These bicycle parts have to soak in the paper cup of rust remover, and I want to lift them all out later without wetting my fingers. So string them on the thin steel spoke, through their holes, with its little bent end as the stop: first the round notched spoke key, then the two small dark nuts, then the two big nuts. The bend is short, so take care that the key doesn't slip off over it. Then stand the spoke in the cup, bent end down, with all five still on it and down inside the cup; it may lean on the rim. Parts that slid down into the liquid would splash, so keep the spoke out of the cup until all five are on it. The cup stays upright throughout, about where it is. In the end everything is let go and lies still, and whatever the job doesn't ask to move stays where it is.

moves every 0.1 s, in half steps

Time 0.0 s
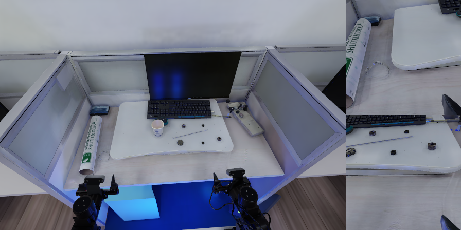C547 R563686338473529592596516523088 L423692331490525596599505508088

R495496526485506511500
R489490551471512520500
R483468585464522534488
R480460603460528542488
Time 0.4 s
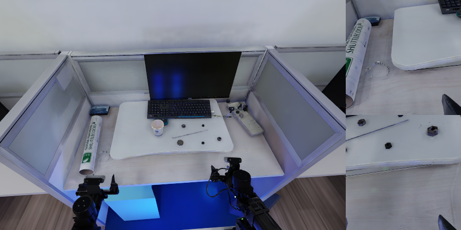C547 R561687350476548584594532509080 L423692331490525596599505508088

R480472609454534544460
R480486603450538541460
R479500597446542537460
R481506593446546535473
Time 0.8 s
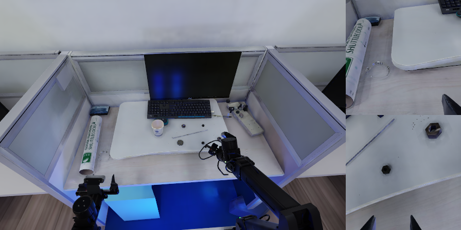C547 R559687372481569570582550473027 L423692331490525596599505508088

R483512591446550529486
R483516589444552527500
R485524587445554523500
R485528585445556521500
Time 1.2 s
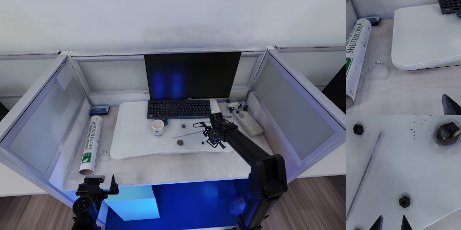C547 R556692392487587548559545433018 L423692331490525596599505508088

R486532581445560515500
R486536577443562509500
R491530550454548506500
R499524520464536502500
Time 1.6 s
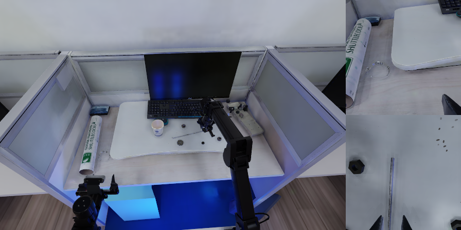C547 R553700407493597525531526408018 L423692331490525596599505508088

R500504500480520501500
R505500484488510499500
R505494486494504498500
R504492492
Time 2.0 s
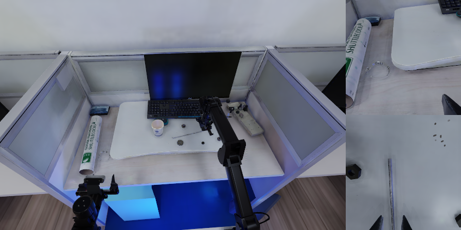C547 R553700407494598519525520405018 L423692331490525596599505508088

R504496492
R504496494
R504496496
hold
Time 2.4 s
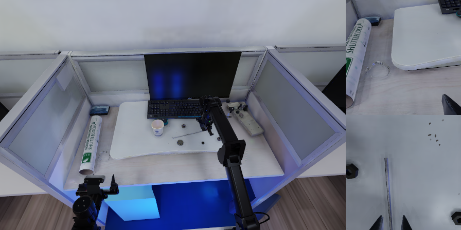C547 R553700406495598518525519405018 L423692331490525596599505508088

hold
hold
hold
hold
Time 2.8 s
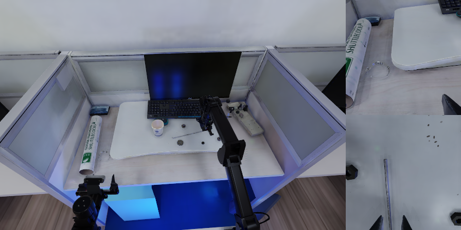C547 R553700406495598518524519405018 L423692331490525596599505508088

R504504502502498500500
R508508506504498502500
R507500512508498502500
R507492516510498503500
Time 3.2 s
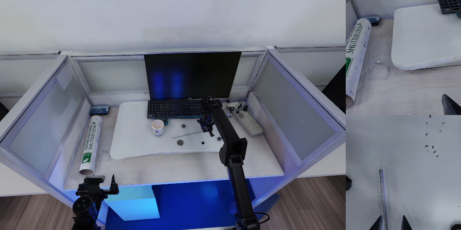C547 R555703406496598518524519405018 L423692331490525596599505508088

R505494512510498503500
R503498510508498502500
R503496514510496505500
R507496512508496504500
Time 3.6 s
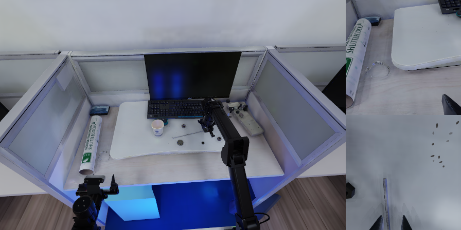C547 R557704408495598521524522405018 L423692331490525596599505508088

R505496512508496504500
R503496510508496502500
R503496512508496504500
R503496512508496504500
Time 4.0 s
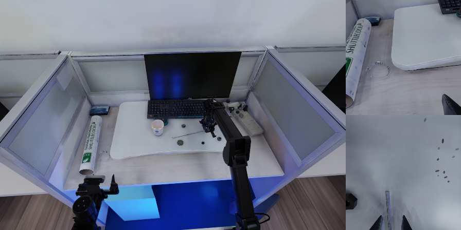C547 R558706409494597523525524406018 L423692331490525596599505508088

R503498510508498504500
R503498510508498502500
R499496510506496502500
R498496506506496502500
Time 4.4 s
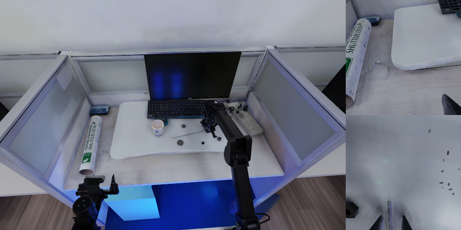C547 R560707410494596526525526407018 L423692331490525596599505508088

R496500504
R496502504
R500500500500500500500
hold
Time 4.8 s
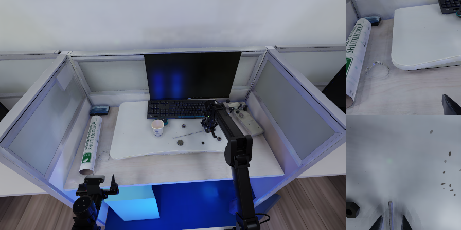C547 R560707410494596527525527407018 L423692331490525596599505508088

hold
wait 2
R500504502
R500508502
R500508502502500500483
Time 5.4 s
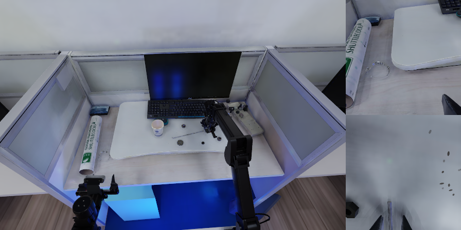C547 R560707410494596526525527407012 L423692331490525596599505508088

R500506502502500500483
R500504502500500500495
R502500502
hold
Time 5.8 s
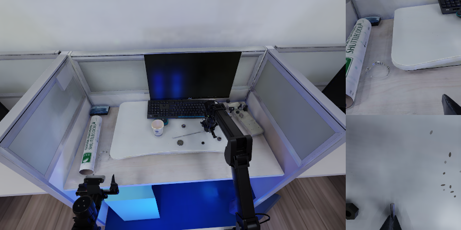C547 R560707410494596527525527407003 L423692331490525596599505508088

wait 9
R500488498
R500474494
R503454488
R503438486
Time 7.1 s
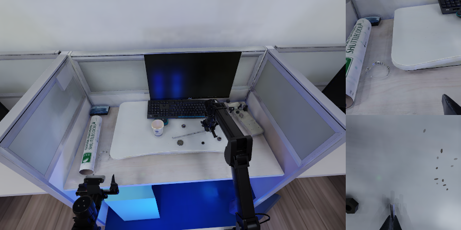C547 R560704409494597525525526407003 L423692331490525596599505508088

R489426475512488501498
R476424463522474503498
R450430461536456504498
R428440462546440506498
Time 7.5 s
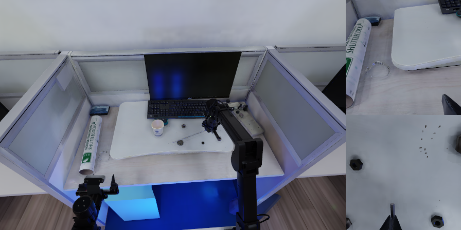C547 R555694401488593535541536416003 L423692331490525596599505508088

R420444462552434505498
R422442464554434505498
R424440464556436503498
R422440462558436501498
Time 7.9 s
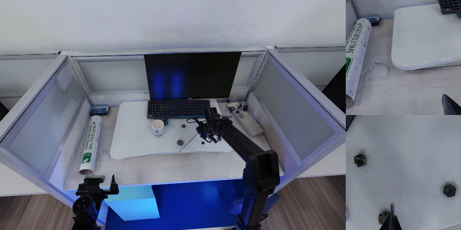C547 R541686394469580552567557452003 L423692331490525596599505508088

R422440460560438499498 L531492512504516496492
R422438460562440499498 L563482521508530494492
R422438458562442499498 L600468533517548489484
R422436456564442499498 L620456540521556487488
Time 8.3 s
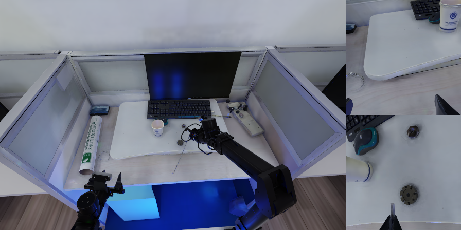C547 R526677385449561561577564500003 L436691335512523597599502487072

R424436454566444500498 L630448543523562485482
R424434452568448500498 L630438543527562483488
R423434450570450500498 L628430543529562482482
R423434448572452500498 L628432541529564482488
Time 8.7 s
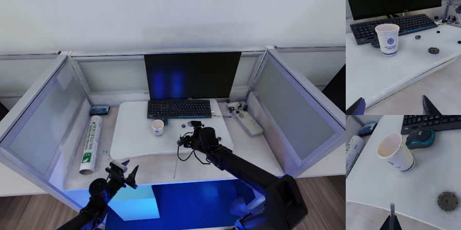C547 R511668375430539561571553547003 L461684344550511586586496450050

R425434446574456500498 L630436537529564482482
R427432446576458502498 L630440533527564481488
R429430444578460504498 L599452521521550485489
R429432442580462506498 L567466512515536491494
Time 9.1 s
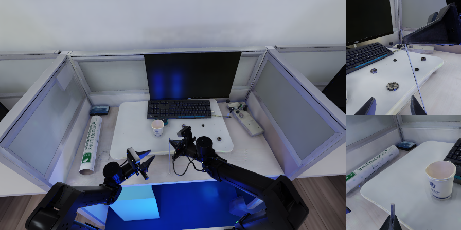C547 R497658364416514552554524581003 L482675350577495563563497423032

R444446453564472505498 L534482502506520494500
R462454466548480505498 L514492497502508498500
R481466481528490503498 L504496496
R491480487514494503498 L502498498
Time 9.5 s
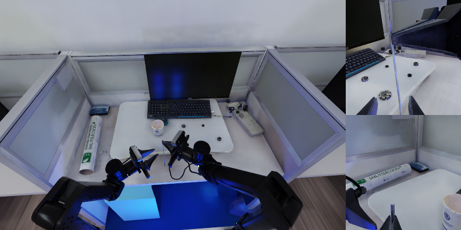C547 R491653357411502545545504589003 L485674351580493559559498419030

R496486492506496502498
R496486492506496504498
R496486492504496504498
R496486494504496502498
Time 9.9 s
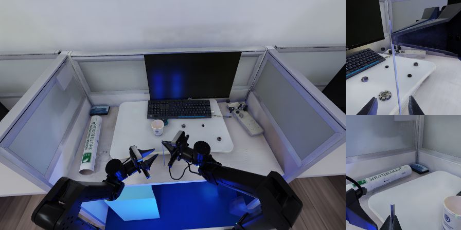C547 R490653357411501545545503589003 L485674351580492559559498419030

R498490494
R498490496
R500492498
R500496500
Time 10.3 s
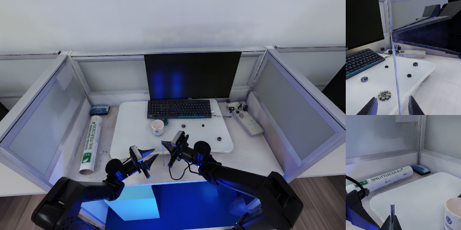C547 R490652356410501544544503590003 L485674350581492559559498419030

hold
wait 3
L512500507502500498500
L523500513502500494500
L533500524504500492493
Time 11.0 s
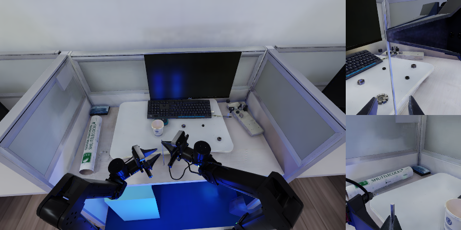C547 R490652356410500543543502590003 L487674351581491558558497418030

L538498530507498490493
L531498524506498492495
L519496517504498494500
L507496510
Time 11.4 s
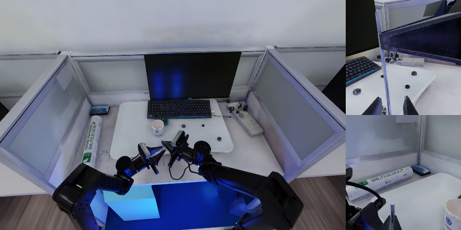C547 R490652356410500544544502590003 L494674356581486557557498418022

L502498504
L498500502500496498478
L498500502500498500478
L498502502500498500491
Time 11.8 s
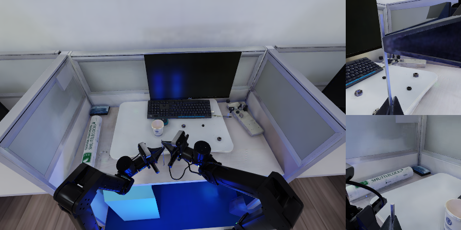C547 R490652356410500543543502590003 L494674356580485558558497419003

L500504500
hold
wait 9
R500500500500500502524
R500500500500500502524
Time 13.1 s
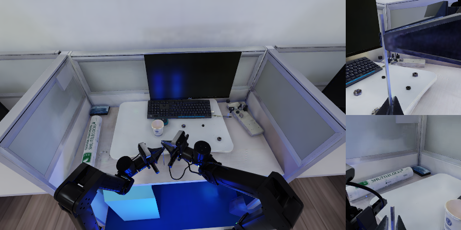C547 R490651356410500543543502590017 L494674356581486558558497418003

R500500500500500500517
R500504500
R500504500
hold
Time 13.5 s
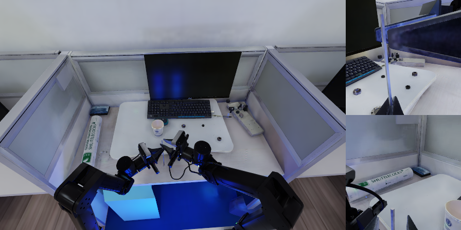C547 R490651356410500543543502590026 L494674356581486558558497418003

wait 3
R510502495
R521502489
R532508496496504496500
R540514504493506490500
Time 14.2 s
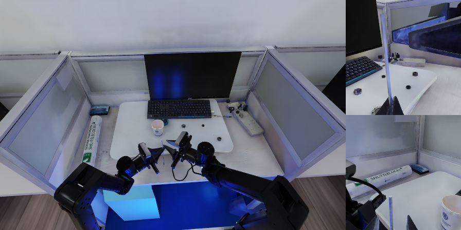C547 R494652356411502545545503589026 L494674356580486558558497419003

R546540539477516473511
R548560569466524460511
R552574583459530452515
R552582581457532450510
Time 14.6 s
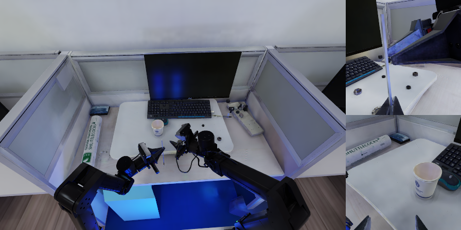C547 R501659368420527553557508582041 L494674356580486558558497419003

R550588571459530450512
R551590565461530452508
R547612559466524460500
R545630556474518469500
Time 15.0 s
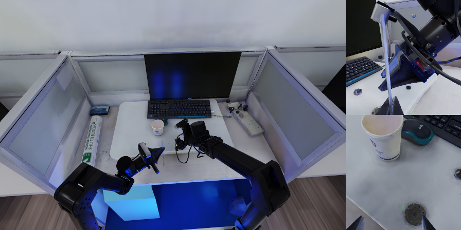C547 R509681384444563554574508567053 L494674356580486558558497419003

R532610538483512479500
R519570525491508485500
R505524514498504494500
R501506510
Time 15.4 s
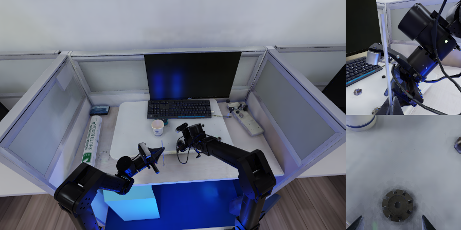C547 R513695388453572551578506563053 L494674356580486558558497419003

R502496506
R500496504
R502498504
R502498504
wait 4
R493518512
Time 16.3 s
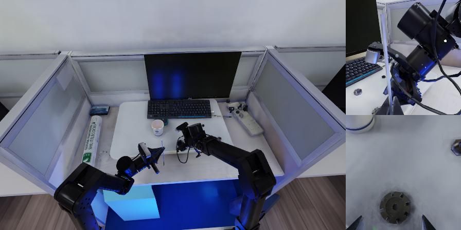C547 R513694389453571552578506562053 L494674356580486558558497419003

R487538521
R489542517
R491530512
R494512506
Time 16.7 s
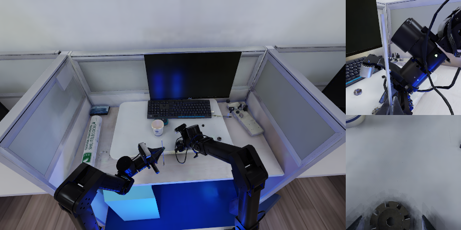C547 R511701392453572552578505562053 L494674356580486558558497419003

R496508502
R496504500
R498504498
R498502496
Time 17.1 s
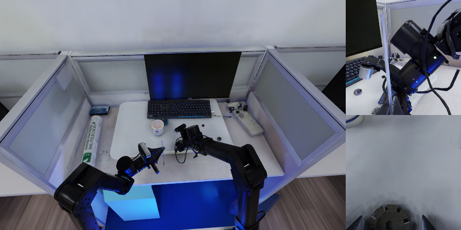C547 R511702392453571552578505562053 L494674356580486558558497419003

R498502496
R498502496
R498502496
R498502496
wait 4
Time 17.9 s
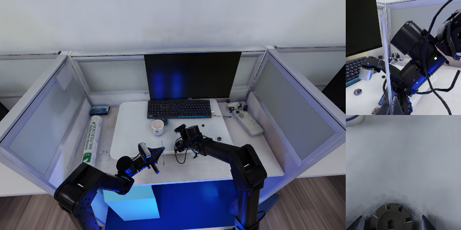C547 R511702392453571552578505563053 L494674356580486558558497419003

R500498500500498498460
R500498500500498498460
R500498500500500500462
R500500500500500500465
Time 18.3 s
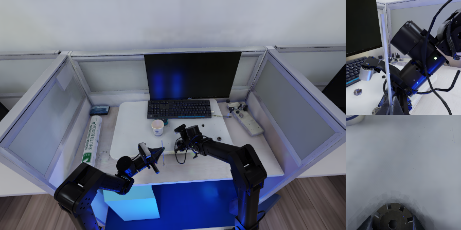C547 R511702392453572552578505563037 L494674356580486558558497419003

R500498500500500500465
R500500500500500500465
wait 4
R500486500
R500472500
R507442478502494500490
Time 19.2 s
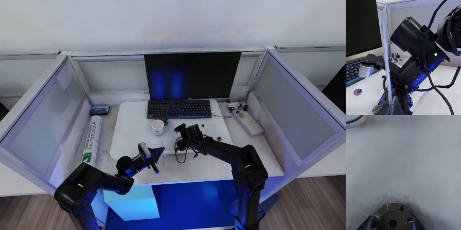C547 R511701392454572551578505563037 L494674356580486558558497419003

R516422455502488500490
R518406427500482500490
R517404409498478500490
R497404412498476500490
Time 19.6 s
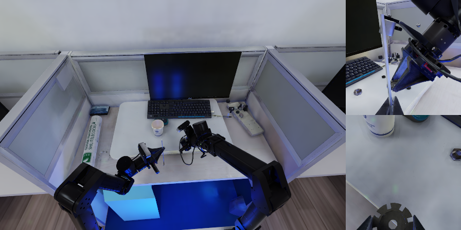C547 R514679379448571548571504570037 L494674356580486558558497419003

R474406421496474500490
R454408433496472500490
R445406439496472500490
R435404440496472500490
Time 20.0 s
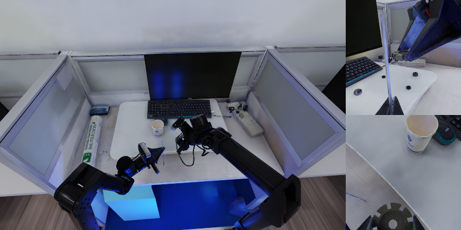C547 R504659367441570539558504581037 L494674356580486558558497419003

R429402440496472500490
R437426447496478500490
R449452451494482498490
R472488470494490496490
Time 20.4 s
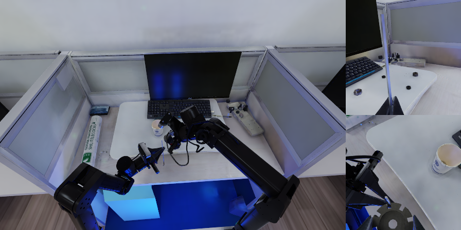C547 R492644357435570530546504589037 L494674356580486558558497419003

R489510483
R498514496
R498508500
hold
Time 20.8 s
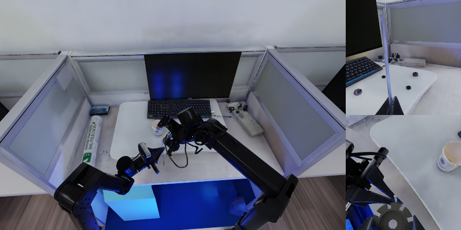C547 R491646355436572528545504589037 L494674356580486558558497419003

hold
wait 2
R494500506500502502490
R490500507
R487502509
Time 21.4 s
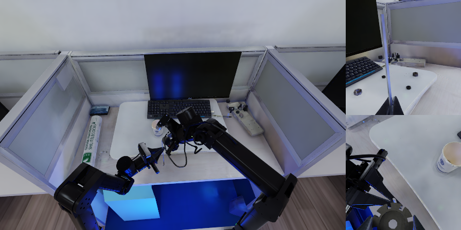C547 R491646356436571529546505589037 L494674356580486558558497419003

R485502509
R485500509
R488498507
R488500507
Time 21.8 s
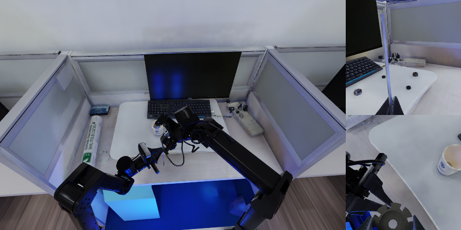C547 R489646357436571529546505589037 L494674356580486558558497419003

R486500507
R486502507
R490502505
R492502506
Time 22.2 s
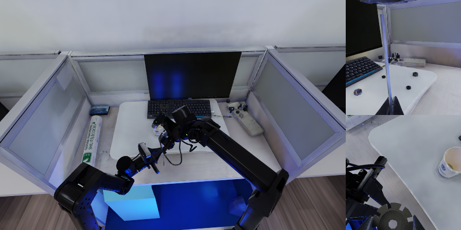C547 R487647358436572529546505589037 L494674356580486558558497419003

R494502504
R496504502
R498506502
R498508502
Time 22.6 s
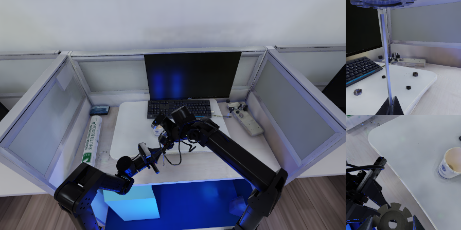C547 R486647359436571529546505589037 L494674356580486558558497419003

R498506502
R498506502
R498506500
R498504500
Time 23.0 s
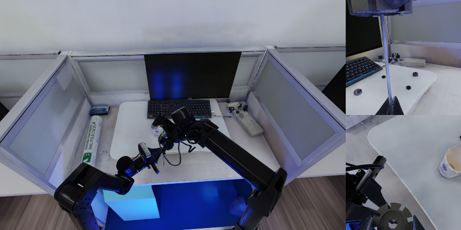C547 R486649359436572529546505589037 L494674356580486558558497419003

R498502500
R498504500
R500504500
R500504500
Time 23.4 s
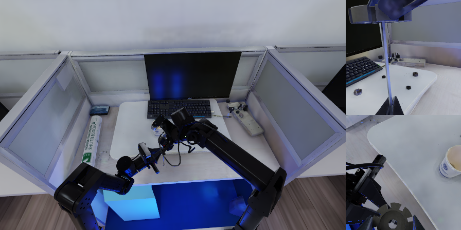C547 R486650359436572529546505589037 L494674356580486558558497419003

R500508500
R500512500
R500508500
R498506502
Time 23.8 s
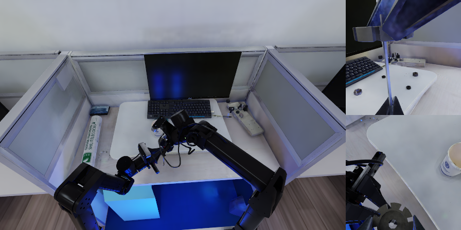C547 R486652359437572529546505589037 L494674356580486558558497419003

R498508502
R500508500
R500508500
R500508502
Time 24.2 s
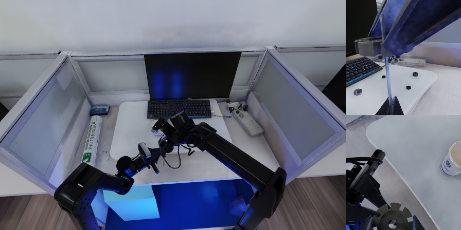C547 R486655359436572529546505589037 L494674356580486558558497419003

R500506502
R500508500
R500510502
R500508502
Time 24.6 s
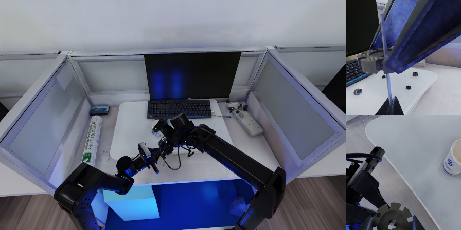C547 R486657359437572529546505589037 L494674356580486558558497419003

R500506502
R500510502
R500508502
hold
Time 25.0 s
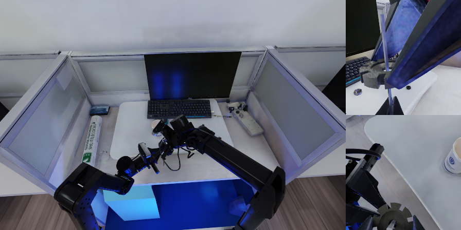C547 R486659359437572529546505589037 L494674356580486558558497419003

hold
hold
hold
R502498500502500502514
R500498500500500502512
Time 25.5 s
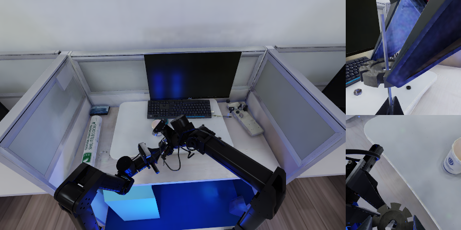C547 R486659359436571529546505589042 L494674356580486558558497419003

R500498500500500502510
hold
hold
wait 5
R508490494
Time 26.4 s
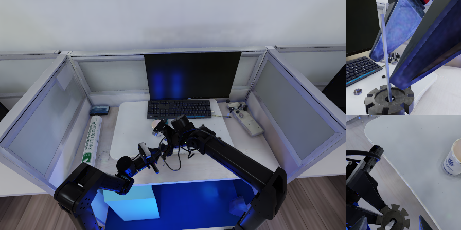C547 R486658359435571529546505589048 L494674356580486558558497419003

R517478491
R532474492500504498500
R544478494500506498500
R571514522500522498496
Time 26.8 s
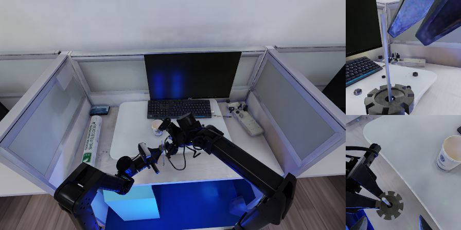C547 R493654358436570532549505587047 L494674356580486558558497419003

R594554545498536498500
R605572562498544498493
R605566566502544500495
R597558563504544500493
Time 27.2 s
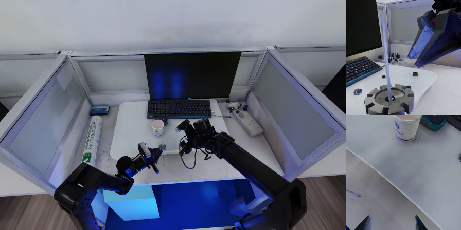C547 R514667369448571546571506570039 L494674356580486558558497419003

R593556561502544500495
R587556557502544500493
R581556552502544500495
R593582559502542498500
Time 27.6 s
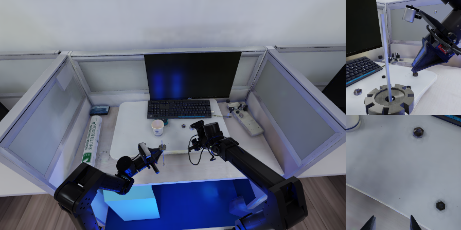C547 R530677378460571558586506551032 L494674356580486558558497419003

R607606566500538498500
R585588553500528498500
R550554535504518500500
R515520519506506500500
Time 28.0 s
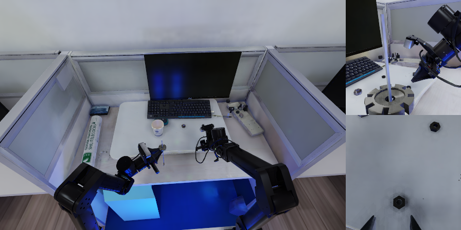C547 R547694387473571564594506533031 L494674356580486558558497419003

R506510508
R502502502
R502504500
R502504500
R502504500
R502504500
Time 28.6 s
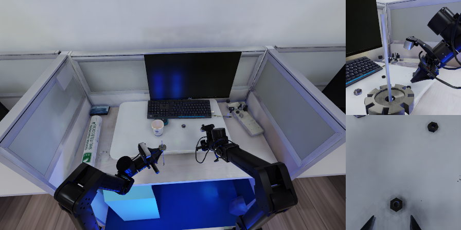C547 R547694388473571565594506533031 L494674356580486558558497419003

hold
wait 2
R497520514
R495538528498498498500
R495538526
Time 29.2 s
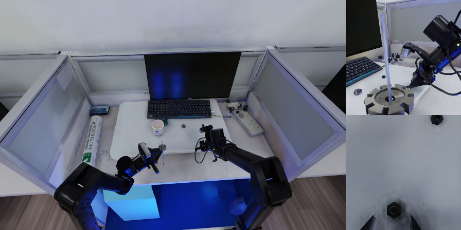C547 R547699389474573564594505533031 L494674356580486558558497419003

R495522520
R495508512
R498504506
hold
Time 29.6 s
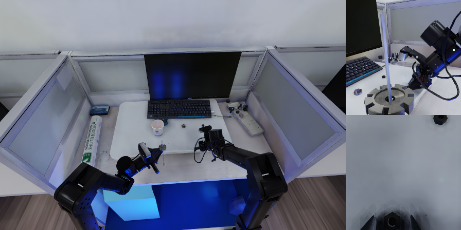C547 R546702392474572564594505534031 L494674356580486558558497419003

hold
hold
hold
R498500500500500500469
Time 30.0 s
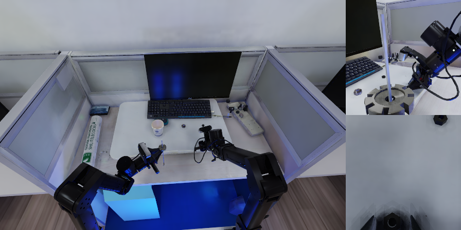C547 R546702392473572564594505534024 L494674356580486558558497419003

R498500500500500500469
R500502500500500500484
R500500500500500500487
R500500500500500500487
R500500498500500500487
hold
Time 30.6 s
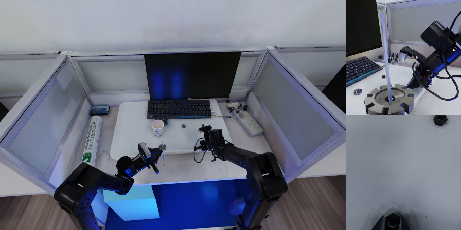C547 R546702392473571565594505534014 L494674356580486558558497419003

hold
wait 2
R500488498
R500474498
R481448489500492500490
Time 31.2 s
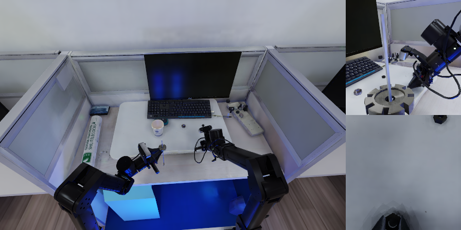C547 R546702391474573563594505534014 L494674356580486558558497419003

R459424482502484502490
R430410464502472502490
R415408449500464500490
R409406443500462500490
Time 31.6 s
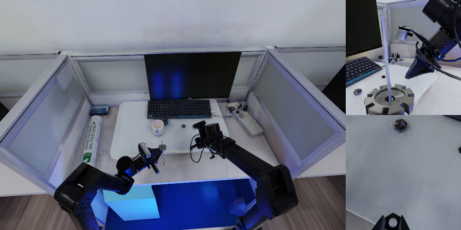C547 R533684384463572559587504550015 L494674356580486558558497419003

R411408443500462500490
R411408443500462500490
R411408443498462500490
R411408441498462500490
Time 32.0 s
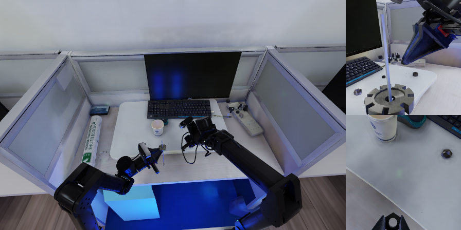C547 R514666374450572548572504569015 L494674356580486558558497419003

R411410439498462500490
R411414439498462500490
R413416439498462500490
R427434446498468500490
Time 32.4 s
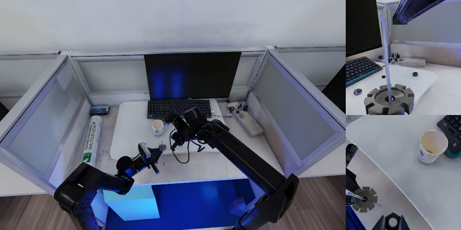C547 R497648363439571535554504584015 L494674356580486558558497419003

R439456451498474500490
R466486468498484500490
R483502481498492500490
R494504494
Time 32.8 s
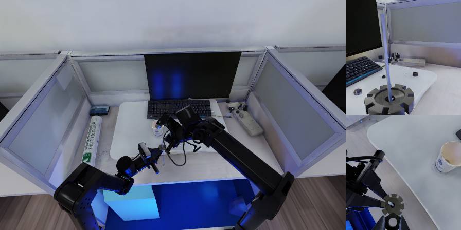C547 R490646357437572529546505588015 L494674356580486558558497419003

R494498496
R496496498
R496494498
R496494498
R496494498
R498496500
R498496500
R498496500
R498496500
R498496502
R498496500
hold
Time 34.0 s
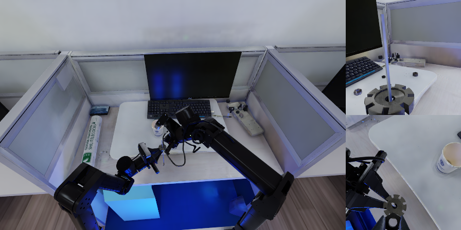C547 R490646357437572529546505589014 L494674356580486558558497419003

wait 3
R496500504
R490502505
R490504505
R488508507
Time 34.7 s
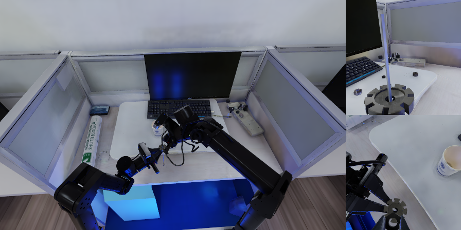C547 R488646357436571529545505589014 L494674356580486558558497419003

R487506509
R490506507
R494506506
R496506506
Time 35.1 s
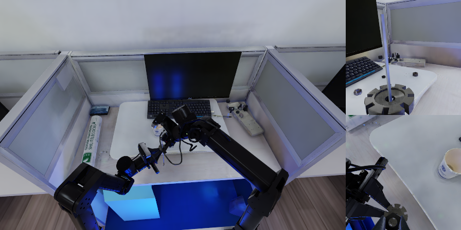C547 R487646358436571528545505589014 L494674356580486558558497419003

R498508504
R500510504
R500512502
R502514502
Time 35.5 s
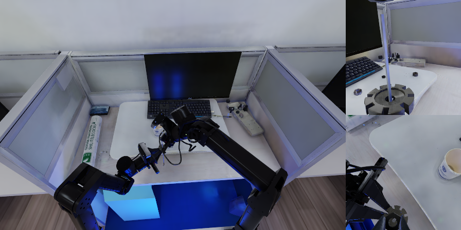C547 R486647358436571528545505589014 L494674356580486558558497419003

R502510502
R502508502
R502508502
R502510502
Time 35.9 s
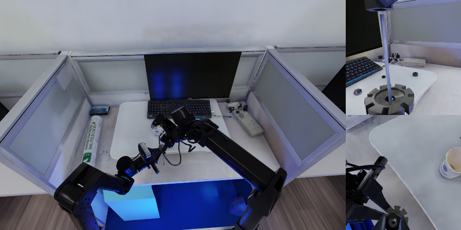C547 R486648358436572528545505589014 L494674356580486558558497419003

R502508502
R502508502
R502508502
R502510502
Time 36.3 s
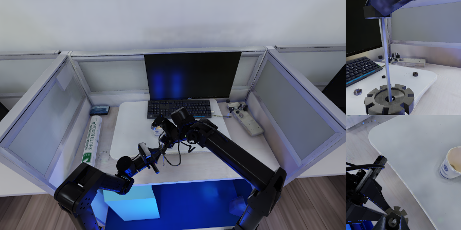C547 R486649359436572528545505589014 L494674356580486558558497419003

R504512500
R504516500
R504514500
R502516502
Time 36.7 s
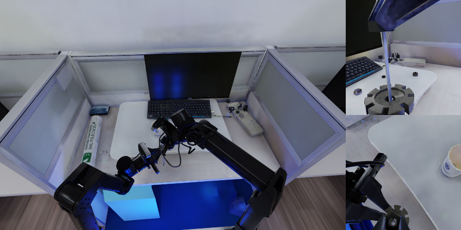C547 R486651358436572528545505589014 L494674356580486558558497419003

R502516502
R502514502
R504512502
R504514502
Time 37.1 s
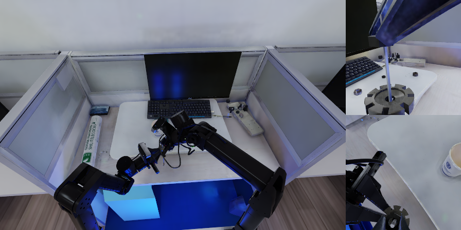C547 R486654358436572528545505589014 L494674356580486558558497419003

R504512502
R504512502
R504514502
R504514502
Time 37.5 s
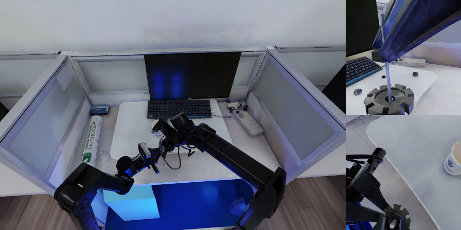C547 R486656358436572528545505589014 L494674356580486558558497419003

R502506502
R502502502
R504502502
R504502502
R504502502
R504502502
R502502502
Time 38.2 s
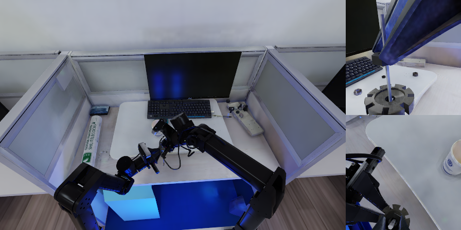C547 R486656359436572528545505589014 L494674356580486558558497419003

R502502500
hold
hold
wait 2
R500500500500500502514
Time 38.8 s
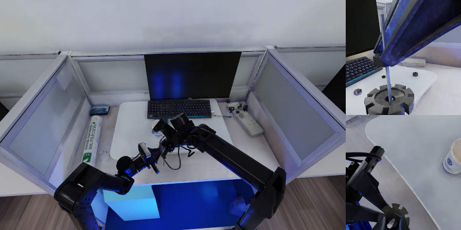C547 R486657359437572529546505589014 L494674356580486558558497419003

R500500500500500502513
R500500500500500500510
hold
hold
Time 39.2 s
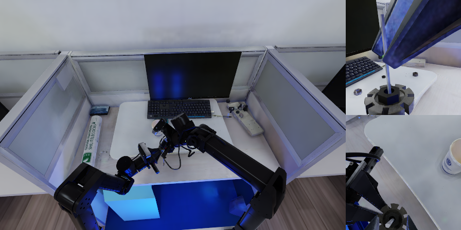C547 R486657359437572529546505589026 L494674356580486558558497419003

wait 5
R506488496
R515478491
R528472494500502502500
R538472500
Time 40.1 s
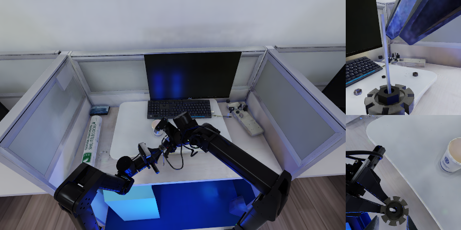C547 R490653358436571529547505588026 L494674356580486558558497419003

R558506537500510500500
R572540570500518498500
R579562588500522498500
R575562592502520500500
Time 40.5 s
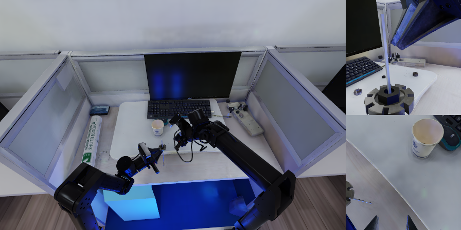C547 R503658369441572536556505582026 L494674356580486558558497419003

R573560592502518502500
R573558592502518502500
R573560592502518502500
R575560592502520502500
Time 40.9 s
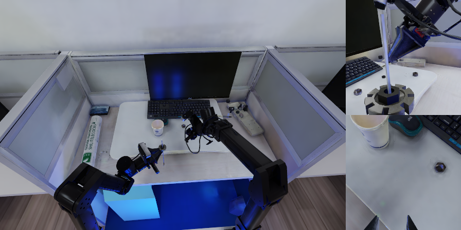C547 R520671389447572545569506572026 L494674356580486558558497419003

R575560590502520502500
R575560590502520500500
R577558592502520500500
R577554594504520500500
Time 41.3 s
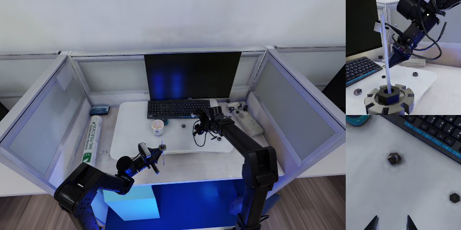C547 R534682404453572551577506563026 L494674356580486558558497419003

R577554592504520502505
R577556592502520502505
R560544571502516502500
R541530548502512502500
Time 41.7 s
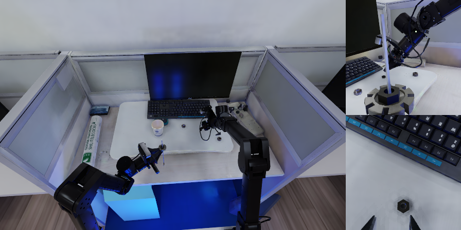C547 R549693420460572556585506552030 L494674356580486558558497419003

R519510525
R507502512
R504500504
R504502502
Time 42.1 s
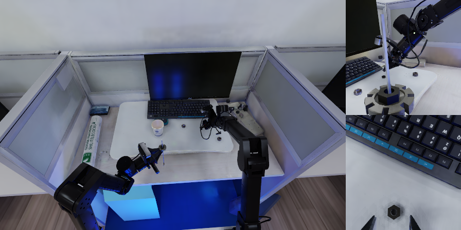C547 R551694423461571558586506551030 L494674356580486558558497419003

R504502502
R504502502
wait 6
R496522504
R494542508498500498500
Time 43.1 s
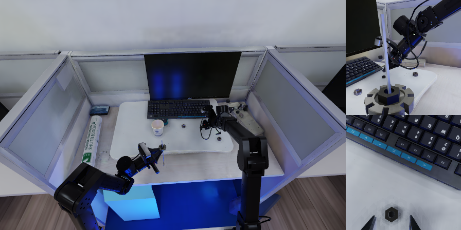C547 R551695424461571559586506551030 L494674356580486558558497419003

R494544508
R494532506
R494514504
R496508502
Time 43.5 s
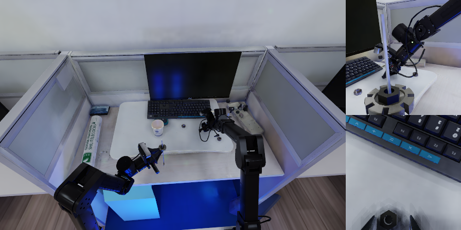C547 R551702425462572558586506550030 L494674356580486558558497419003

R498504500
hold
hold
hold
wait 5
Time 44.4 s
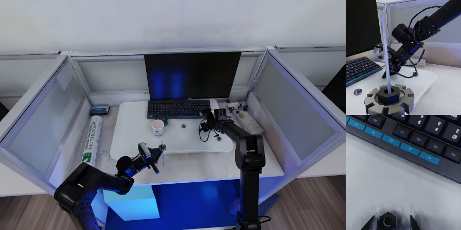C547 R551702425462572558586505550031 L494674356580486558558497419003

R498502498500500500470
R498500498500500500470
R500500498498500500484
R502502498498502500487
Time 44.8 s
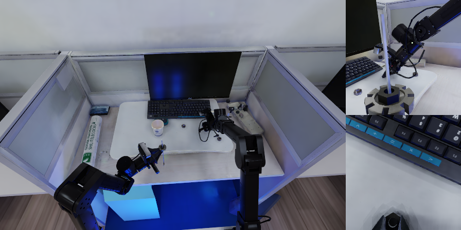C547 R550702425461571559586505550014 L494674356580486558558497419003

R502502498498502500487
R502502498498500500487
R500486498
R500472498
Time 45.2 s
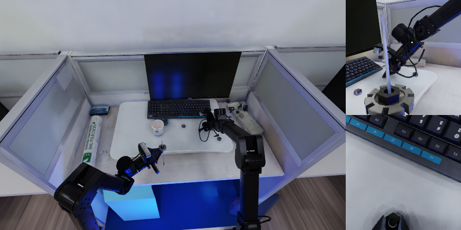C547 R550702425462572558586506550014 L494674356580486558558497419003

R479448477502494500490
R460424458506488500490
R431406438508480500490
R420408422506476502490
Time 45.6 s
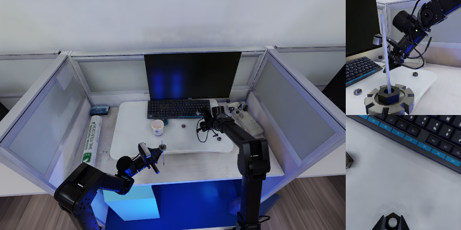C547 R544693417459573554584506555014 L494674356580486558558497419003

R417412413504474502490
R417412411506474502490
R417414411506474502490
R415414411504474502490
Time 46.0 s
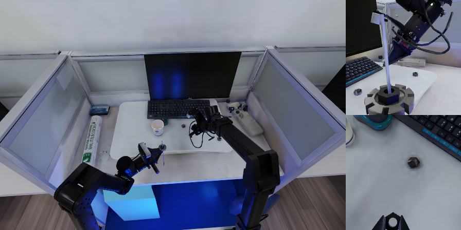C547 R527677399451573548574506567014 L494674356580486558558497419003

R417416411504476502490
R419414410504476502490
R421412412504476502490
R421412414504478502490
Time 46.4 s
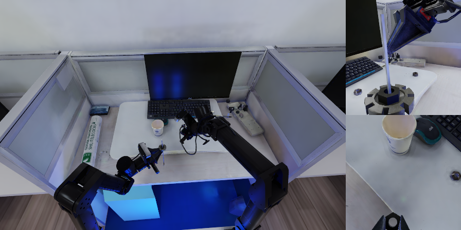C547 R508661378443573537560506580014 L494674356580486558558497419003

R421414412504478502490
R421414410504478504490
R432430422502482504490
R444448433502486502490
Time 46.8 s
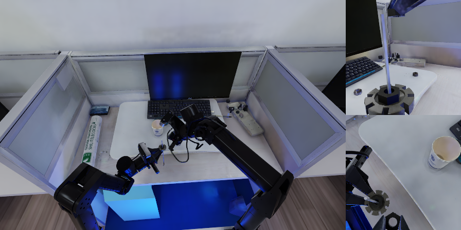C547 R493648360438573529548506588014 L494674356580486558558497419003

R468476462502494502490
R483494483
R494496500
R494488506506500506490
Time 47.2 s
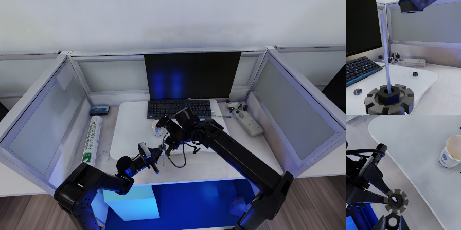C547 R491649356439574527546506588014 L494674356580486558558497419003

R494482506506500506490
R494482506506500506490
R494484506506500506490
R494484506506500506490
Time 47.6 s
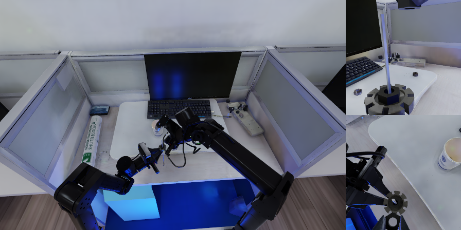C547 R490647356438573528546505588014 L494674356580486558558497419003

R496488504
R498494502
R498496500
hold
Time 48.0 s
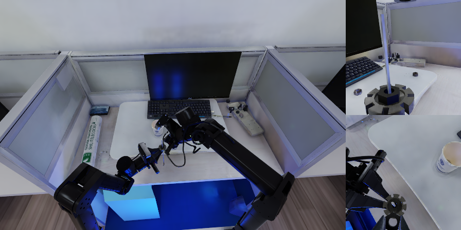C547 R490646357437572529546505588014 L494674356580486558558497419003

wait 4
R494500502
R490500505
R490500507
R488506507
R486506507
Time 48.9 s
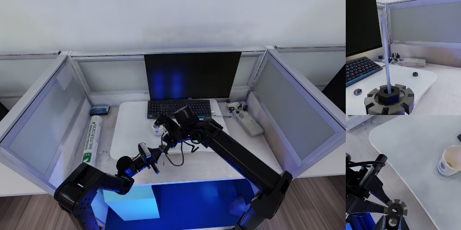C547 R488646357436571529546505589014 L494674356580486558558497419003

R490504507
R494504508
R496506508
R496508506
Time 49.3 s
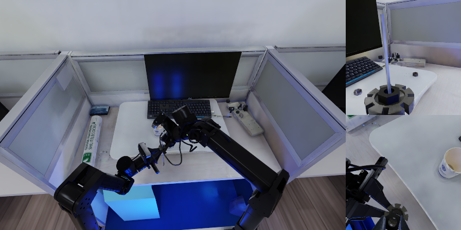C547 R487646358436571529546505589014 L494674356580486558558497419003

R498510504
R500510504
R502512504
R502510504
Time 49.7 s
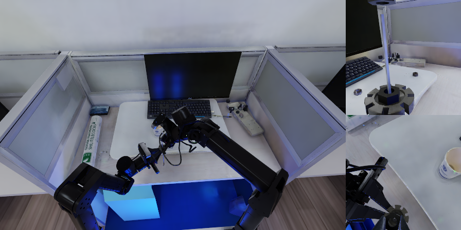C547 R486647358436571529546505589014 L494674356580486558558497419003

R502510504
R502510504
R502508504
R502508502
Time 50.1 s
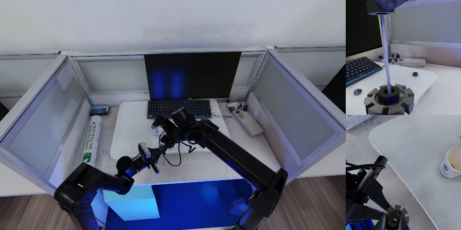C547 R486649358436571529546506589014 L494674356580486558558497419003

R500508502
R502508502
R502508504
R502512502
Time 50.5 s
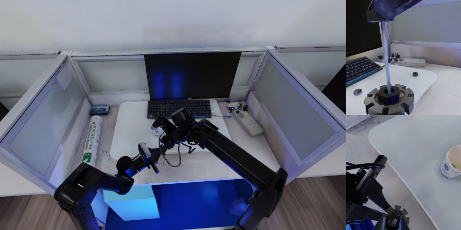C547 R486650358436571529546506589014 L494674356580486558558497419003

R502516502
R502512502
R502512502
R502514502
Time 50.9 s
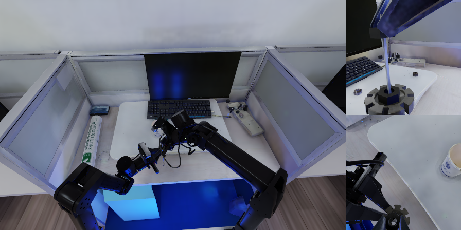C547 R486652358436571529546505589014 L494674356580486558558497419003

R502512502
R502512502
R502514502
R502512502
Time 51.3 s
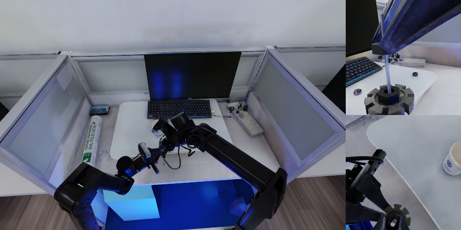C547 R486655358436571529546505589014 L494674356580486558558497419003

R502506504
R502502504
R504502502
R504502502
R504502502
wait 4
R500500500500498500514
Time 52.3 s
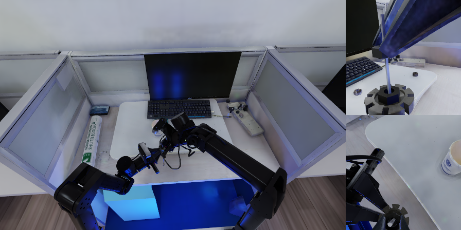C547 R486655359436571529546505589015 L494674356580486558558497419003

R500500500500498500513
R500500498500500500510
hold
hold
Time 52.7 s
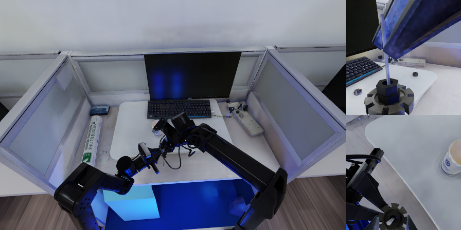C547 R486655359436571529546505589026 L494674356580486558558497419003

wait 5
R508488496
R517476491
R538474496500506500500
R556480503500510500500
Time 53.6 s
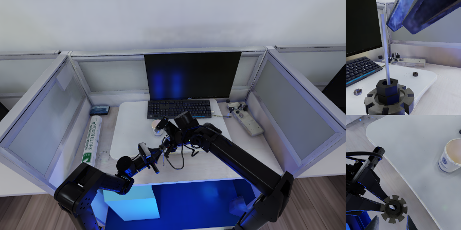C547 R491651358437571531548505588026 L494674356580486558558497419003

R587520527498526498500
R606558544496540498500
R617572560498548498509
R617564566502550500509
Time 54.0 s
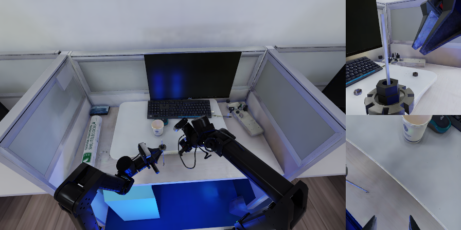C547 R513662366448573544568505573032 L494674356580486558558497419003

R615560564502550502509
R615560564502550502500
R617562564504550502500
R619562562504550502500
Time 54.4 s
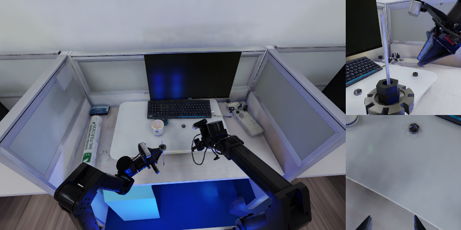C547 R537675377464573558588505548038 L494674356580486558558497419003

R619562562504550500500
R619564564504550500500
R621568563504550500500
R621566563504550500500
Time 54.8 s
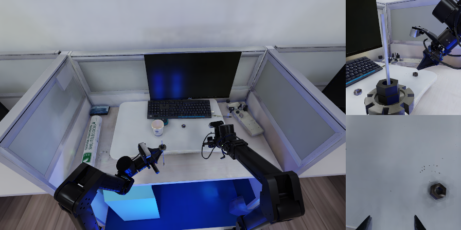C547 R561688388485573567598505518038 L494674356580486558558497419003

R594550549504540500500
R566534536504528500500
R533514520504514502500
R514504509502506500500
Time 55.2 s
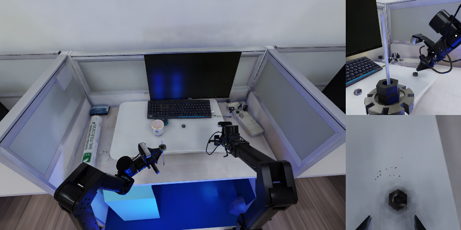C547 R572694393495572569600505502038 L494674356580486558558497419003

R506500504
R504502502
R504502502
R504502502
R504502502
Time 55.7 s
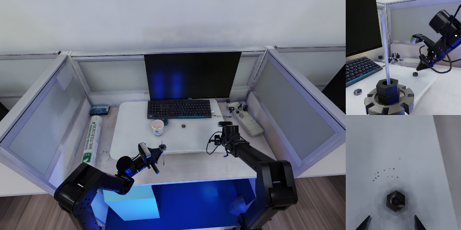C547 R573694393496572569600505502038 L494674356580486558558497419003

hold
hold
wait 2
R501516516500502500500
R502534532500504500500
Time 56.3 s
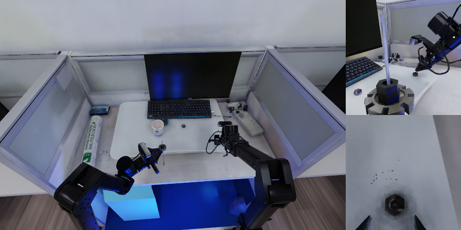C547 R573697395496572569600504501038 L494674356580486558558497419003

R502538528
R501528518
R501514510
R500508504
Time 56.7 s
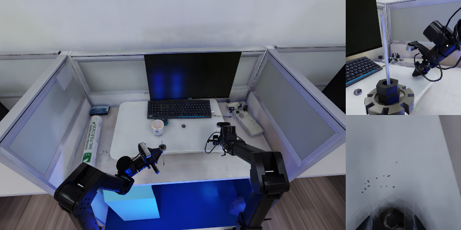C547 R573702398497572569600504500038 L494674356580486558558497419003

hold
hold
R500504498
R500504498
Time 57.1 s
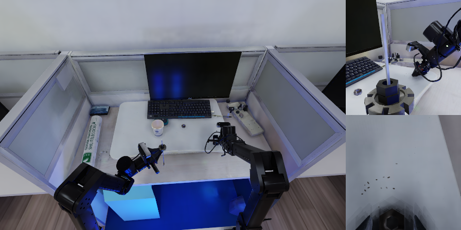C547 R573702399497572570600504500038 L494674356580486558558497419003

hold
hold
hold
R500500500500500500462
R500500500500500500462
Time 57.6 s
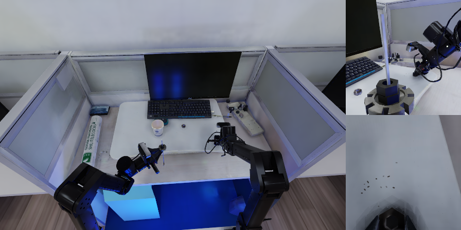C547 R573702399497572570600504500023 L494674356580486558558497419003

R500500500500500500476
R500500500500500500479
R500500500500500500479
R500500500500500500479
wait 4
R500486500
R500472500
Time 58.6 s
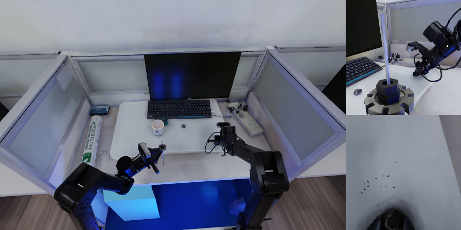C547 R573702398497572569600504500022 L494674356580486558558497419003

R473448485500488500490
R445428475502478500490
R410420459500462500490
R393420448498454500490
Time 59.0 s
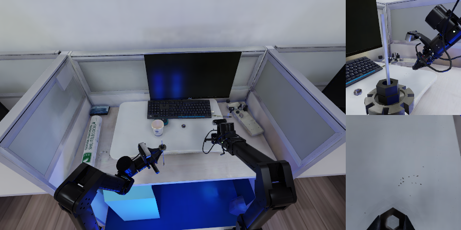C547 R562689393487572568599504514022 L494674356580486558558497419003

R385422442496452500490
R387422440498452500490
R389424438498452500490
R389422438498450500490
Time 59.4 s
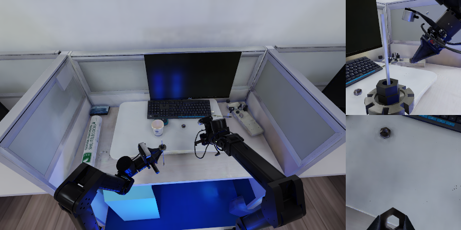C547 R539674383467572561590505543022 L494674356580486558558497419003

R387422438498450500490
R387424436498450500490
R389424434500452500490
R391424434500452500490
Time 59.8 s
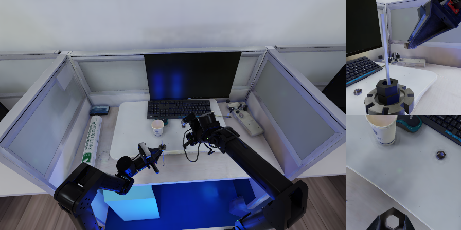C547 R516659372450572549573505568022 L494674356580486558558497419003

R391426436498452500490
R391428434498450500490
R407446439498458500490
R423464444498466500490
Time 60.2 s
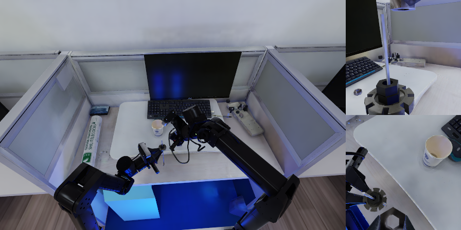C547 R495646361438571533552505585022 L494674356580486558558497419003

R456488462498480500490
R481502475500490500490
R495504490
R496496494
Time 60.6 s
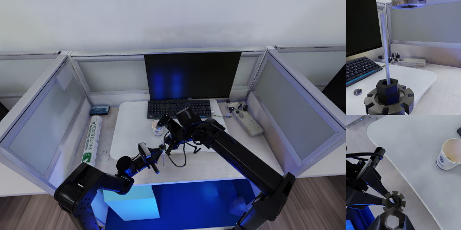C547 R491647357437572529547505588022 L494674356580486558558497419003

R498490498
R498492496
R498492496
R498492496
R498492498
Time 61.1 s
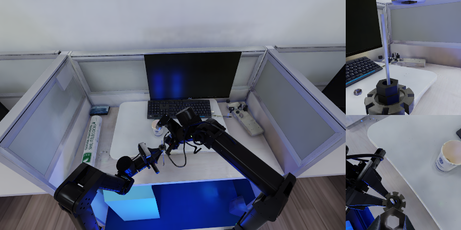C547 R491646357437572529547505588022 L494674356580486558558497419003

R498496498
hold
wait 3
R494498502
R490500505
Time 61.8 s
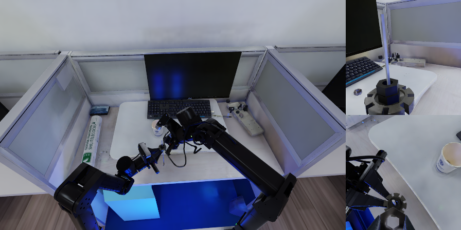C547 R491646356436571529546505589022 L494674356580486558558497419003

R487502509
R485508511
R485506509
R487506509
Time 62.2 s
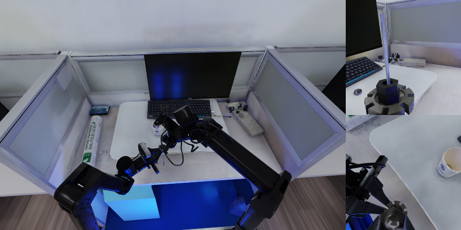C547 R488645358436571529545504589022 L494674356580486558558497419003

R492506508
R494508508
R498510506
R500510506
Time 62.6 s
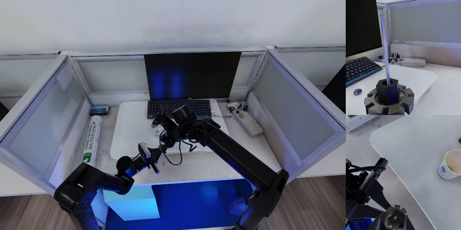C547 R486646358436571529545504589022 L494674356580486558558497419003

R502512504
R502514504
R502512504
R502510504
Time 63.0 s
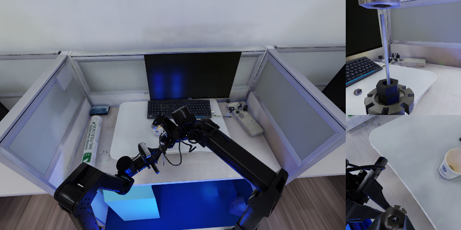C547 R486647358436571529545505589022 L494674356580486558558497419003

R502510504
R502510502
R502508502
R502508502
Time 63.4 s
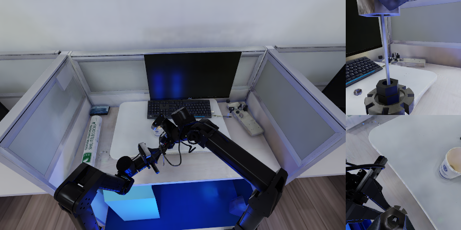C547 R486649358436571529545505589022 L494674356580486558558497419003

R502508504
R502510504
R502514502
R504518502
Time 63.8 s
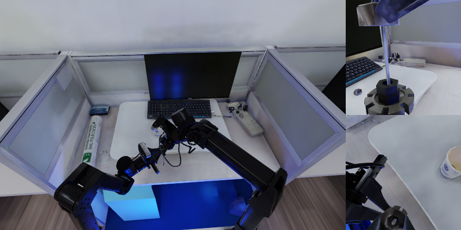C547 R486650358436571528545505589022 L494674356580486558558497419003

R504514502
R502512504
R502514504
R504514502
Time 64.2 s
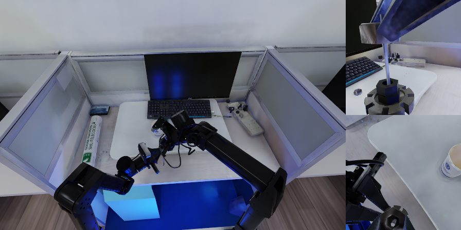C547 R486653358436571528545505589022 L494674356580486558558497419003

R504508502
R504502504
R504502504
R504504502
R504502502
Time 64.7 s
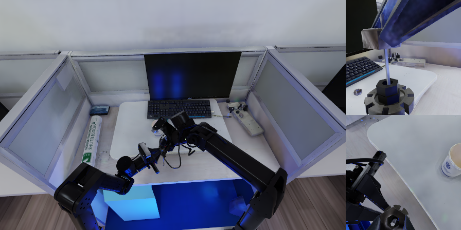C547 R486653358436571529545505589022 L494674356580486558558497419003

R504502502
hold
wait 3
R500502500498500500514
R500500500498500500512
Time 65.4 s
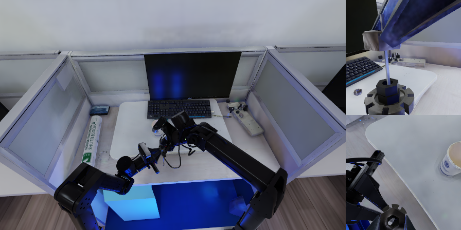C547 R486653359436571529546505589028 L494674356580486558558497419003

R500500500498498500510
hold
hold
R498504498
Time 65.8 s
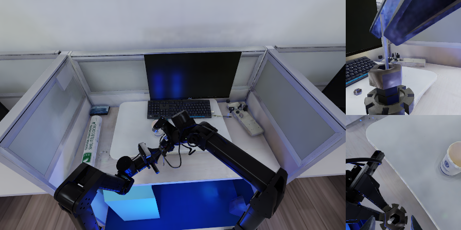C547 R487653359436571529546505589033 L494674356580486558558497419003

hold
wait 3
R508488496
R516478493
R528472496502504500500
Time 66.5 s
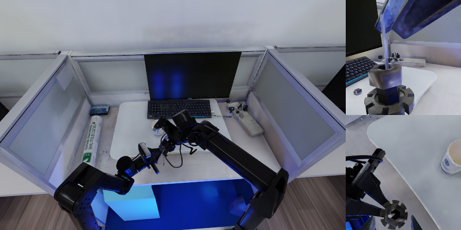C547 R488652358437572528546506589033 L494674356580486558558497419003

R538472500502508502500
R554512539502522502500
R566552572500534500500
R571574594500544500500
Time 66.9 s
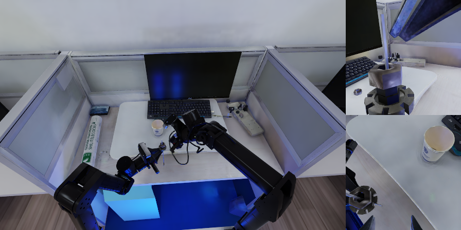C547 R500656366441572537558506581033 L494674356580486558558497419003

R569570600502546500500
R563566598504544502500
R563566596504544502500
R555560591502546502505
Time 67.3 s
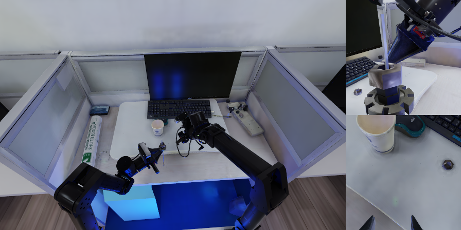C547 R513670385454572551578505562034 L494674356580486558558497419003

R549556589502546500505
R541566602504544500500
R538574620504544502500
R515570627504544502500
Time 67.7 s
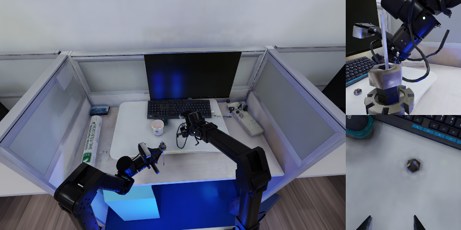C547 R521686405470573561592505540038 L494674356580486558558497419003

R495562626504544500500
R487540593506534500500
R493528562504524500500
R498506532502514500500
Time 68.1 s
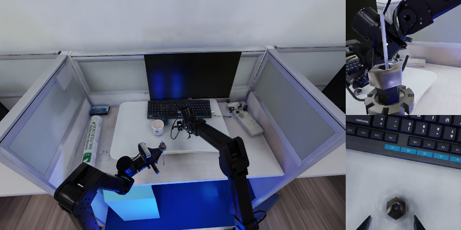C547 R519695421481573566597504523038 L494674356580486558558497419003

R503498512502508500500
R504496500
R504496500
R504498500
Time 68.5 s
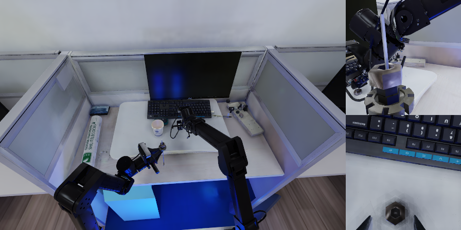C547 R520695422482573566598504522038 L494674356580486558558497419003

R504496502
R502494502
R500494500
R500496500
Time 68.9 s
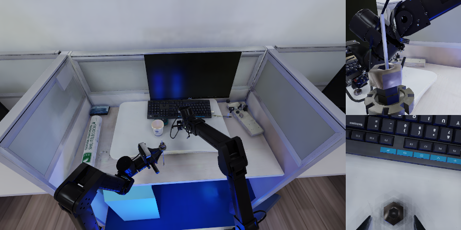C547 R520695422483572567598504520038 L494674356580486558558497419003

R500496500
R502496500
R502496500
hold
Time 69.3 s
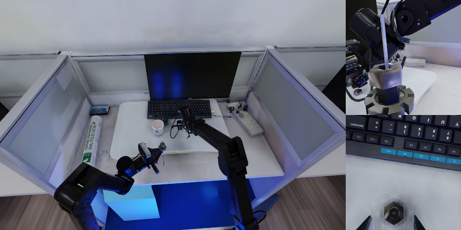C547 R520695422483572567598504520038 L494674356580486558558497419003

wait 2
R500520506
R497540510500498500500
R497546510
R498546506
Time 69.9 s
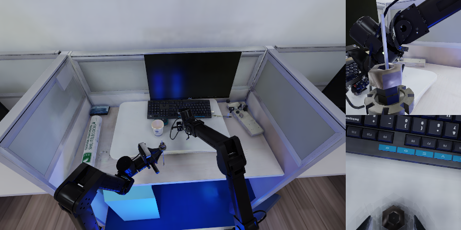C547 R520699423483572568598504520038 L494674356580486558558497419003

R498528504
R498518502
R498514500
R498514500
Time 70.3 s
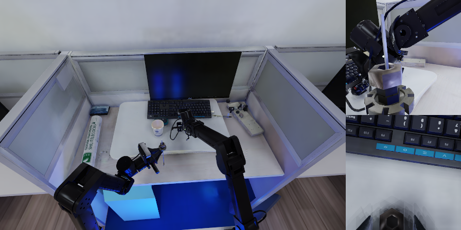C547 R520701423483571568598504520038 L494674356580486558558497419003

R498514498
R498514498
R498510500
R500506500
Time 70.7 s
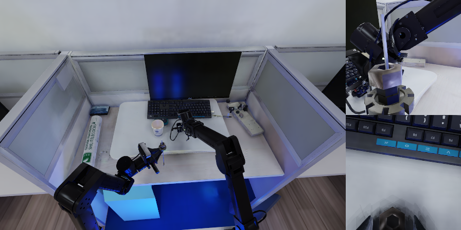C547 R520702423483572567598504521038 L494674356580486558558497419003

hold
hold
hold
R500500500500500500463
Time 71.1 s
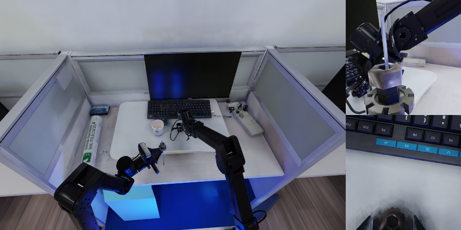C547 R520702423482572567598504521031 L494674356580486558558497419003

R500500500500500500463
R500500500500500500477
R500500500500500500479
R500500500500500500479
R500500500500500500479
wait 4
R500488500
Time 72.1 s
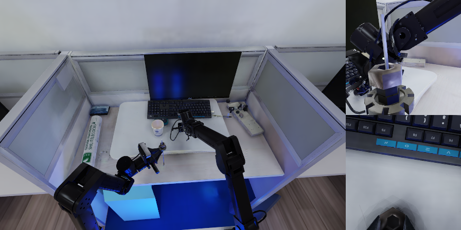C547 R520702423482572567598504521022 L494674356580486558558497419003

R500474500
R497450476500492500490
R496430454500484500490
R492412425502472500490
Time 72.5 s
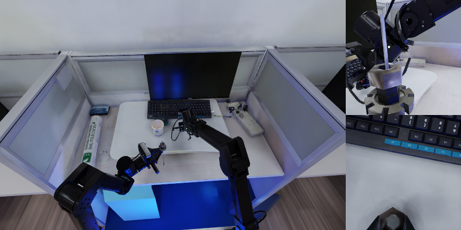C547 R520694418478573565596504527022 L494674356580486558558497419003

R487412403502464500490
R486414393502460500490
R486414393502458502490
R486418395500458500490
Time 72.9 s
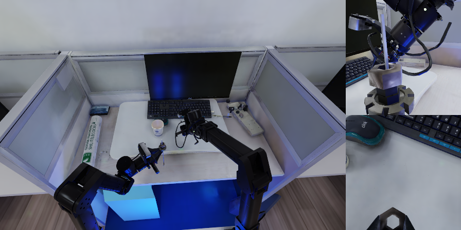C547 R517677398462571559587505549022 L494674356580486558558497419003

R483422397500458500490
R479432401498458500490
R477436409498458500490
R463428400498460498490
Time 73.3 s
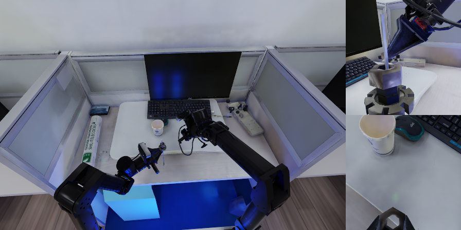C547 R513665383450571549574505568022 L494674356580486558558497419003

R450414391500460500490
R427410396500460500490
R419420412498462500490
R428450428496470500490
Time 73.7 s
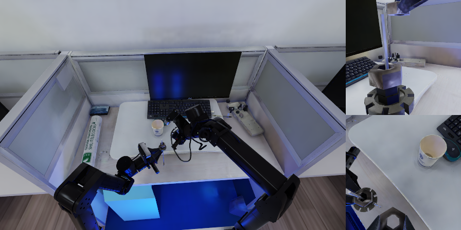C547 R499648364439570536554504584022 L494674356580486558558497419003

R443474441496478498490
R468496462496488498490
R487506481
R498506494
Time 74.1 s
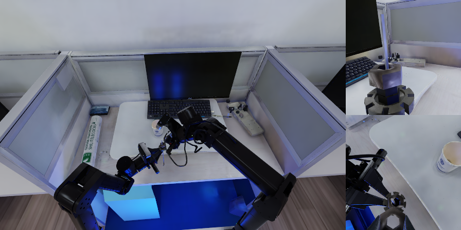C547 R491646356436572528545506589022 L494674356580486558558497419003

hold
R498494498
R500494498
R500494498
R498496498
hold
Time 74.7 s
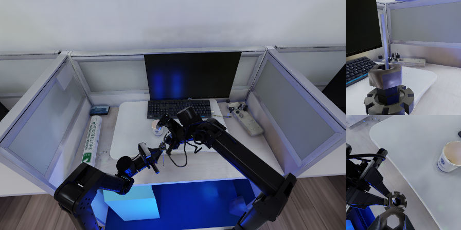C547 R491646356436572528545505589022 L494674356580486558558497419003

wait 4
R496500502
R490502505
R490502505
R490502507
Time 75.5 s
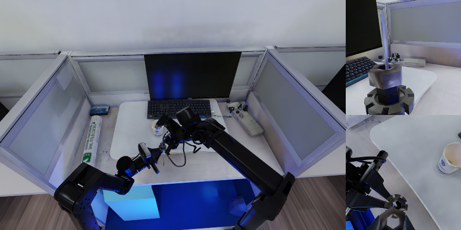C547 R490646357436571528546505589022 L494674356580486558558497419003

R488500507
R490502505
R490504505
R488502507
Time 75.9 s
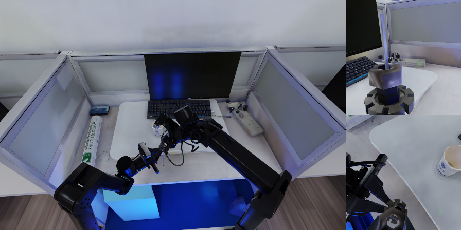C547 R488646357436571528546505589022 L494674356580486558558497419003

R490502505
R492504506
R492504506
R494504504
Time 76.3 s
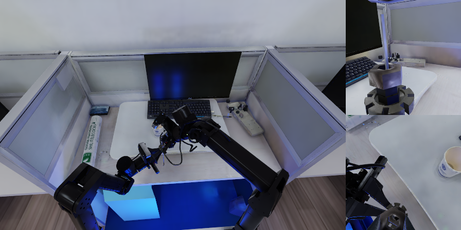C547 R487647358436572528546505589022 L494674356580486558558497419003

R496504502
R498506502
R498510500
R498510500
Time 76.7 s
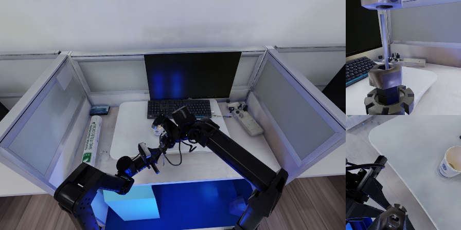C547 R487648358436572528546506589022 L494674356580486558558497419003

R498506500
R498504502
R498504500
R498504500
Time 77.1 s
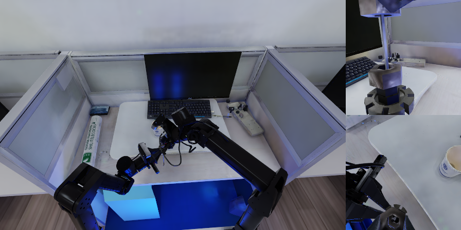C547 R486649358436572528546505589022 L494674356580486558558497419003

R498504500
R500504500
R500506500
R500508500
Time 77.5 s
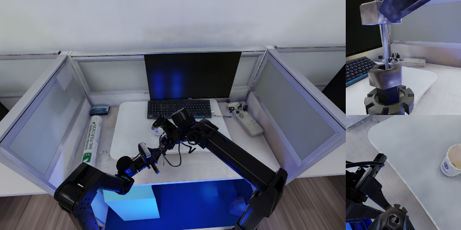C547 R486650358436572528546506589022 L494674356580486558558497419003

R500512500
R500512500
R500506502
hold
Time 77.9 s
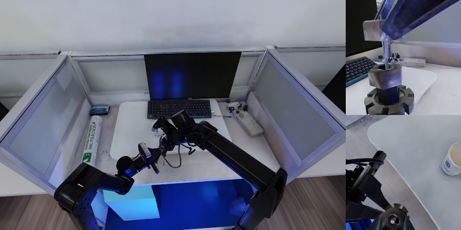C547 R486652358436572528546506589022 L494674356580486558558497419003

hold
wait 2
R500498500502500500514
R500498500502500500512
R500500500500500500510
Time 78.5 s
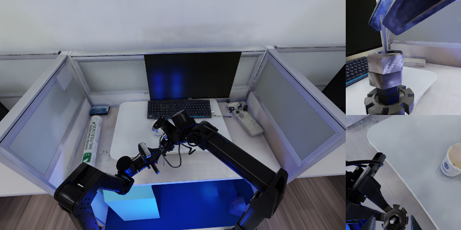C547 R486652358436571529546505589033 L494674356580486558558497419003

hold
hold
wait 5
R498502500507500512500
R496502502515500525500
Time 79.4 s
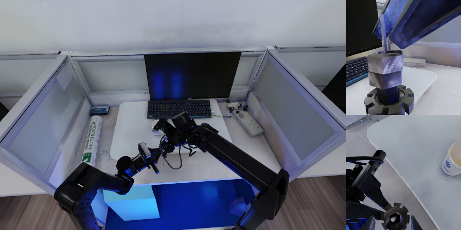C547 R487654358434569530546505589033 L494674356580486558558497419003

R492490506524500543500
R487478509529500556500
R485474511533500560500
R487472511535500560500
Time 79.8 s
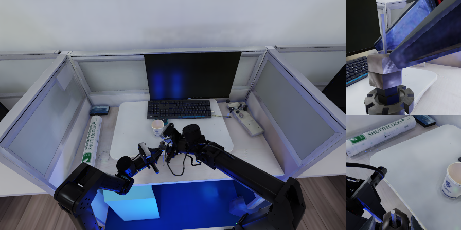C547 R488655357418542539544505589033 L494674356580486558558497419003

R489470509527500550500
R494468506522500537500
R496470504513500523467
R498480502505500512467
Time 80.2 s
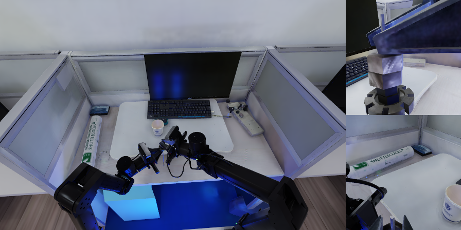C547 R487652358412521542544503590011 L494674356580486558558497419003

R500486502504500506481
R500492500
R500492500
R500492500
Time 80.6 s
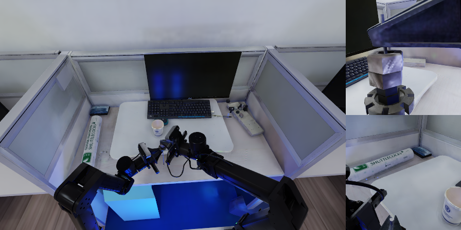C547 R488651358412520542544503590003 L494674356580486558558497419003

R500492500
R500492500
R500494500
R500494500
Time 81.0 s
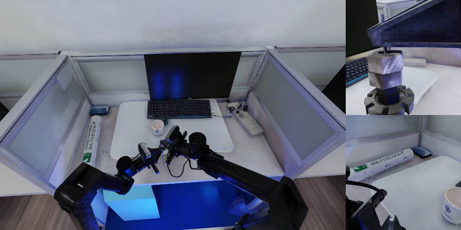C547 R488651358412520542544503590003 L494674356580486558558497419003

R500494502
R500494502
R500494500
R500494500
R500496500
R500496500
R500496500
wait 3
L500502500500500500515
L500502500500500500515
L500502500500500500510
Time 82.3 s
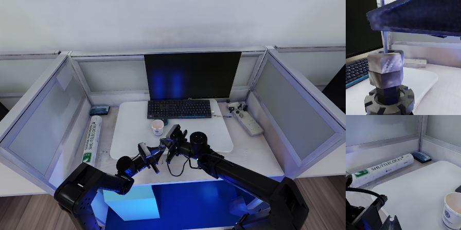C547 R488648358411516543544504590003 L494674356580485558558498419015

R500516500498500494498
R500516500496500494498
R500514500496500494498
R500510502
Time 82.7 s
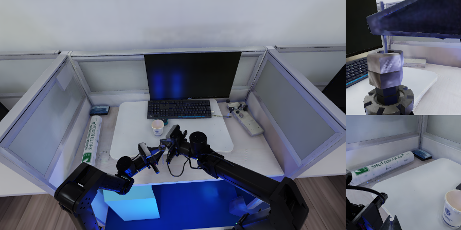C547 R488650358411518542544504590003 L494674356580485558558497419016

R500508500
hold
hold
R500478500
R500454500
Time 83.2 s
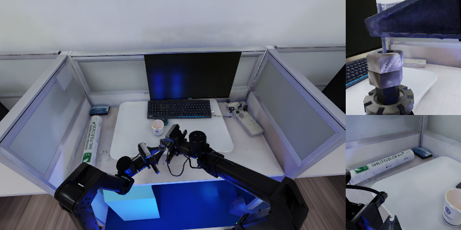C547 R487648358411520542543504590003 L494674356580485558558498419016

R500424498
R500410496
R500408496
R500412496
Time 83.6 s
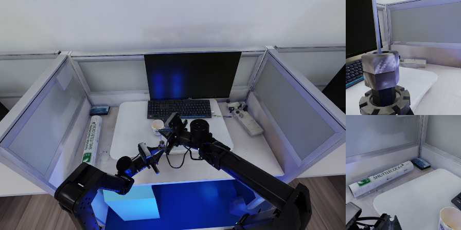C547 R487630358411518542543503590003 L494674356580485558558498419016

R500414496
R500416496
R500434498
R500450498
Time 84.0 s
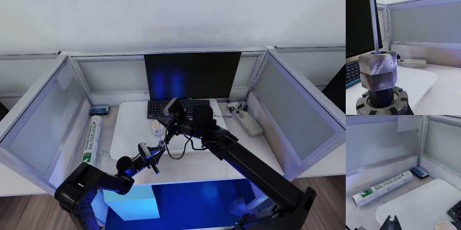C547 R487613358411518542543503590003 L494674356580485558558498419016

R498464500
R500470500
R500472500
R500468500
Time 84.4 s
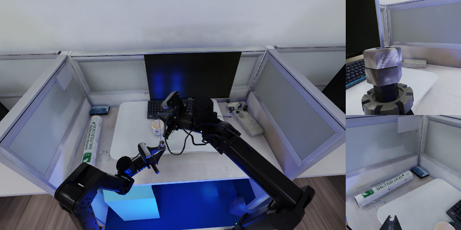C547 R486608358411521542543504590003 L494674356580485558558498419016

R501468516500504506498
R504476532498504508498
R505488552495506510498
R507490558493506510498
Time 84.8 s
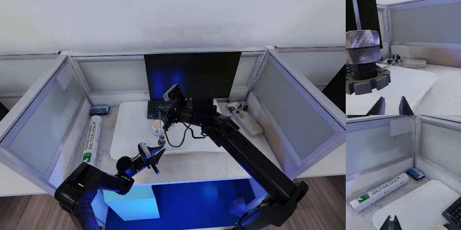C547 R487606366413520545547507588003 L494674356580485558558498419016

R504490566495506512498
R502492570497506512498
R498500582499510510498 L483502489
R493506590499512510498 L467502478
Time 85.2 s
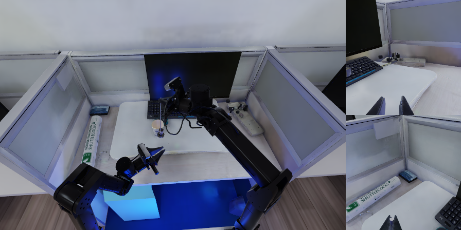C547 R488608379414518548551512585003 L494674355580486558558497419016

R491508594500514508498 L443492473500496500500
R493508596500514508498 L427486474500492500500
R495506594502514508498 L417480488496470504500
R497506594502516508498 L412480503490448507500
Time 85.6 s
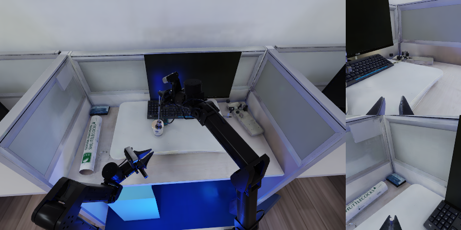C547 R486613398418518554557515581003 L481672351576486564564497423016

R498506582502514508498 L403480519485434511500
R496510568502510506498 L394488526481430513500
R497510548502504506498 L415498521483446511500
R498510534 L437504517487462509500
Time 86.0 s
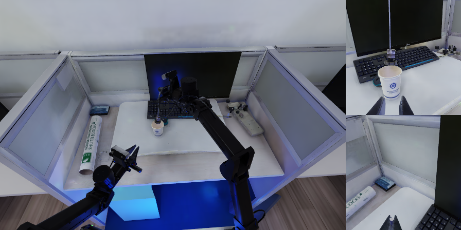C547 R485620413422517560562517576003 L462667354544497590590496456016

R499500522 L469504510494480508500
R499492514506500504498 L488500505498492504500
R500484504506500504498 L494500504
R500480500506500504498 L498496502
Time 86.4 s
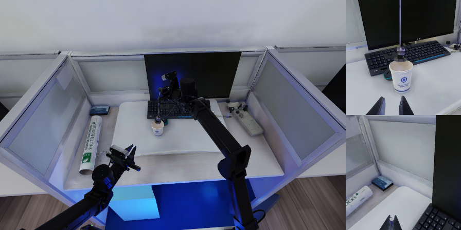C547 R485622415422518560563517576003 L459668355538500592592497462016

R502480498504500504498 L500494500
R502480498504500504498 L500494502
R502480500504500504498 L498496502
R502482500
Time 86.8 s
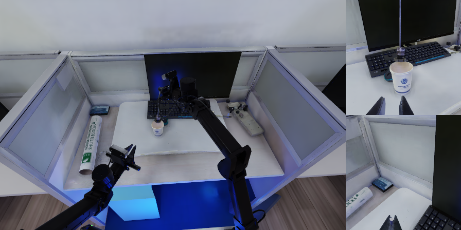C547 R485621415422516560563517576003 L459667355538499592592498462016

R500486500
R500494500
R500494498
hold
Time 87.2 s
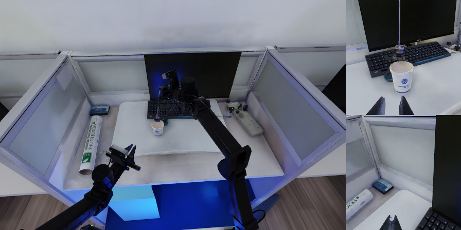C547 R485620415422515561562517576003 L459667355538499592592498462016

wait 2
R500504494
R501510488
R501524486
R501532486
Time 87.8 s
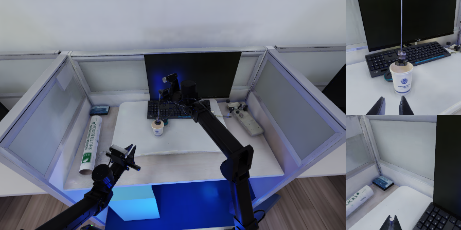C547 R485625414422516560562517576003 L459667355538499592592498462016

R498546492
R498552498
R498554498
R500552498
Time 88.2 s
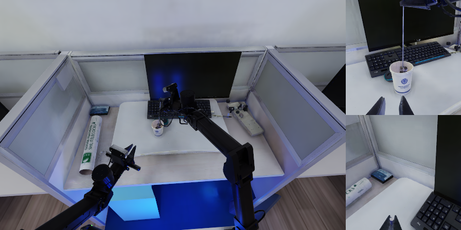C547 R485638413422517560562518576003 L459667355538499592592498462016

R500540498
R500528498
R500514498
R500508498
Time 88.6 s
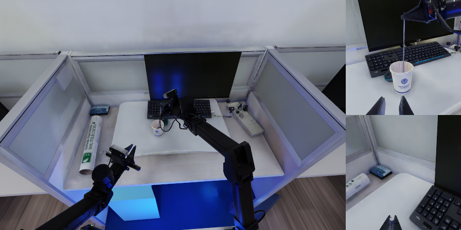C547 R485645413422516560562517576003 L459667355538499592592498462016

R500502500
R500504498
hold
hold
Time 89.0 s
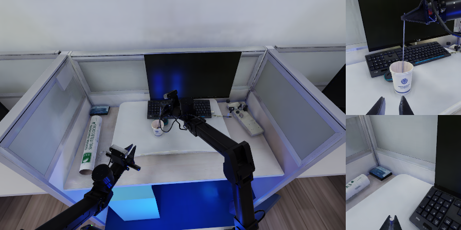C547 R485646413422515560562517577003 L459667355538499592592498462016

hold
hold
R500500500500500500540
R498500500500500500540
R498502500500500500540
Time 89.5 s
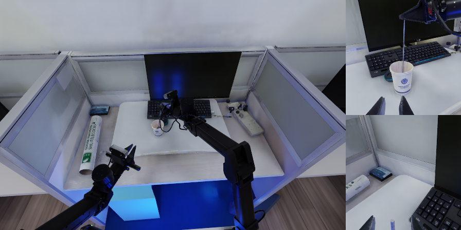C547 R485645412422514560562517577040 L459667355538499592592498462016

R500504500500500498523
R500504500500500498510
hold
hold
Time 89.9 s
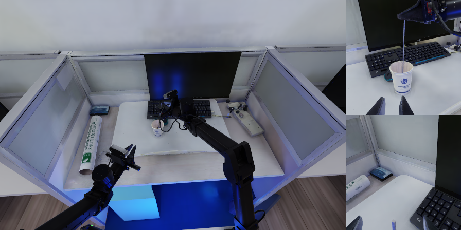C547 R485645412421514560562517577056 L459667355538499592592498462016

hold
hold
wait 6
R506494494
R515486489
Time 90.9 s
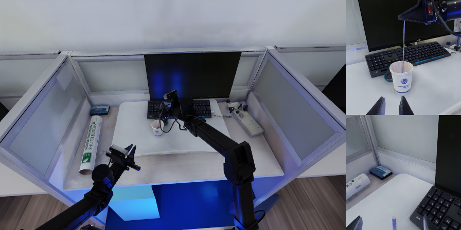C547 R486645412422515560562517577056 L459667355538499592592498462016

R521476483
R525470477
R530476468491498481500
R532482460480496463500
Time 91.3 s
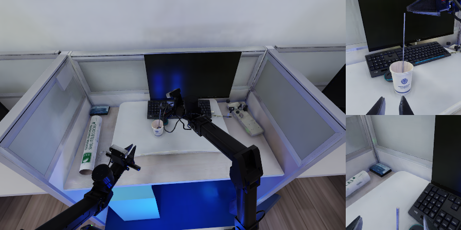C547 R490640407423522560563515576056 L459667355538499592592498462016

R535486450473494448500
R539496444469496440500
R533512452473496450500
R522528463476496461500
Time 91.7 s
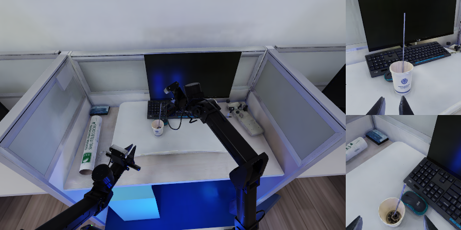C547 R494634399432551553564506577056 L459667355538499592592498462016

R511532483485498477500
R506522492493500490500
R500510500
R500508502
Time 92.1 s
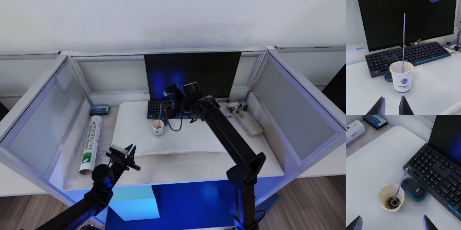C547 R495637398436558551564504576056 L459667355538499592592498462016

R500506500
R498506500
R498504502
hold
hold
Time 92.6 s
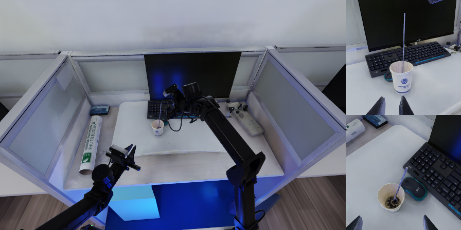C547 R495638398436558550564505576056 L459667355538499592592498462016

hold
hold
hold
hold
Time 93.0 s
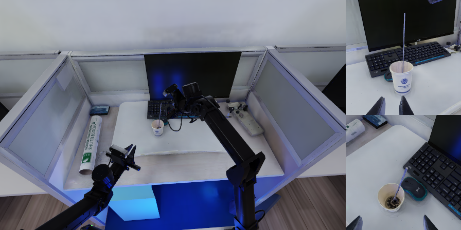C547 R495638398436558550564505576056 L459667355538499592592498462016

hold
hold
hold
hold
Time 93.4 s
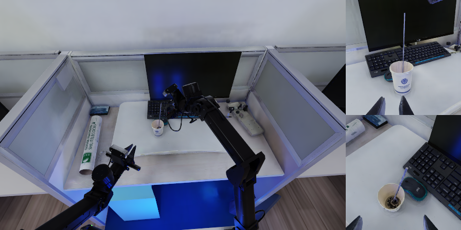C547 R495638398436558550564505576056 L459667355538499592592498462016

hold
hold
hold
hold
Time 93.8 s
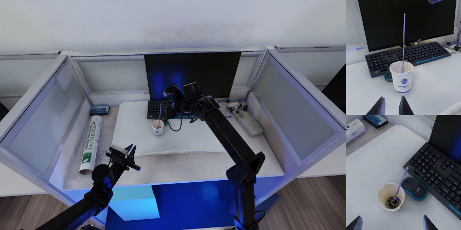C547 R495638398436558550564505576056 L459667355538499592592498462016

hold
hold
hold
hold
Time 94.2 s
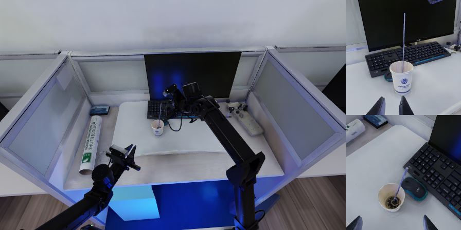C547 R495638398436558550564505577056 L459667355538499592592498462016

done
